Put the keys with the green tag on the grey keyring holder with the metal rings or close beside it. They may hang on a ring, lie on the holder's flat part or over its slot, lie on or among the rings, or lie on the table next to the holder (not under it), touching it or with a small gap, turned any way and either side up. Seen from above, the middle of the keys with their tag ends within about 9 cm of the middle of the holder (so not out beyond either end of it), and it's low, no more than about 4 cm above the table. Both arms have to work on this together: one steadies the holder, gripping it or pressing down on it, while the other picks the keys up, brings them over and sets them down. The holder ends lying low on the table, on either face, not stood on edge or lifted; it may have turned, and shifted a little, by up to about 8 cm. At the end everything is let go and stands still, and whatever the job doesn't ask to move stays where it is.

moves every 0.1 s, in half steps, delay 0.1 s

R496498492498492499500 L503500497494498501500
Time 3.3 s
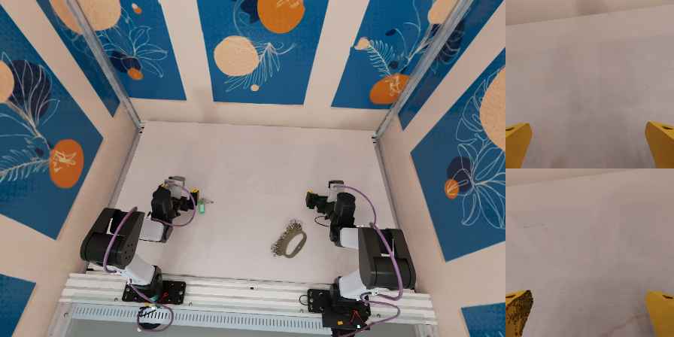C557 R569730370490547588599516503093 L433730377514541590598506482093

R491496485498484496500 L506498492490496500500
R483492468498470493490 L513494487481492498495
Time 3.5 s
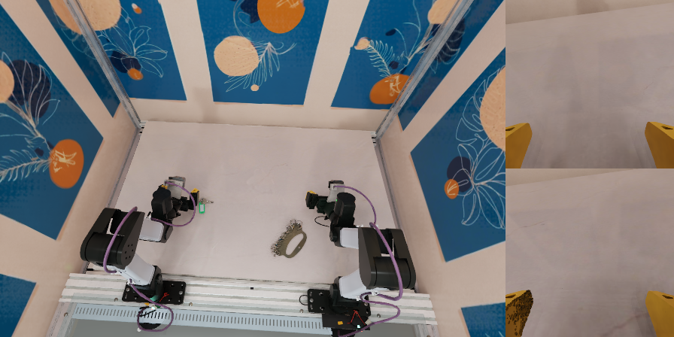C557 R569731370488548587599515505093 L433732376513545588598506482093

R476484454498458490490 L520482485478488498495
R469480446499450489483 L521478487474484497491
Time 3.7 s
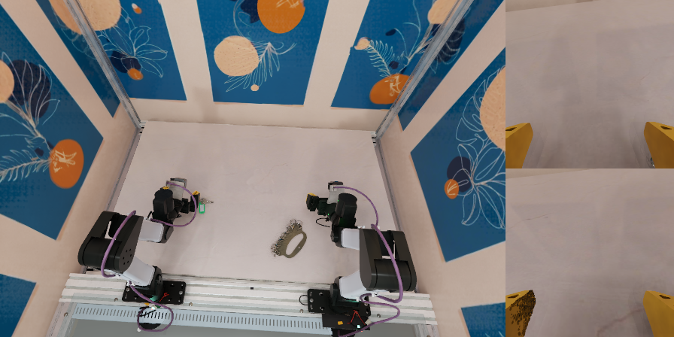C557 R569730367484549586598514511084 L435731375513549586598505482089

R462482443497444487488 L515486481468480497493
R455494435495442488482 L512498473464478499490
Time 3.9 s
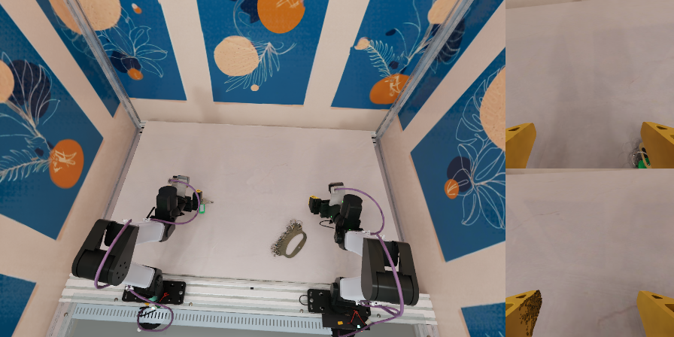C557 R567727364476549584597511522073 L438729374512553584599503484083

R453498431492440488488 L508504468460478501493
R453500428492440488482 L509504466460478501491
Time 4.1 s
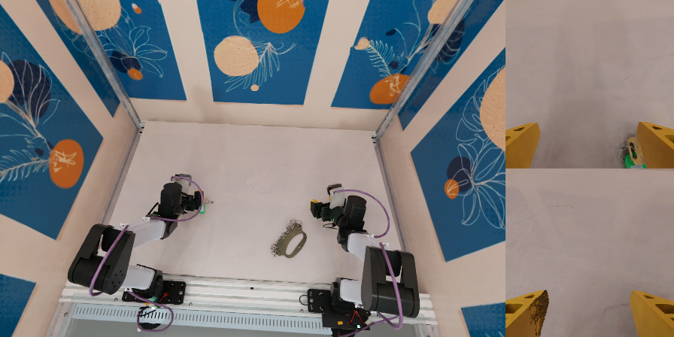C557 R565727360467551579594508534061 L440729372510561579599501487077

R455498429492440488488 L508498468463478501494
R456492433495440488482 L509498466463478501491
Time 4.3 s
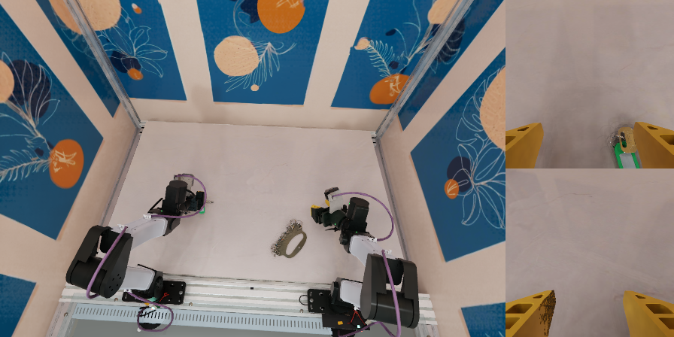C557 R563729354459555573589507545050 L442730371507568573600500490072

R457484436498438490488 L509496466466478501493
R458484437499440492483 L511498465466478501490
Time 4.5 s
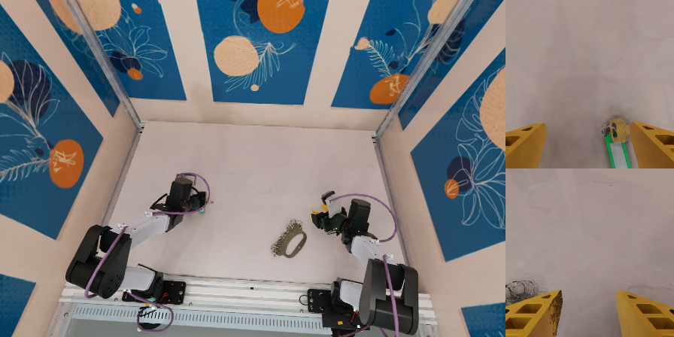C557 R560729350452558566583505556039 L444729369505574567600499494065

R458488435499440492488 L509504464465478502493
R458492432498440493482 L508514462462478502491
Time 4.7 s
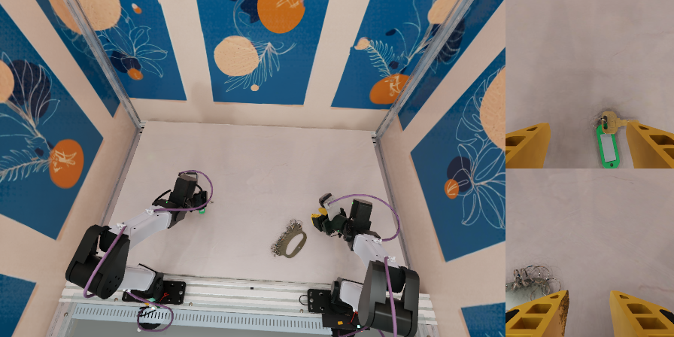C557 R558729346446561558575503566028 L446728367504578562600497497059

R461492431498440493488 L508522462459478505494
R464496434498444493486 L505524463462480505490
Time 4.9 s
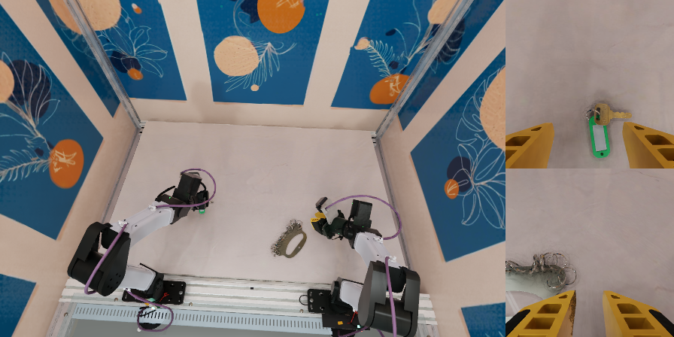C557 R556729342441563550565501576016 L448730365502583555600497502054

R467502439495448496491 L504520467465482505493
R469506443493456499500 L500516472471484504500
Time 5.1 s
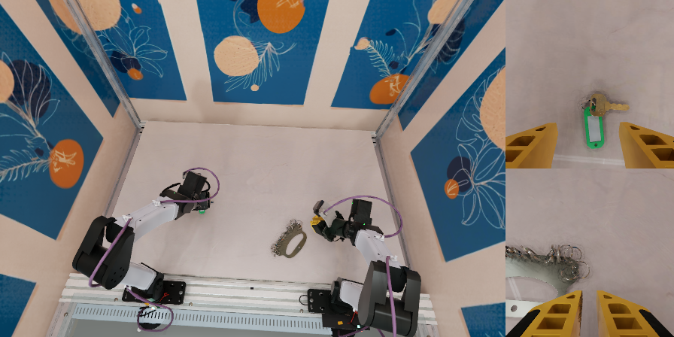C557 R555730338438565543556499583005 L449732363500588548600497506047

R471504453494462501495 L500514474476486504500
R475498461497470503495 L503512477479490504500
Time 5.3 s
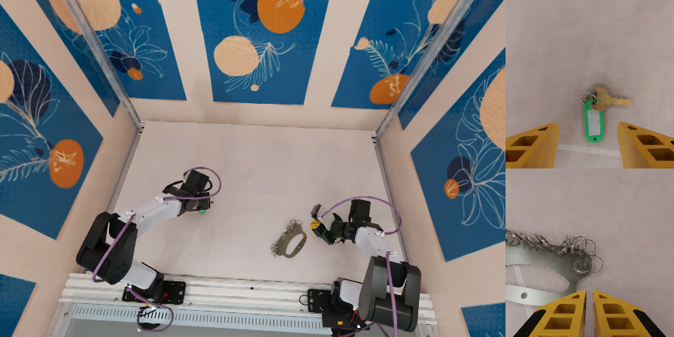C557 R554732336436567537549499587000 L449733362498590544600498509047

R478496469496474505500 L504510480482492503500
R478494474498476506500 L505508484483494502500
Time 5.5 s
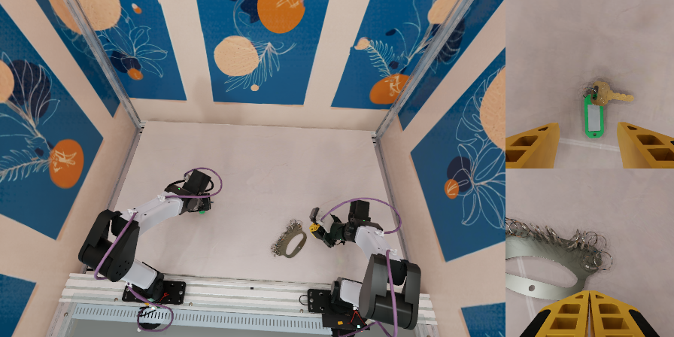C557 R553733334435568534544498590000 L449734361496591540599499511047

R478494477496480507500 L505506484484494500500
R478492477496480507500 L505506484484496500500
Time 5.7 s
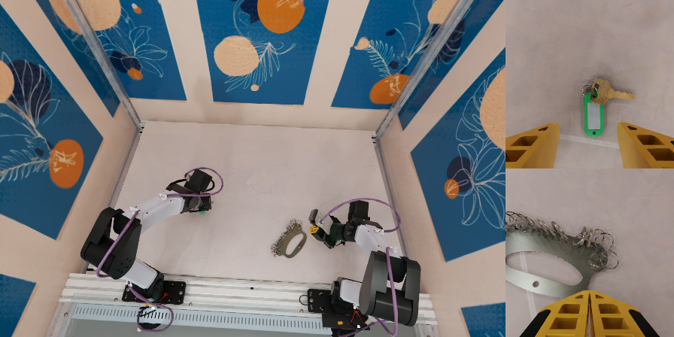C557 R553734333434569531540498591000 L449734361496592538599499513047

R478492477495482506500 L507506485484496500500
R481490479494486508500 L506504487489498501500
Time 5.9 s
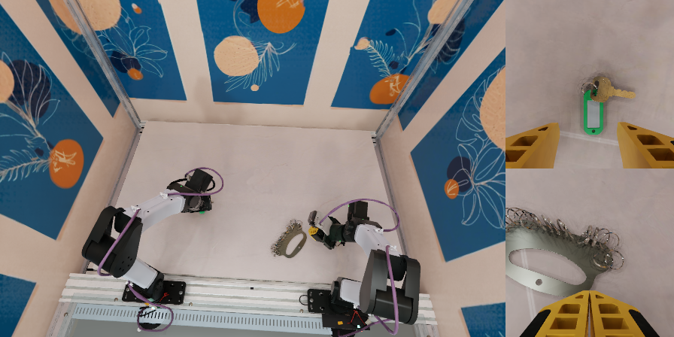C557 R552735332434569529537498593000 L449735360496593536599499514047

R483486483495490509500 L505502488490498502500
R486486489495492509500 L505500488492500501500
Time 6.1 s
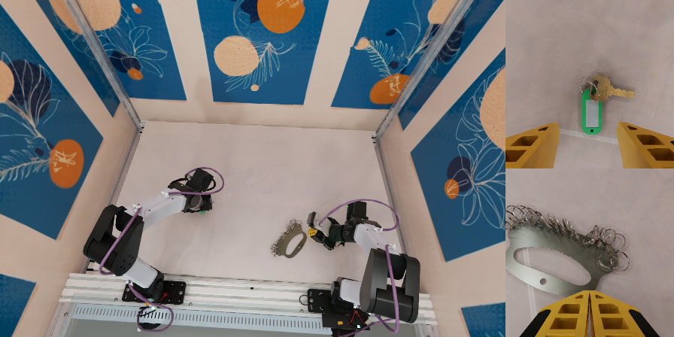C557 R552735331433569527535497593000 L450735360496593536599499514047

R486486489495494509500 L503500490493500502500
R488486490495494509500 L502500491493500502500
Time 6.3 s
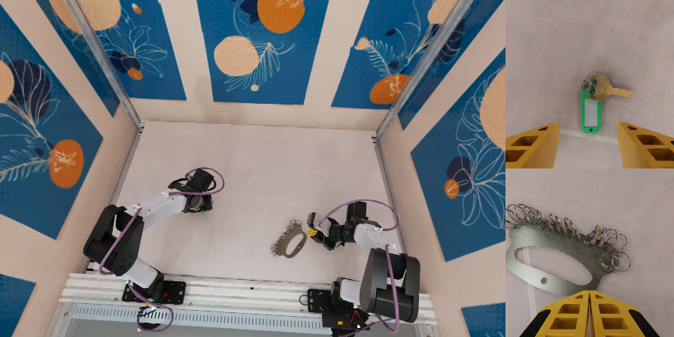C557 R552735331433569527535497594000 L450735360496593536599499514047

R488484490495496509500 L502498491493500502500
R486486491495496509500 L501500493493500502500
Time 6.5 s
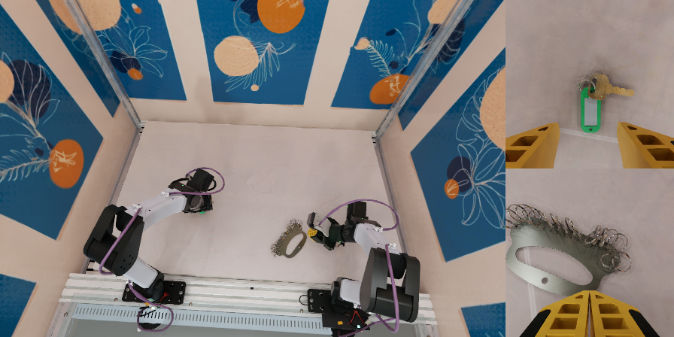C557 R551734331433569526534498594000 L450735360496594535599500514047

R489490491495498506500 L499500494
R492494494496498505500 L499502494
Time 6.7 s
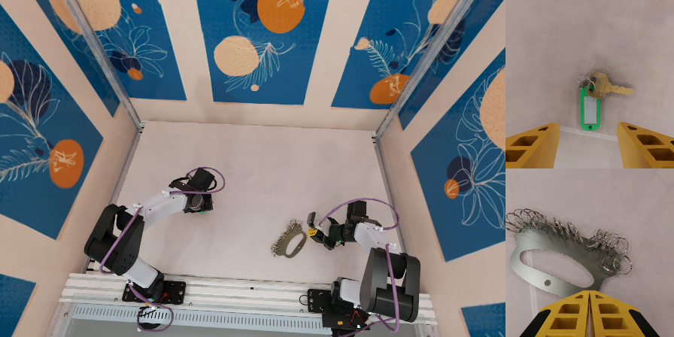C557 R550733330431568525533499594000 L450735359495594533599500514047

R495498496 L500502497
hold
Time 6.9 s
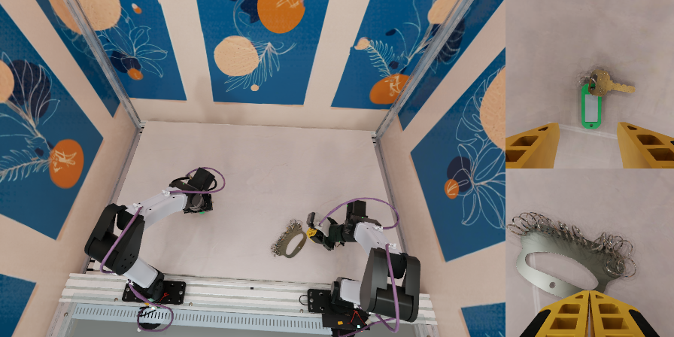C557 R550733330430567524533501594000 L450735359495595532599501514047

hold
hold
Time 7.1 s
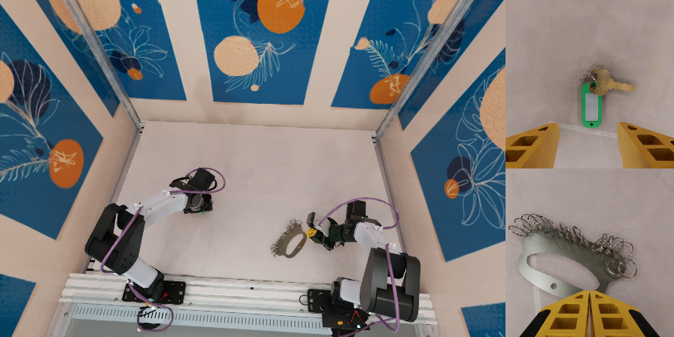C557 R550733330430567524533501594000 L450735359495595532599501514047

hold
R499510504 L503514505
R499520507 L504528508
R500534510 L504540508501502498500
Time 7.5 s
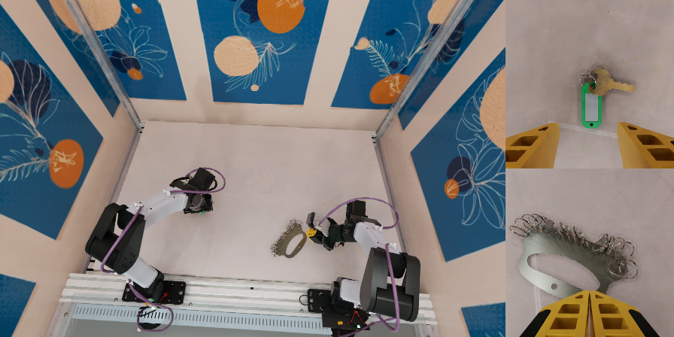C557 R549734329430567522532502595000 L450737358494595530599502514047

R501542514 L505544509
R501536511 L504534508505502497500
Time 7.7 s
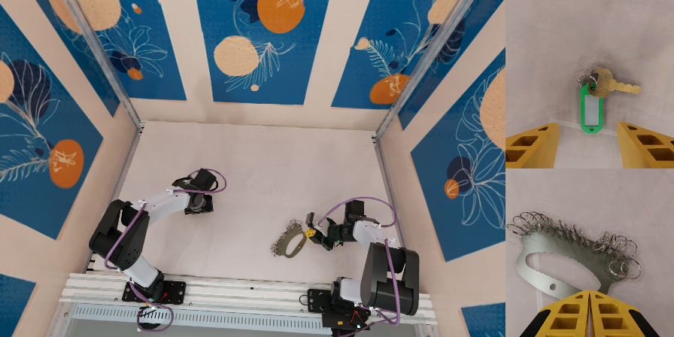C557 R549736330429567522532503595000 L451739359494595530599502514047

R501534506 L500530503
R501530506504502498500 L497526500
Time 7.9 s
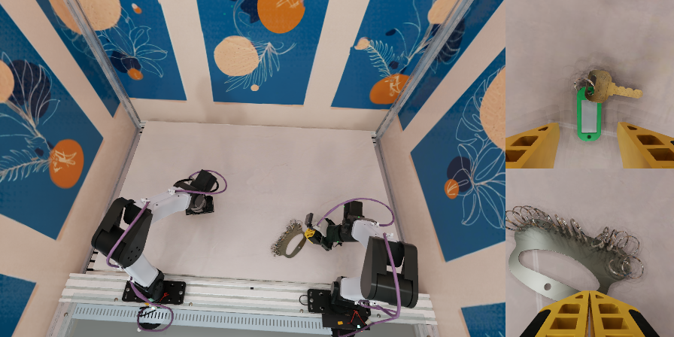C557 R549738331429567522532502595000 L451741359494595530599501514047

R502532501 L495526496
R501532498 L494528492
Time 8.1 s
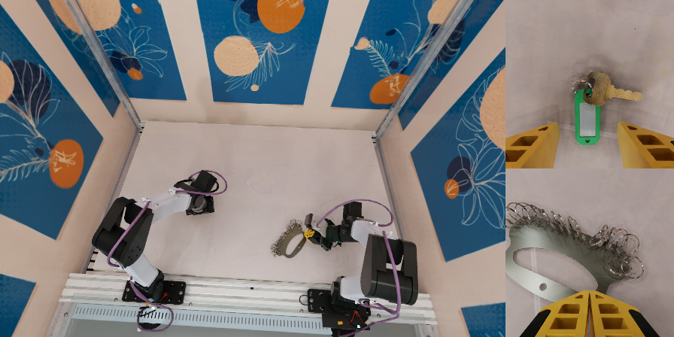C557 R549740331429567522531502595000 L451742359495595531599501514047

R501524498 L495524493
R501520498 L497518497
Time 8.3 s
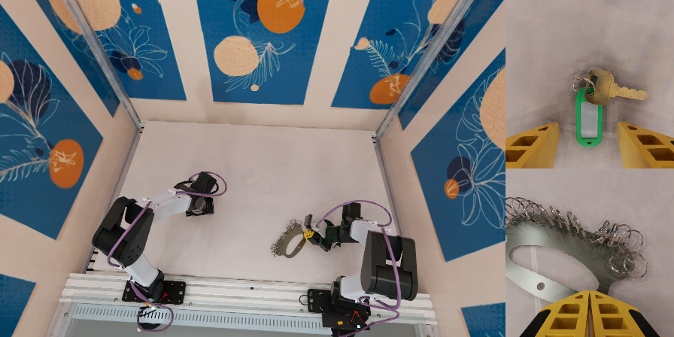C557 R549741331429567522531502595000 L450743359495595531599501514047

R501520498 L497514497
R499524492 L497514497
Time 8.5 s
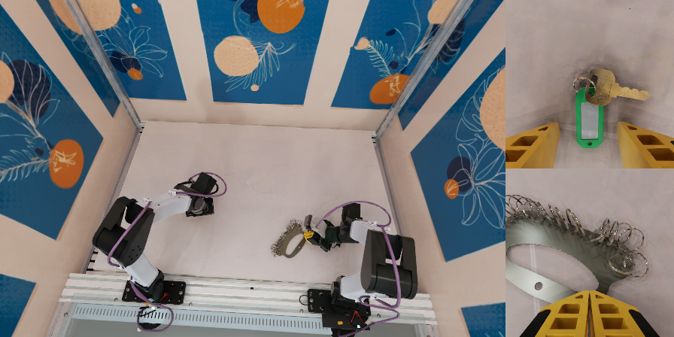C557 R549742331429567522531501595000 L451743359495595531599501514047

R499524486 L497514497
R499522486 L495514496
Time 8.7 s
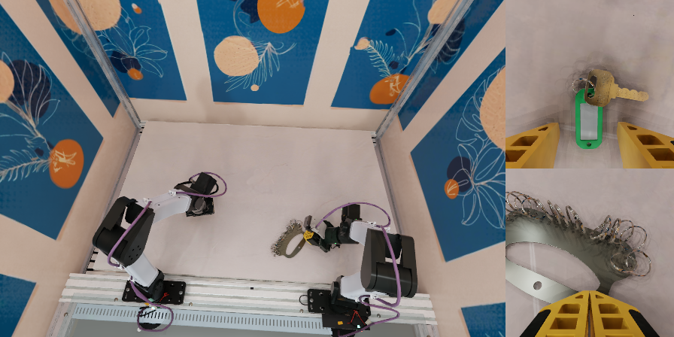C557 R549743331429566523531501595000 L451743359495595531599500514047

R502520488 L497510497
R503520487498504496500 L497508497
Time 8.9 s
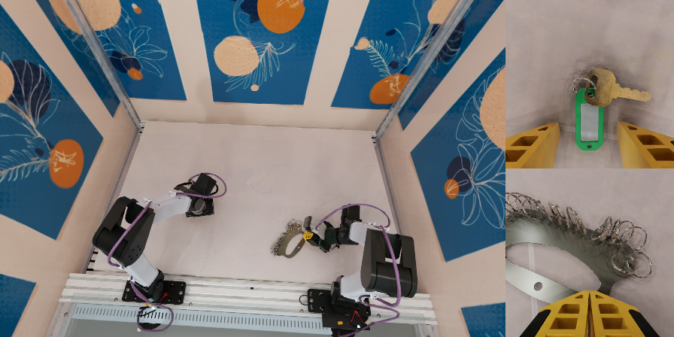C557 R548743331428565523531500595000 L451744359496595532599500514047

R505520488497504495500 L495508496
R505520488497504495500 L495508493
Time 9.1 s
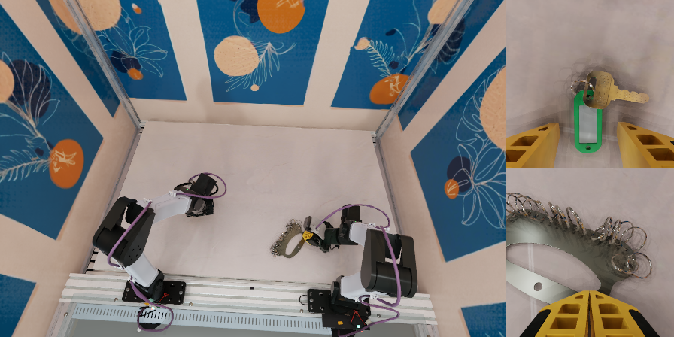C557 R548743331428565524531500595000 L451744359496594533599500514047

R506520487497504495500 L495508493
R505520488497504495500 L495508493
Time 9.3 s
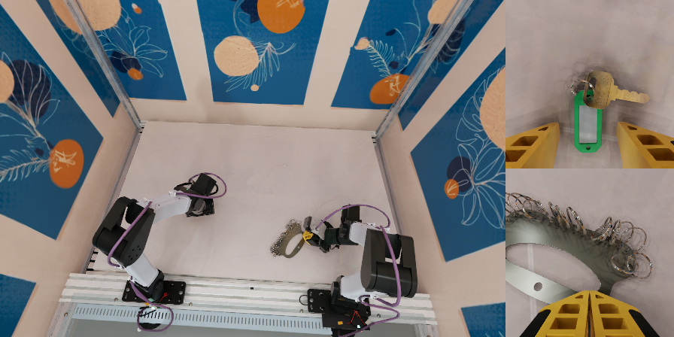C557 R548743331428565524531499595000 L451744359496594533599500514047

R507520488495504493500 L495508493
R507520488494504492500 L495508493
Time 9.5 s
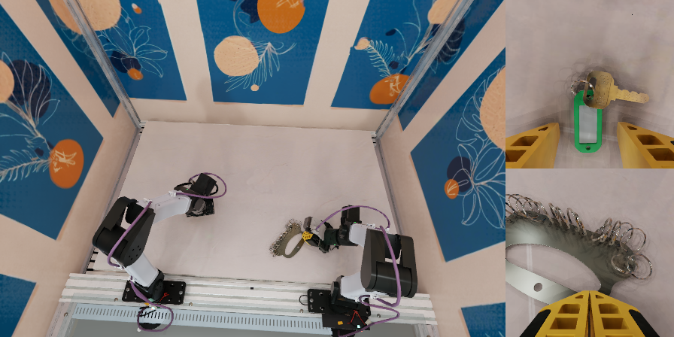C557 R548743331427563525531499595000 L451744359496594533599500514047

R510520488493504489500 L495508493
R510520488493504489500 L495508493
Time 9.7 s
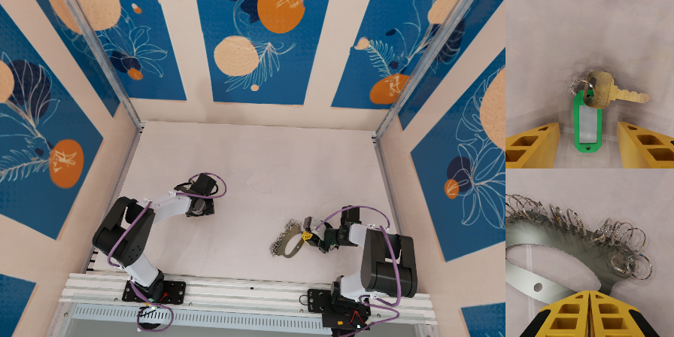C557 R548743331427563525532499595000 L451744359496594533599500514047

R510520488493502489500 L495508493
R510520488493502489500 L495508493
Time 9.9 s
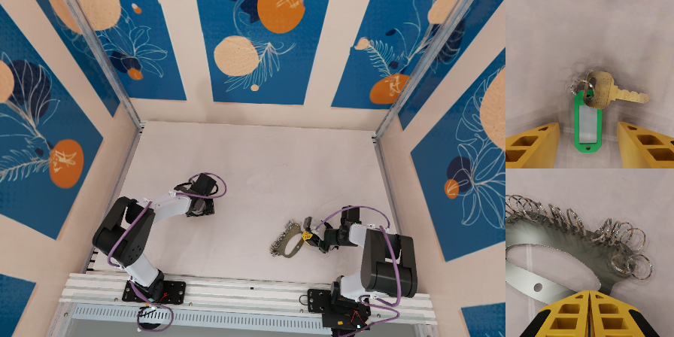C557 R548743331427563525532499595000 L451744359496594533599500514047

R510520488493502489500 L495508493
R510518488493502489500 L495508493499502502495
R510518488495502491500 L495508493499502502495
R509518486495502491500 L495508493499502502494
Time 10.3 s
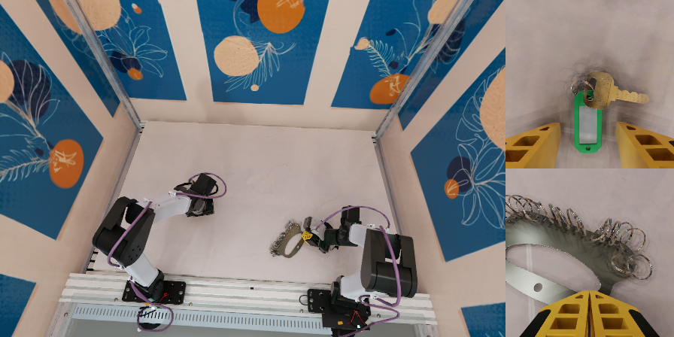C557 R548743331427563525532499595000 L451744360496594533599500514043

R509518486495502491500 L495508493497502503494
R510518488493502489500 L496508492496502502494
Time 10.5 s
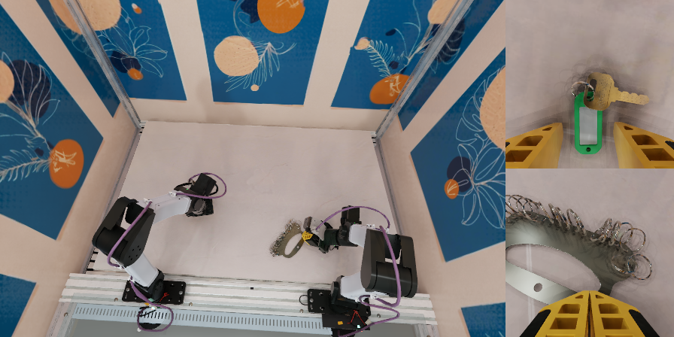C557 R548743331427563526532499595000 L451744360496594534599500514039

R510518488492502491500 L496508492496502502494
R510518488492502491500 L495510491496502502494
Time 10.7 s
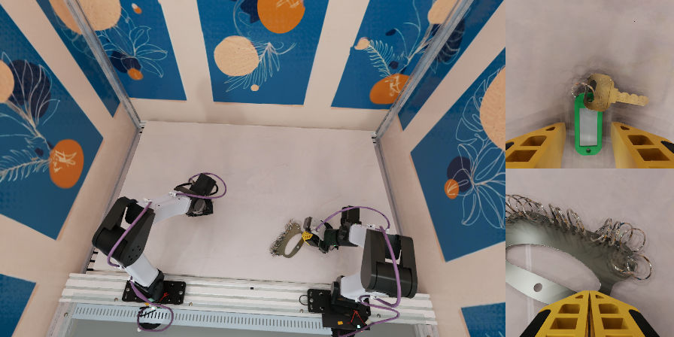C557 R548743331427563526532499595000 L451744360496594534599500514035

R510518488492502491500 L496510489496502502494
R510518488492502491500 L498498493496502502494
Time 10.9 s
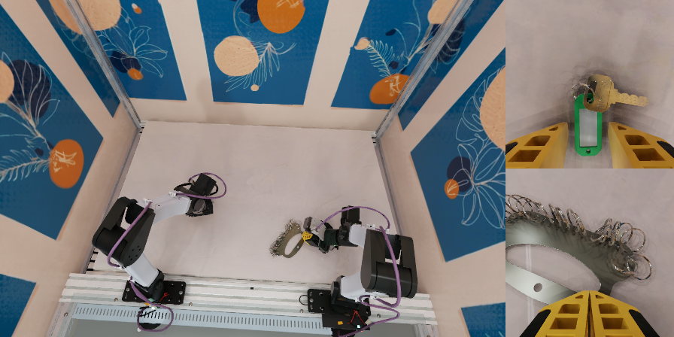C557 R548743331427563526532499595000 L451744360496594535599500514031

R510518488492502491500 L499488494495502503494
R510518488492502491500 L501470493493502502494
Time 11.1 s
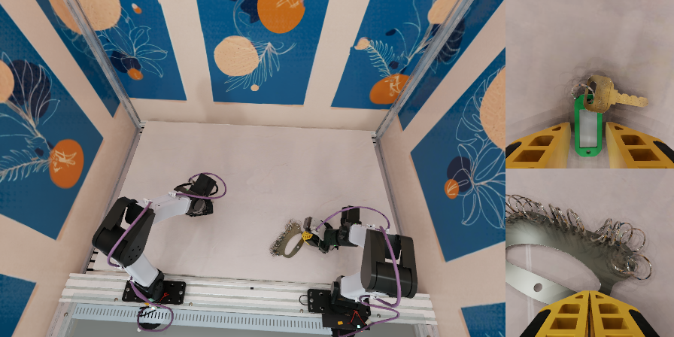C557 R548743331427563526532499595000 L451744360496594535599500514027

R510518488492502491500 L505450494496502502494
R510518488492502491500 L513432490496502502494
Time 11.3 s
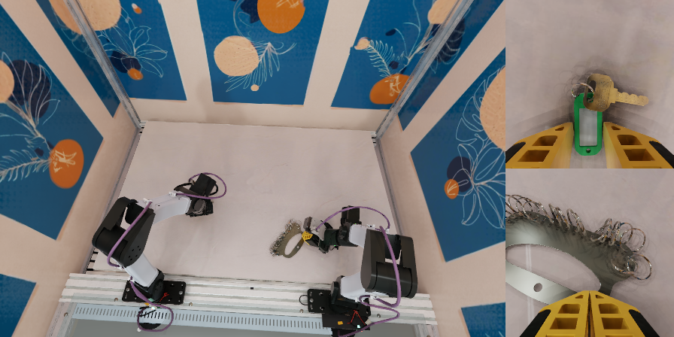C557 R548743331427563526532499595000 L450744359495595532599501513022

R510518488492502491500 L525412492500500500494
R510518488492502491500 L523418498504500498495
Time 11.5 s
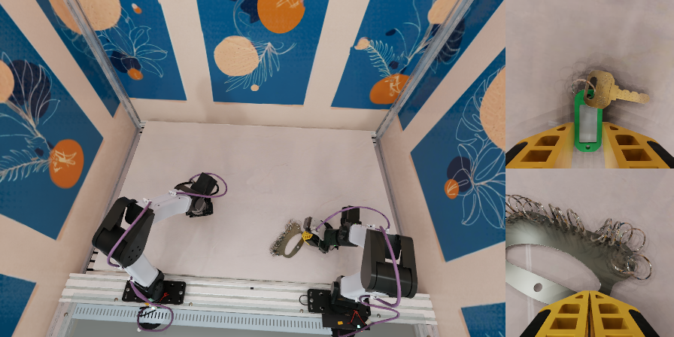C557 R548743331427563526532499595000 L452741358495595530599502511022

R510518488492502491500 L512434502505496497495
R510518488492502491500 L499452502504494498507
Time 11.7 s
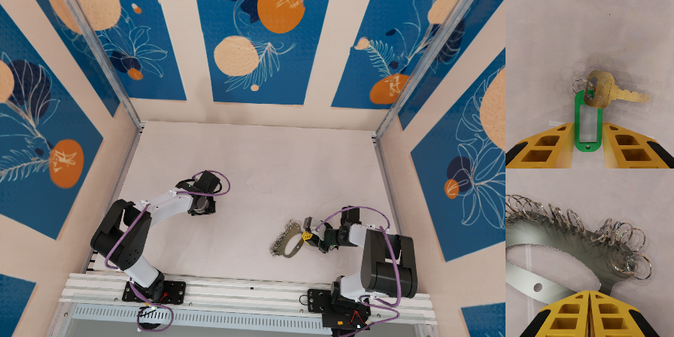C557 R548743331427563526532499595000 L454738358496595531599501510022

R510518488492502491500 L497460503504494498500
R510518488492502491500 L501458508507494498500
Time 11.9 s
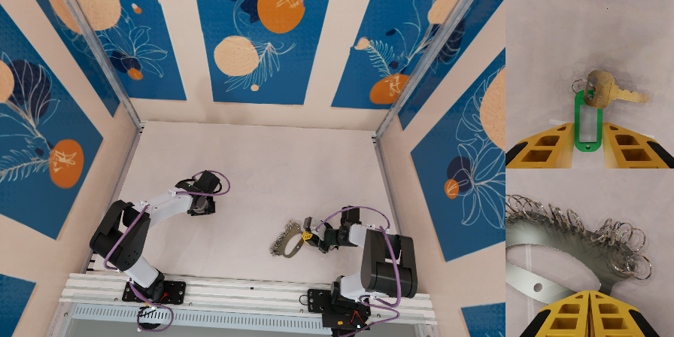C557 R548743331427563526532499595000 L453738357495595529599502510022

R510518488492502491500 L502458510508494496500
R510518488492502491500 L503462513508496496500
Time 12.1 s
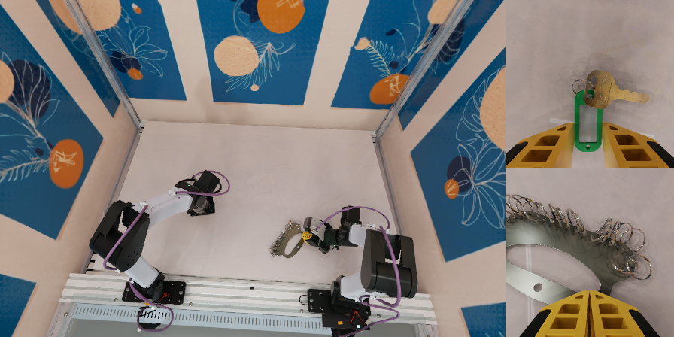C557 R548743331427563526532499595000 L453736357495595530599502512022

R510518488492502491500 L502472510507498498500
R510518488492502491500 L499488504
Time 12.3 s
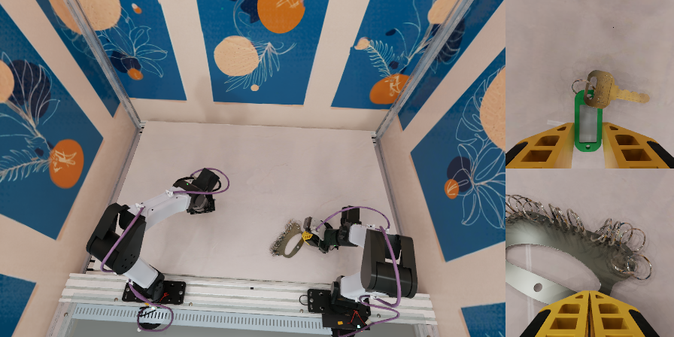C557 R548743331427563526532499595000 L454733358497595532599499512022

R510518488492502491500
R510518488492502491500
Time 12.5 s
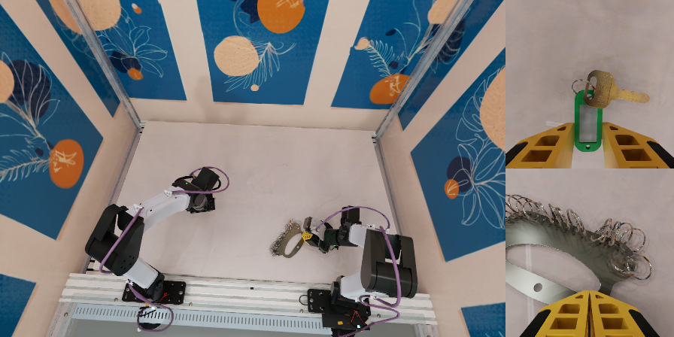C557 R548743331427563526532499595000 L454733358496595532599500512022

R510518488492502491500
R510518488492502491500
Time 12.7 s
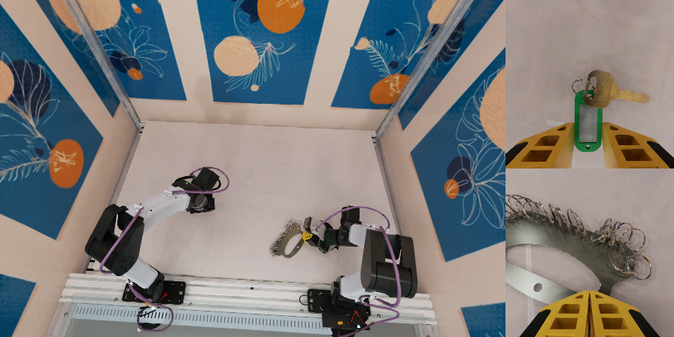C557 R548743331427563526532499595000 L454733358496595532599500512022

R510518488492502491500
R510518488492502491500
R510518488492502491500
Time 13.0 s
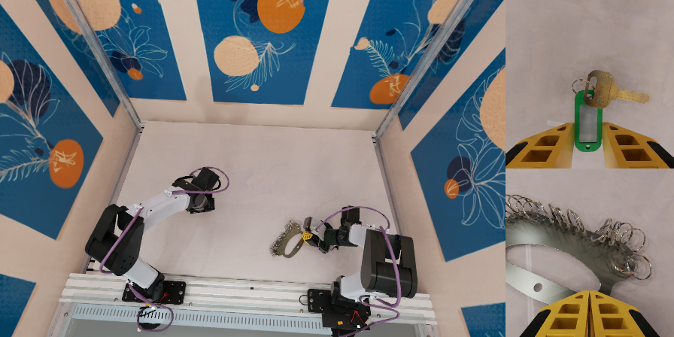C557 R548743331427563526532499595000 L454733358496595532599500513022

R510518488492502491500
R510518488492502491500
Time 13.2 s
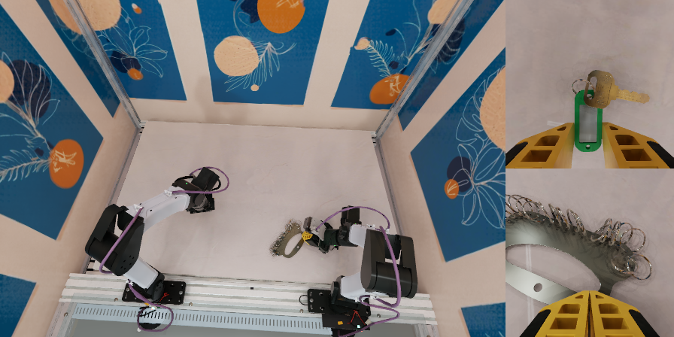C557 R548743331427563526532499595000 L453733358495595532599500513022

R510518488492502491500 L518502491
R510518488492502491500 L535500479
R510518488492502491500 L558500464
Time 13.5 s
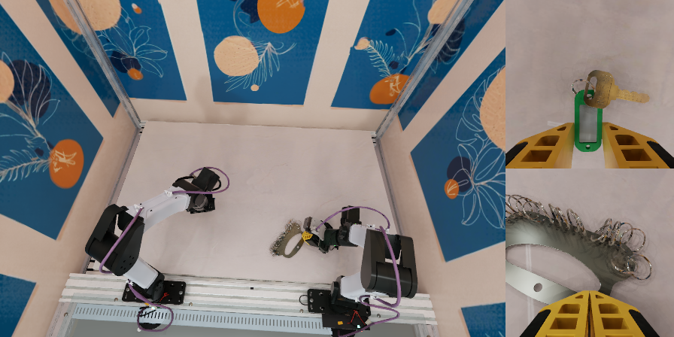C557 R548743331427563526532499595000 L456732357496594533599500512022

R510518488492502491500 L571500457
R510518488492502491500 L572500456497494500500
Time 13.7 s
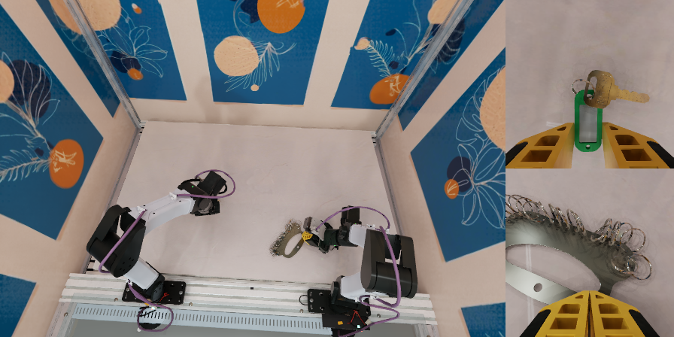C557 R548743331427563526532499595000 L462732354497594534600500509022

R510518488492502491500 L547506468497490500500
R510518488492502491500 L542514467495490503500
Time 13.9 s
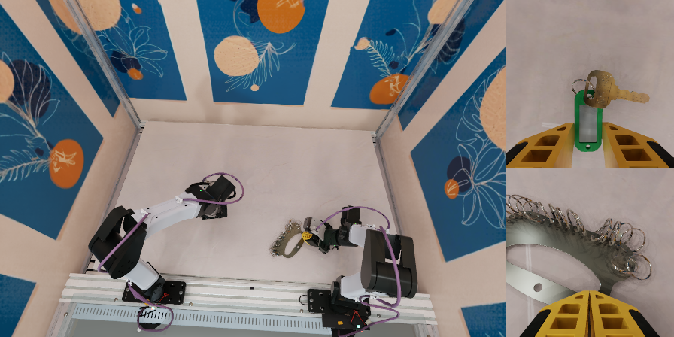C557 R548743331427563526532499595000 L469730351500594535600497508022

R510518488492502491500 L544520461494490508500
R510518488492502491500 L561520454494492508500
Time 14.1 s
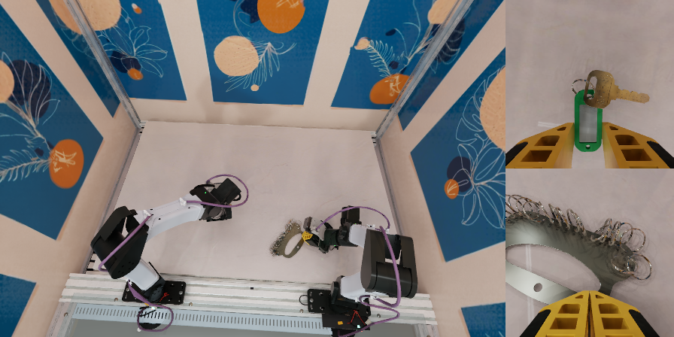C557 R548743331427563526532499595000 L472730348499594535599498510022

R510518488492502491500 L547518461495494506500
R510518488492502491500 L540520463495490506500
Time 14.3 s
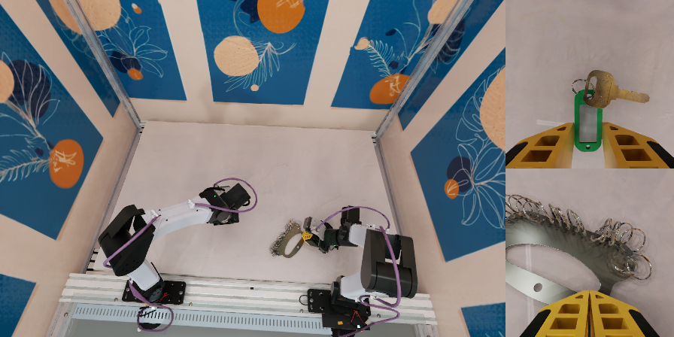C557 R548743331427563526532499595000 L479730344500594535600497508022

R510518488492502491500 L542520462495490509500
R510518488492502491500 L557520456495490509500
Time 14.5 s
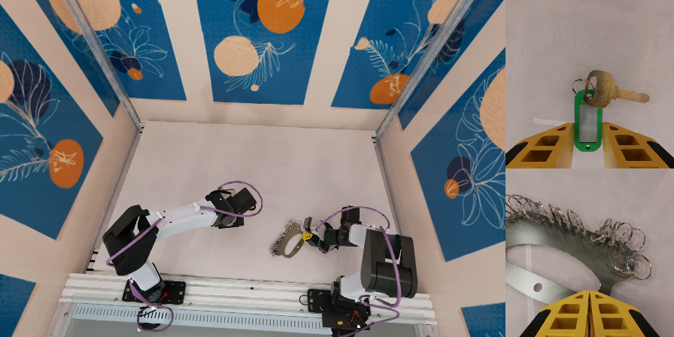C557 R548743331427563526532499595000 L482730343499594535599497510022

R510518488492502491500 L544520461495494509500
R510518488492502491500 L539522462495492509500
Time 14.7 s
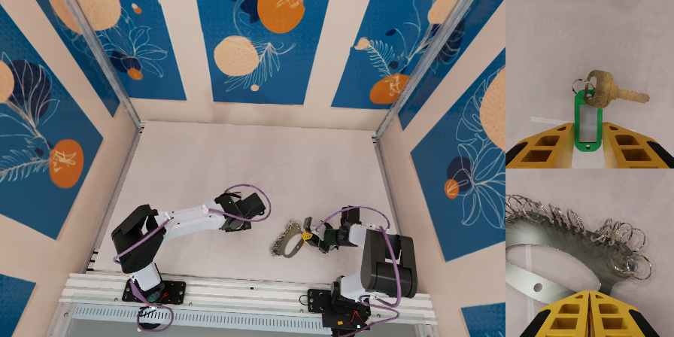C557 R548743331427563526532499595000 L490730338501594535600496509022

R510518488492502491500 L539524462495492509500
R510518488492502491500 L551526457497492510500
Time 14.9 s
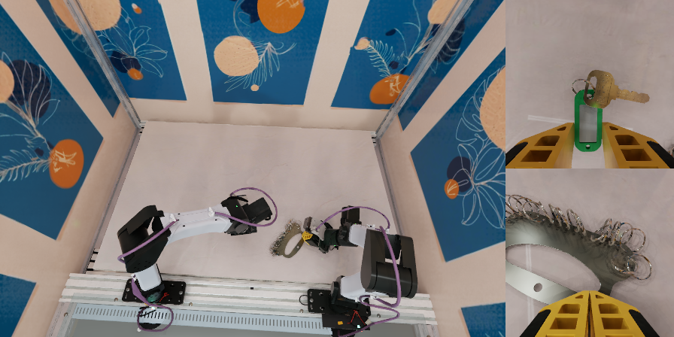C557 R548743331427563526532499595000 L493730337500594535599496511022

R510518488492502491500 L540526460495494512500
R510518488492502491500 L537526461495494512500
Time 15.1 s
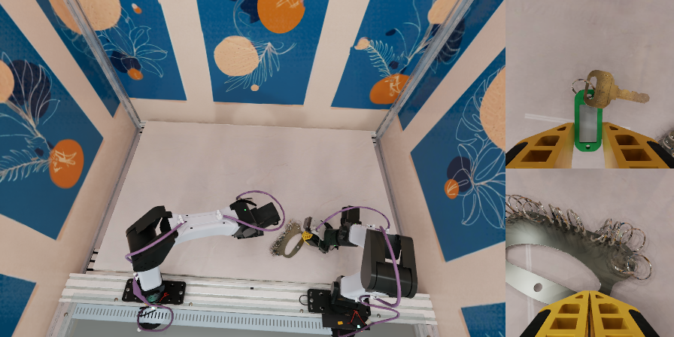C557 R548743331427563526532499595000 L500730332501594534599495509022

R510518488492502491500 L538526464495492512500
R510518488492502491500 L548528457497494513500
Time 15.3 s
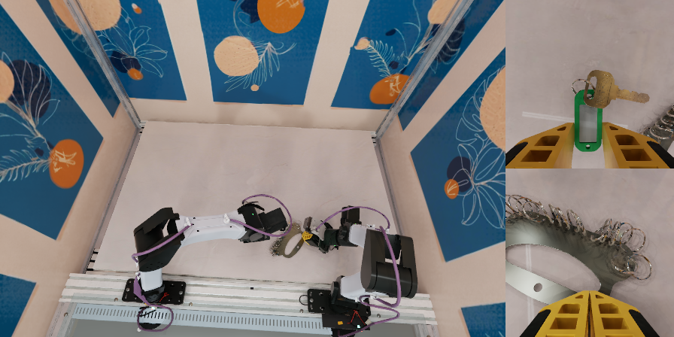C557 R548743331427563526532499595000 L504730331501594534599495511022

R510518488492502491500 L535530461497496513500
R510518488492502491500 L533532460496496515500
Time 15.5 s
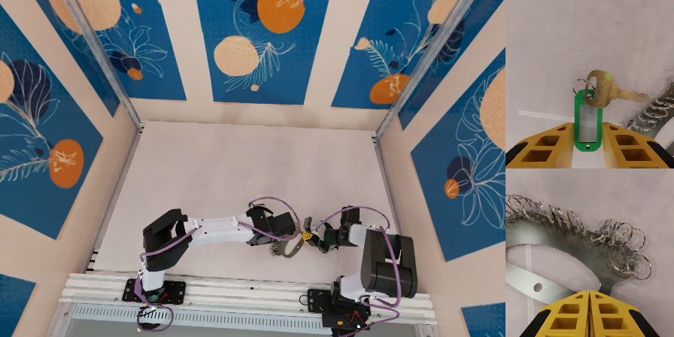C557 R548743331427563526532499595000 L510730326502594534599494510022

R510518488492502491500 L535532461497494516500
R510518488492502491500 L550534458499494514500
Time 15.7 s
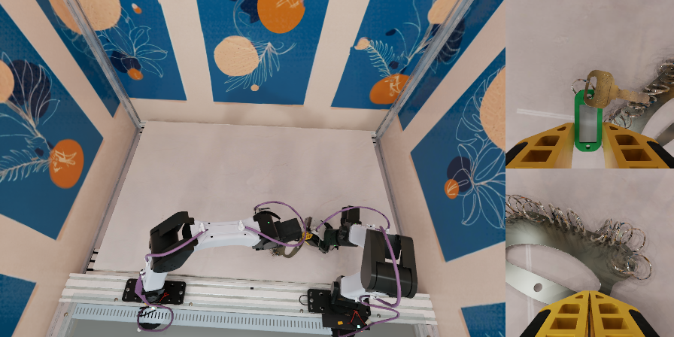C557 R548743331427563526532499595000 L514730325501594534599494511022

R510518488492502491500 L532534461497496516500
R510518488492502491500 L526540459497496516500
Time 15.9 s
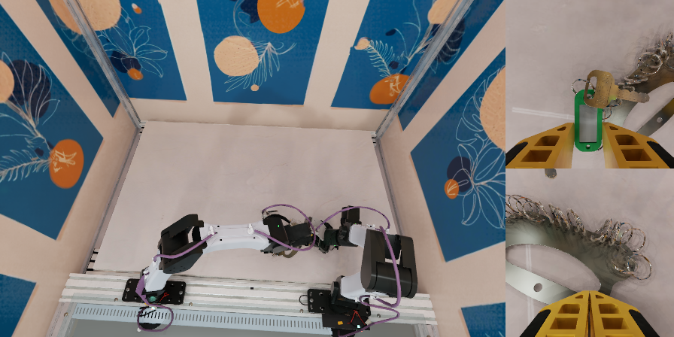C557 R548743331427563526532499595000 L521731320503594534599493510022

R510518488492502491500 L524540465498494519500
R510518488492502491500 L532544464499494517500
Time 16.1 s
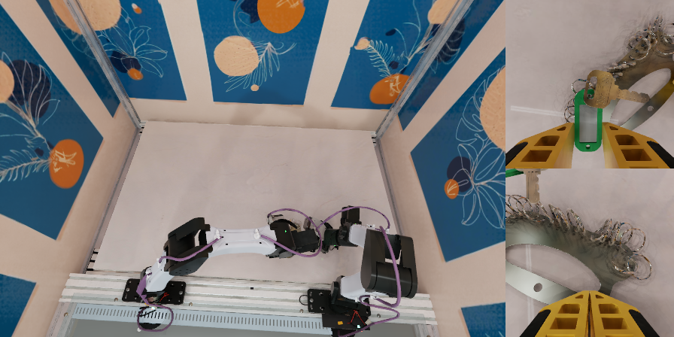C557 R548743331427563526532499595000 L524731318502594534599494511022

R510518488492502491500 L524544465499496517500
R510518488492502491500 L508550471498496519500
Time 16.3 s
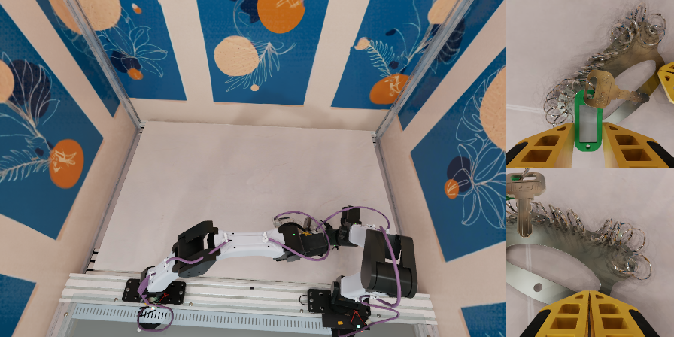C557 R548743331427563526532499595000 L530733315503594534599493511022

R510518488492502491500 L498552480498496519500
R510518488492502491500 L496554486499496517500
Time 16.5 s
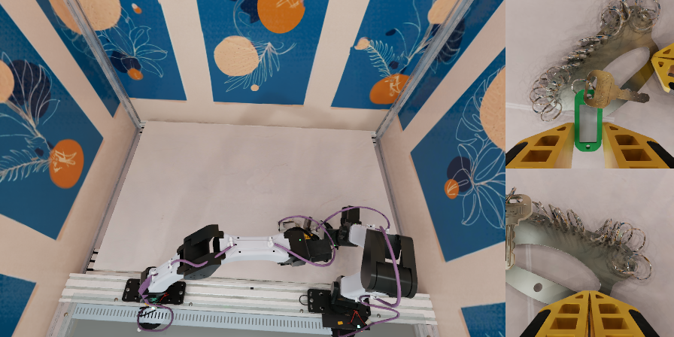C557 R548743331427563526532499595000 L532733314502594534599493512022

R510518488492502491500 L493554486499498517500
R510518488492502491500 L491550485499498517500
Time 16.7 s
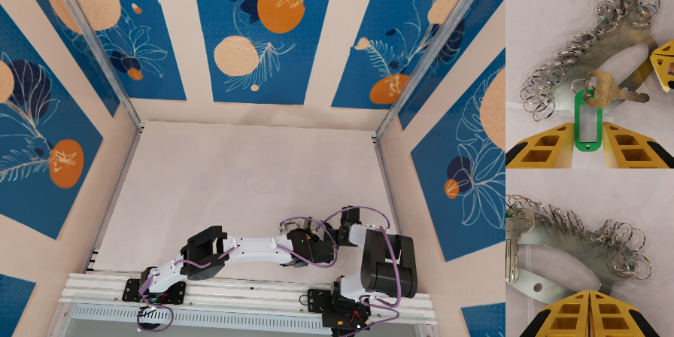C557 R548743331427563526532499595000 L533735313501594533599494512022

R510518488492502491500 L493546486499498517500
R510518488492502491500 L488548490499498517500
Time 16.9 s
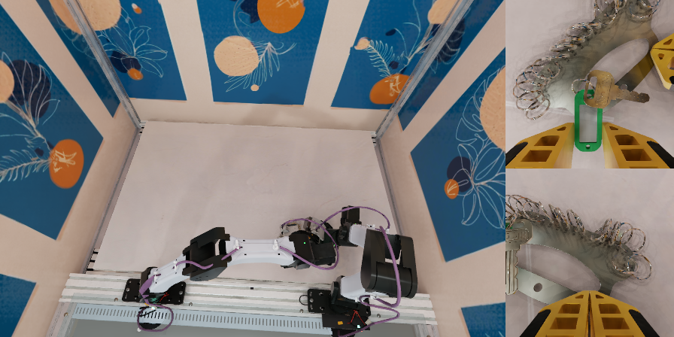C557 R548743331427563526532499595000 L534736312501594533599494513022

R510518488492502491500 L482552493499498517500
R510518488492502491500 L477556494499500517500
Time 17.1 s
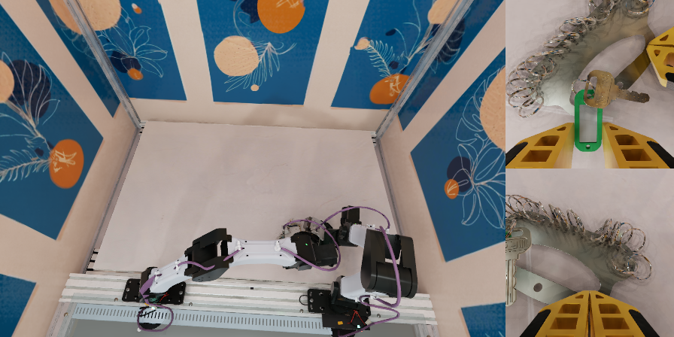C557 R548743331427563526532499595000 L535737312501594533599494513022

R510518488492502491500 L478552495499500517500
R510518488492502491500 L478552495499500517500
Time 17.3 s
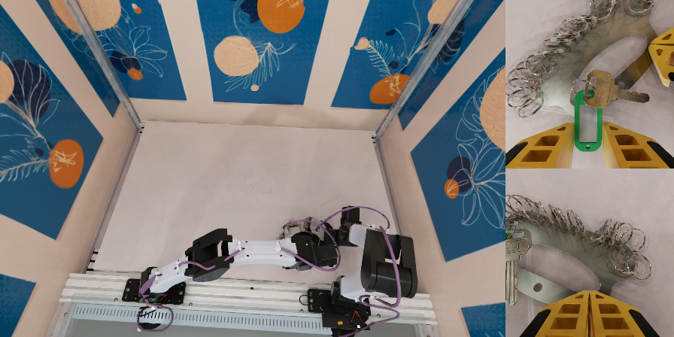C557 R548743331427563526532499595000 L535737312501594533599494513022

R510518488492502491500 L478552495499500517500
R510518488492502491500 L478550495500500516500
R510518488492502491500 L478548495500500516500
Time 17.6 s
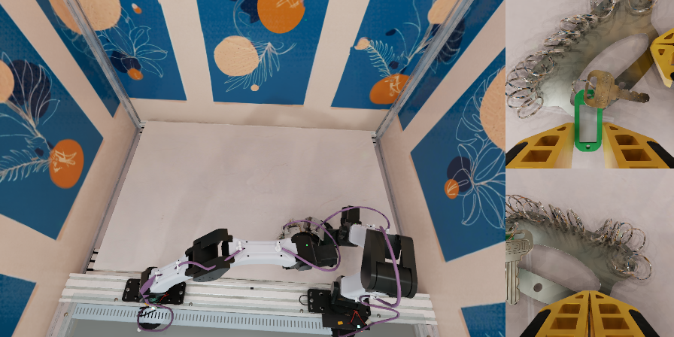C557 R548743331427563526532499595000 L535737312501594533599495513022

R510518488492502491500 L478548495500500516500
R510518488492502491500 L480544496499500514500
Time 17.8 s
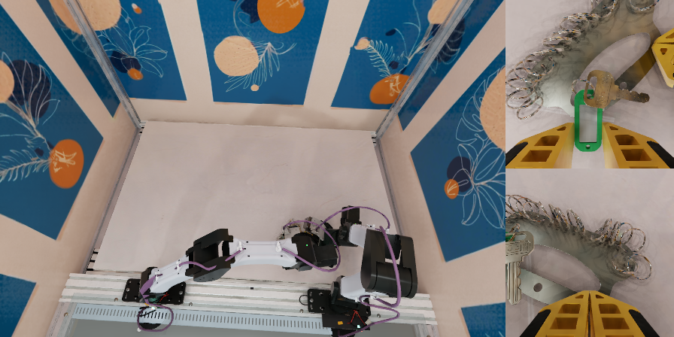C557 R548743331427563526532499595000 L534739312499594533599496513022

R510518488492502491500 L483530496498500512500
R510518488492502491500 L490512500
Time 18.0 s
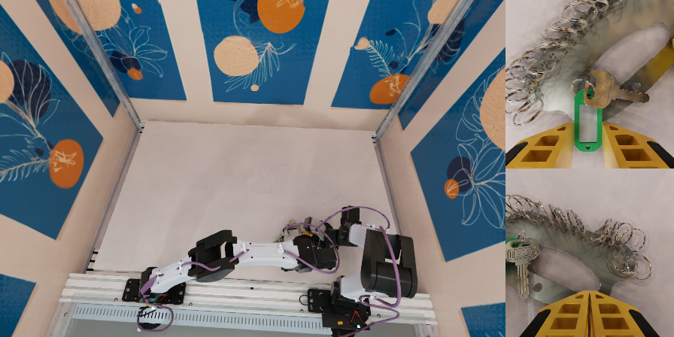C557 R548743331427563526532499595000 L533743311495594533599500513022

R510518488492502491500 L494500501
R510518488492502491500 L494500501
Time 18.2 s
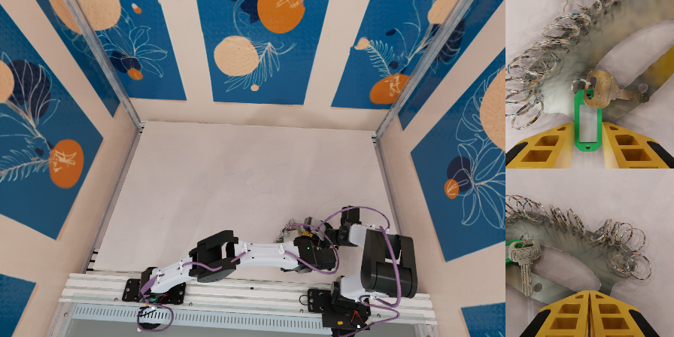C557 R548743331427563526532499595000 L533743311495594533599500513022

R509518489492502491500 L494500501
R507518488492502491500 L494500501
R507518488492502491500 L494500501
R509518489492502491500 L494500501
R509518489492502491500 L496500499
R509518489492502491500 L496500499
R507518488492502491500 L496500499
R509518489492502491500 L496500499
R509516489492502491500 L497500500499500502514
R509516489492502491500 L501500498500500500507
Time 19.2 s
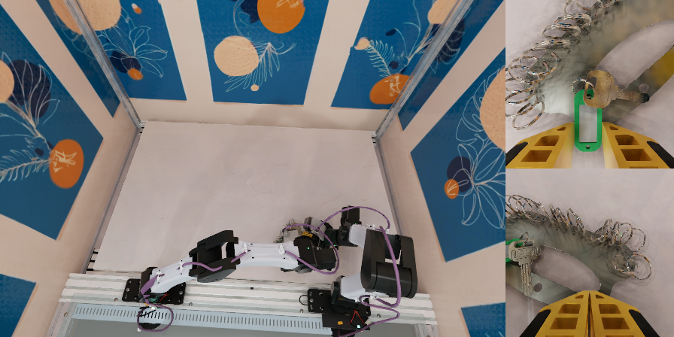C557 R548743331427563526532499595000 L532743311494594533599501513027

R509516489492502491500 L506498499500500500518
R509516489492502491500 L510498500500500497512
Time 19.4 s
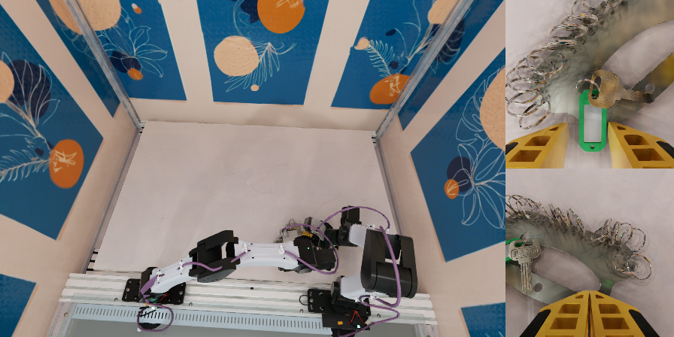C557 R548743331427563526532499595000 L531743311493594533599503513036

R509516489492502491500 L512498502501500496508
R509516489492502491500 L517496501501500493500
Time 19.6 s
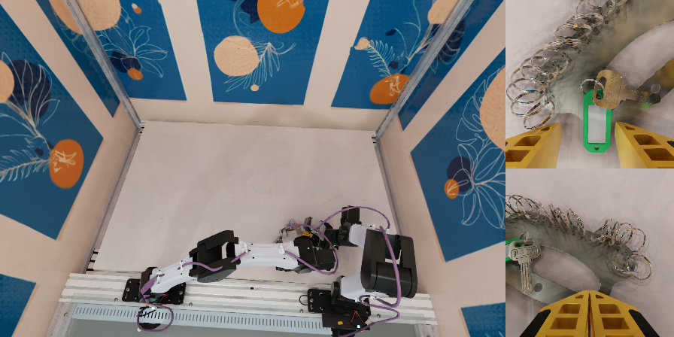C557 R548743331427563526532499595000 L531743311492594533599504513044

R508512491492502491500 L517490501501500493500
R505508494492502491500 L516486503501500493500
R503500497492502491500 L514474501501500493500
R502490501492502491500 L514460501501500493500
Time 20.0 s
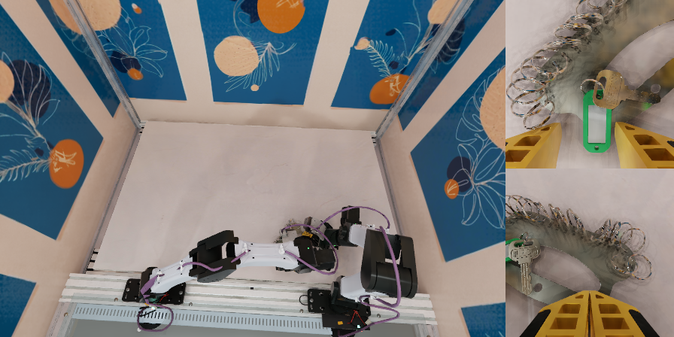C557 R548743331427563526532499595000 L530743311492594533599504513044

R503462497494502492514 L506430499501500493500
R502434494494502495508 L495404496501500493500
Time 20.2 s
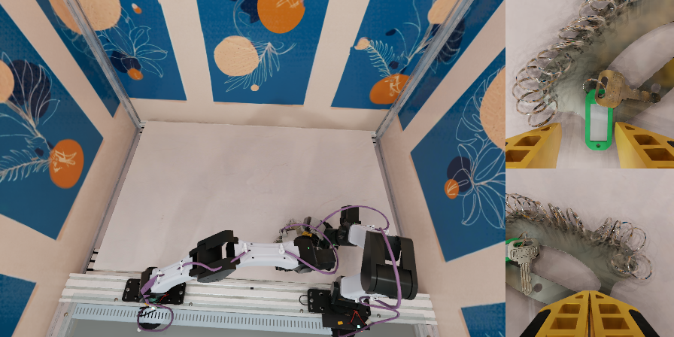C557 R548743330430567524532500595003 L530741311491594533599505513044

R507408482497502500520 L471388492502500491510
R504386480502500507514 L452368486502500488510
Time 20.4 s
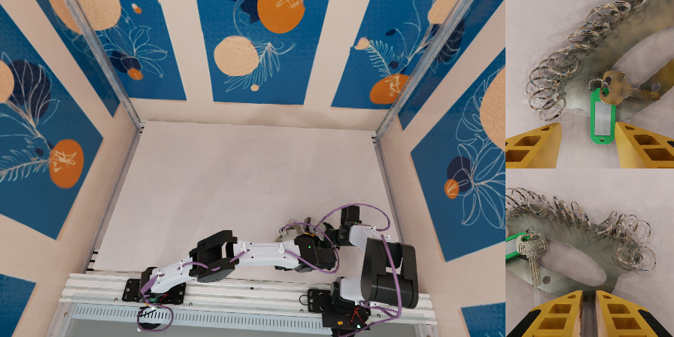C557 R549739328433571523533501594014 L528739311488594532599508513048

R501394480504498511526 L453370485503500484512
R498410477503496513518 L459388484501500486507
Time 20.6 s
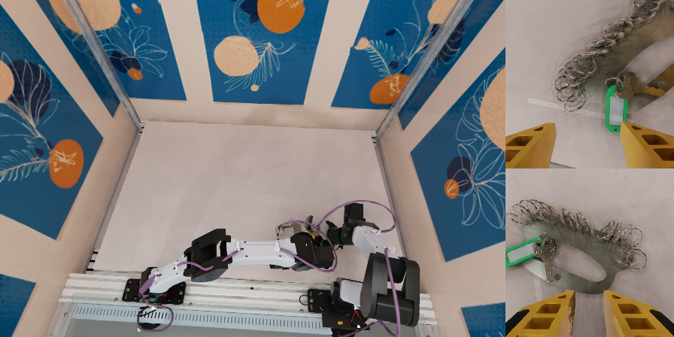C557 R551733327434572524534501594031 L524730310489594533599507513056

R491436485504496514509 L476428488502500488500
R490448497508496512500 L486460491501500493500
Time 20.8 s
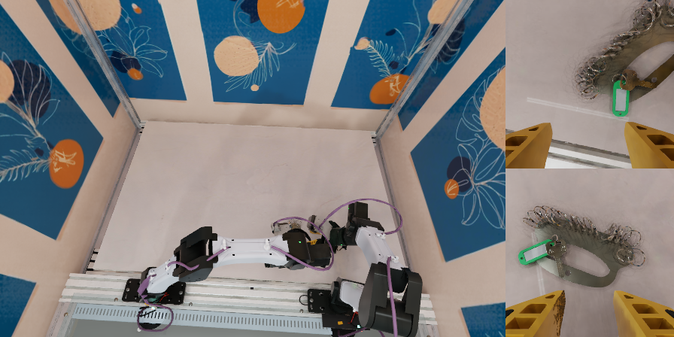C557 R551730324434572521534504594040 L521724309491594533599505513059

R489454507513496513500 L495472493501500493500
R492456516515496513500 L501470496500502490500
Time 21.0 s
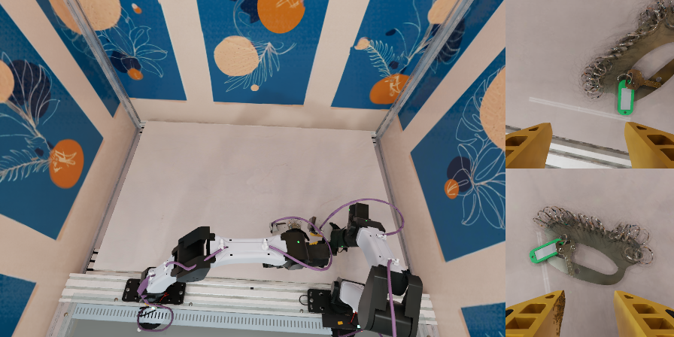C557 R551730322434572519533506594040 L520724309490594533599506514059

R492456519517498511500 L504470495500502490500
R491456524517498511500 L504470495502502488500
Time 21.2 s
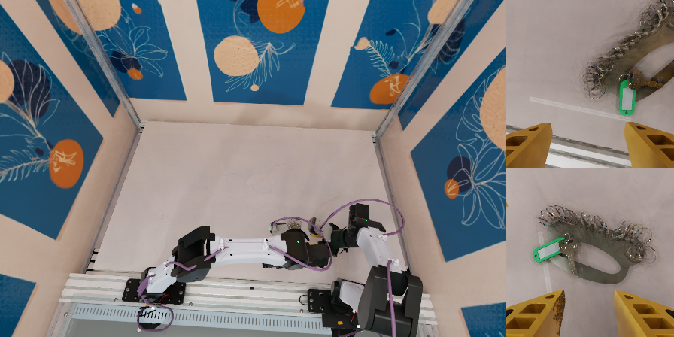C557 R551730322434572519533506594040 L520725309489594533599506514059

R491458521517498511500 L505468497502502488500
R490468515513498513500 L507472498502502488500
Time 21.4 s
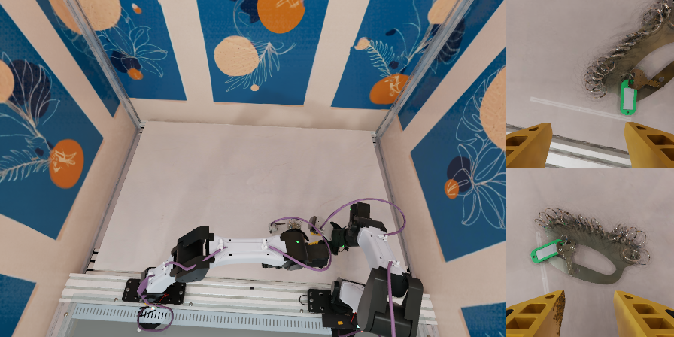C557 R551727324433571522533502594040 L520723309491594533599505513059

R489480507507498511500 L508484499501500493500
R490488502504500508500 L507498501
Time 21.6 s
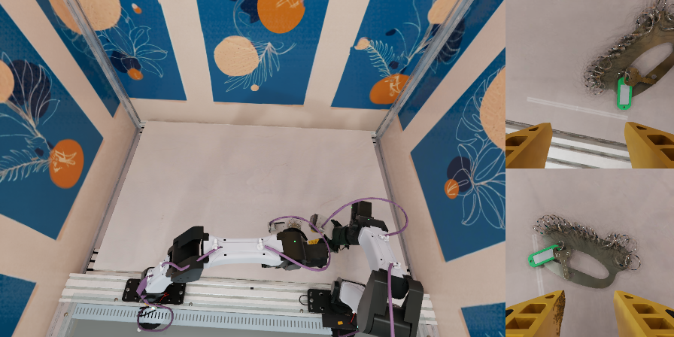C557 R551725325431569523533501595040 L520720308494594533599502513059

R493492502 L507506501
R496496502 L507506501
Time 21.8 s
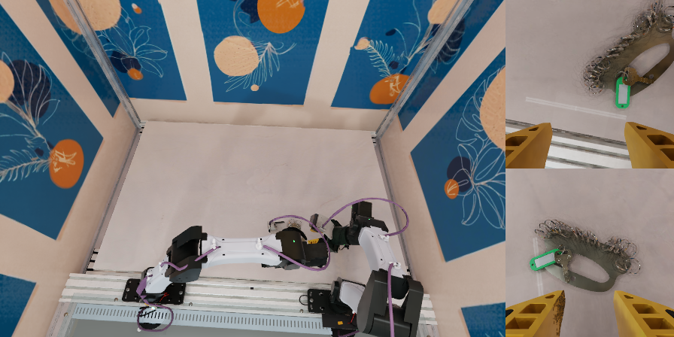C557 R550725325430568524532500595040 L520720308494594533599502513059

L507506501
L507506501
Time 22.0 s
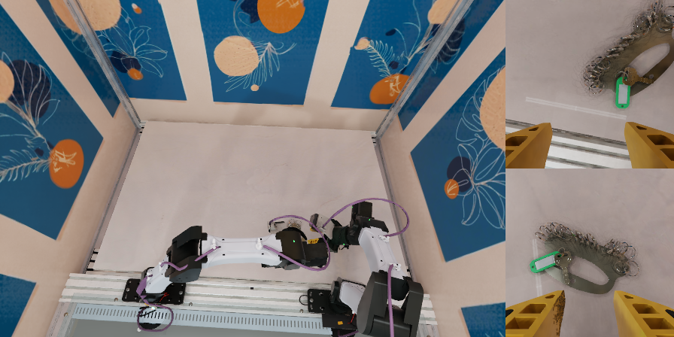C557 R550724325430567524532500595040 L520720308494594533599502513059

L507506501
L507506501
L507506501
L506506502
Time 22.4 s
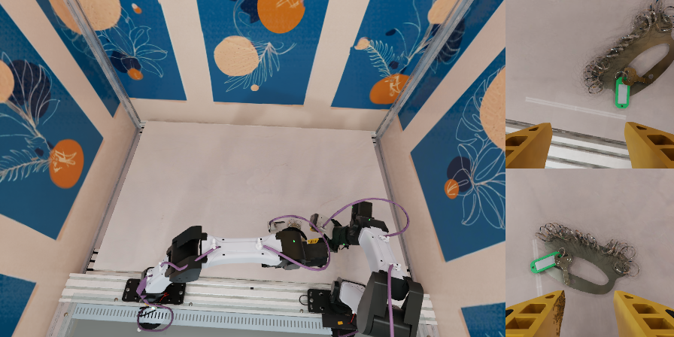C557 R550724325430567524533500595040 L520720308494594533599502513060

L504508501
L503508500
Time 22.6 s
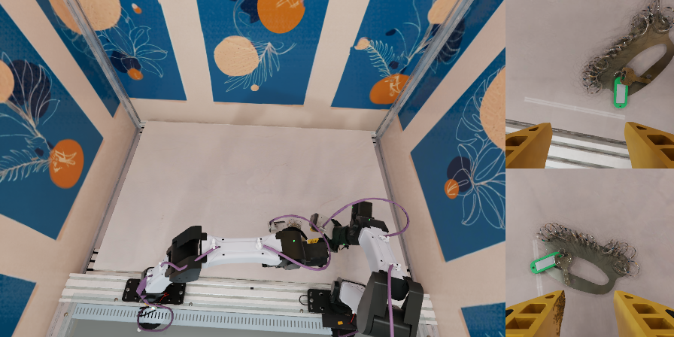C557 R550724325430567524533501594040 L521719308494594533599501513060

L502508501
L502504501
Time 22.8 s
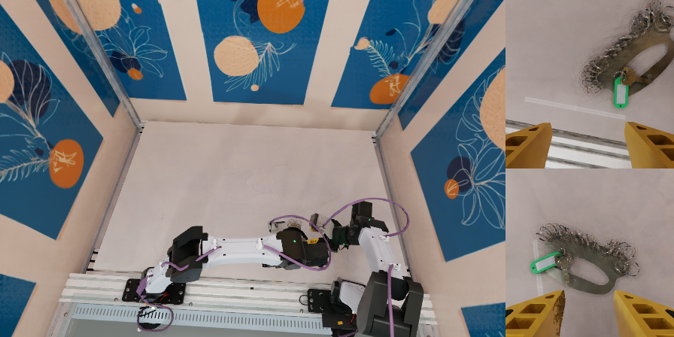C557 R550724325430567524533501594040 L521720308494594533599502513060

hold
hold
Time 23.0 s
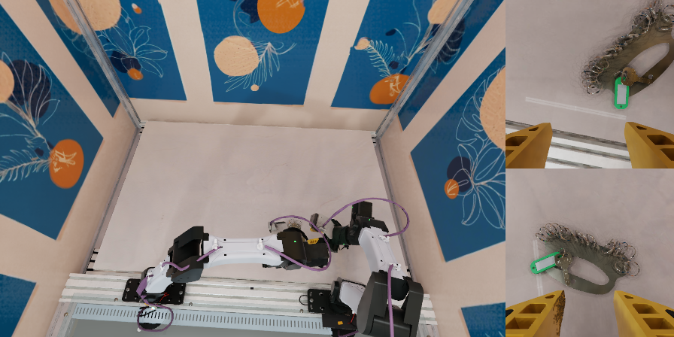C557 R550724325430567524533501594040 L521721308494594533599502513060

hold
hold
hold
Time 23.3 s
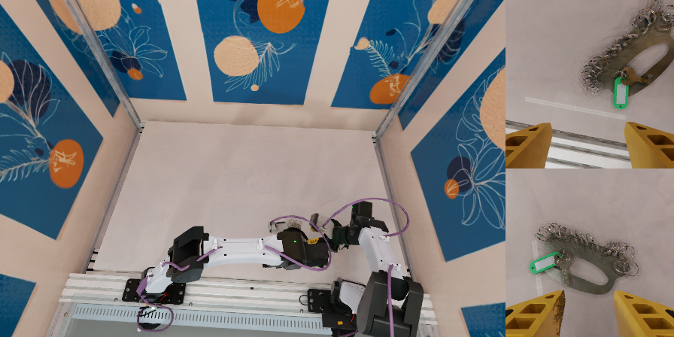C557 R550724325430567524533500594040 L521720308494594533599502513060

hold
hold
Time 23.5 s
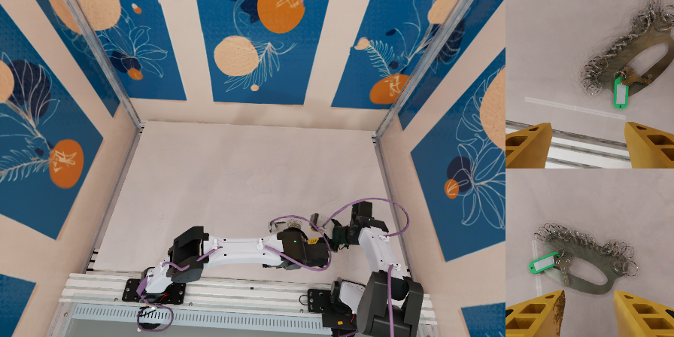C557 R550724325430567524533500594040 L521720308494594533599502513060

hold
hold
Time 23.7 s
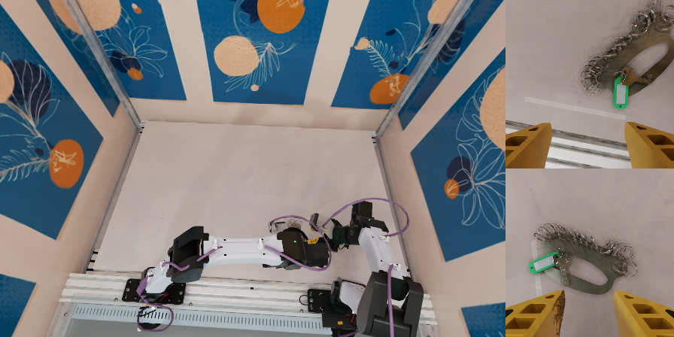C557 R550724325430567525533500594040 L521720308494594533599502513060

hold
hold
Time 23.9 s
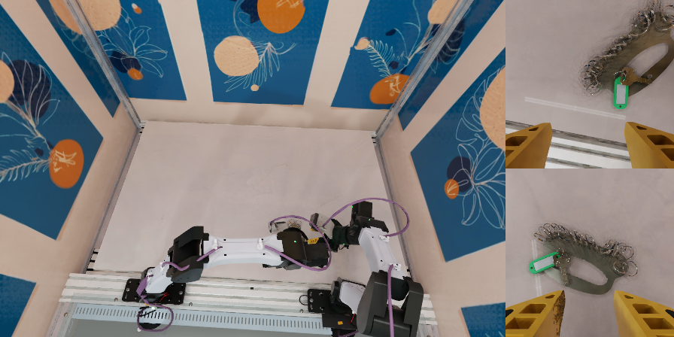C557 R550724325430567525533500594040 L521720308494594533599502513060

hold
hold
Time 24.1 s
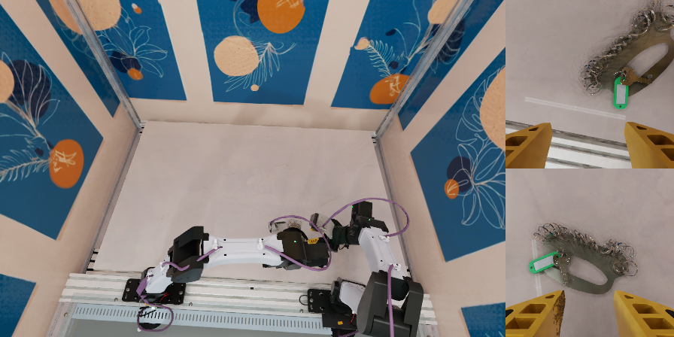C557 R550724325430567525533500594040 L521720308494594533599502513060

done
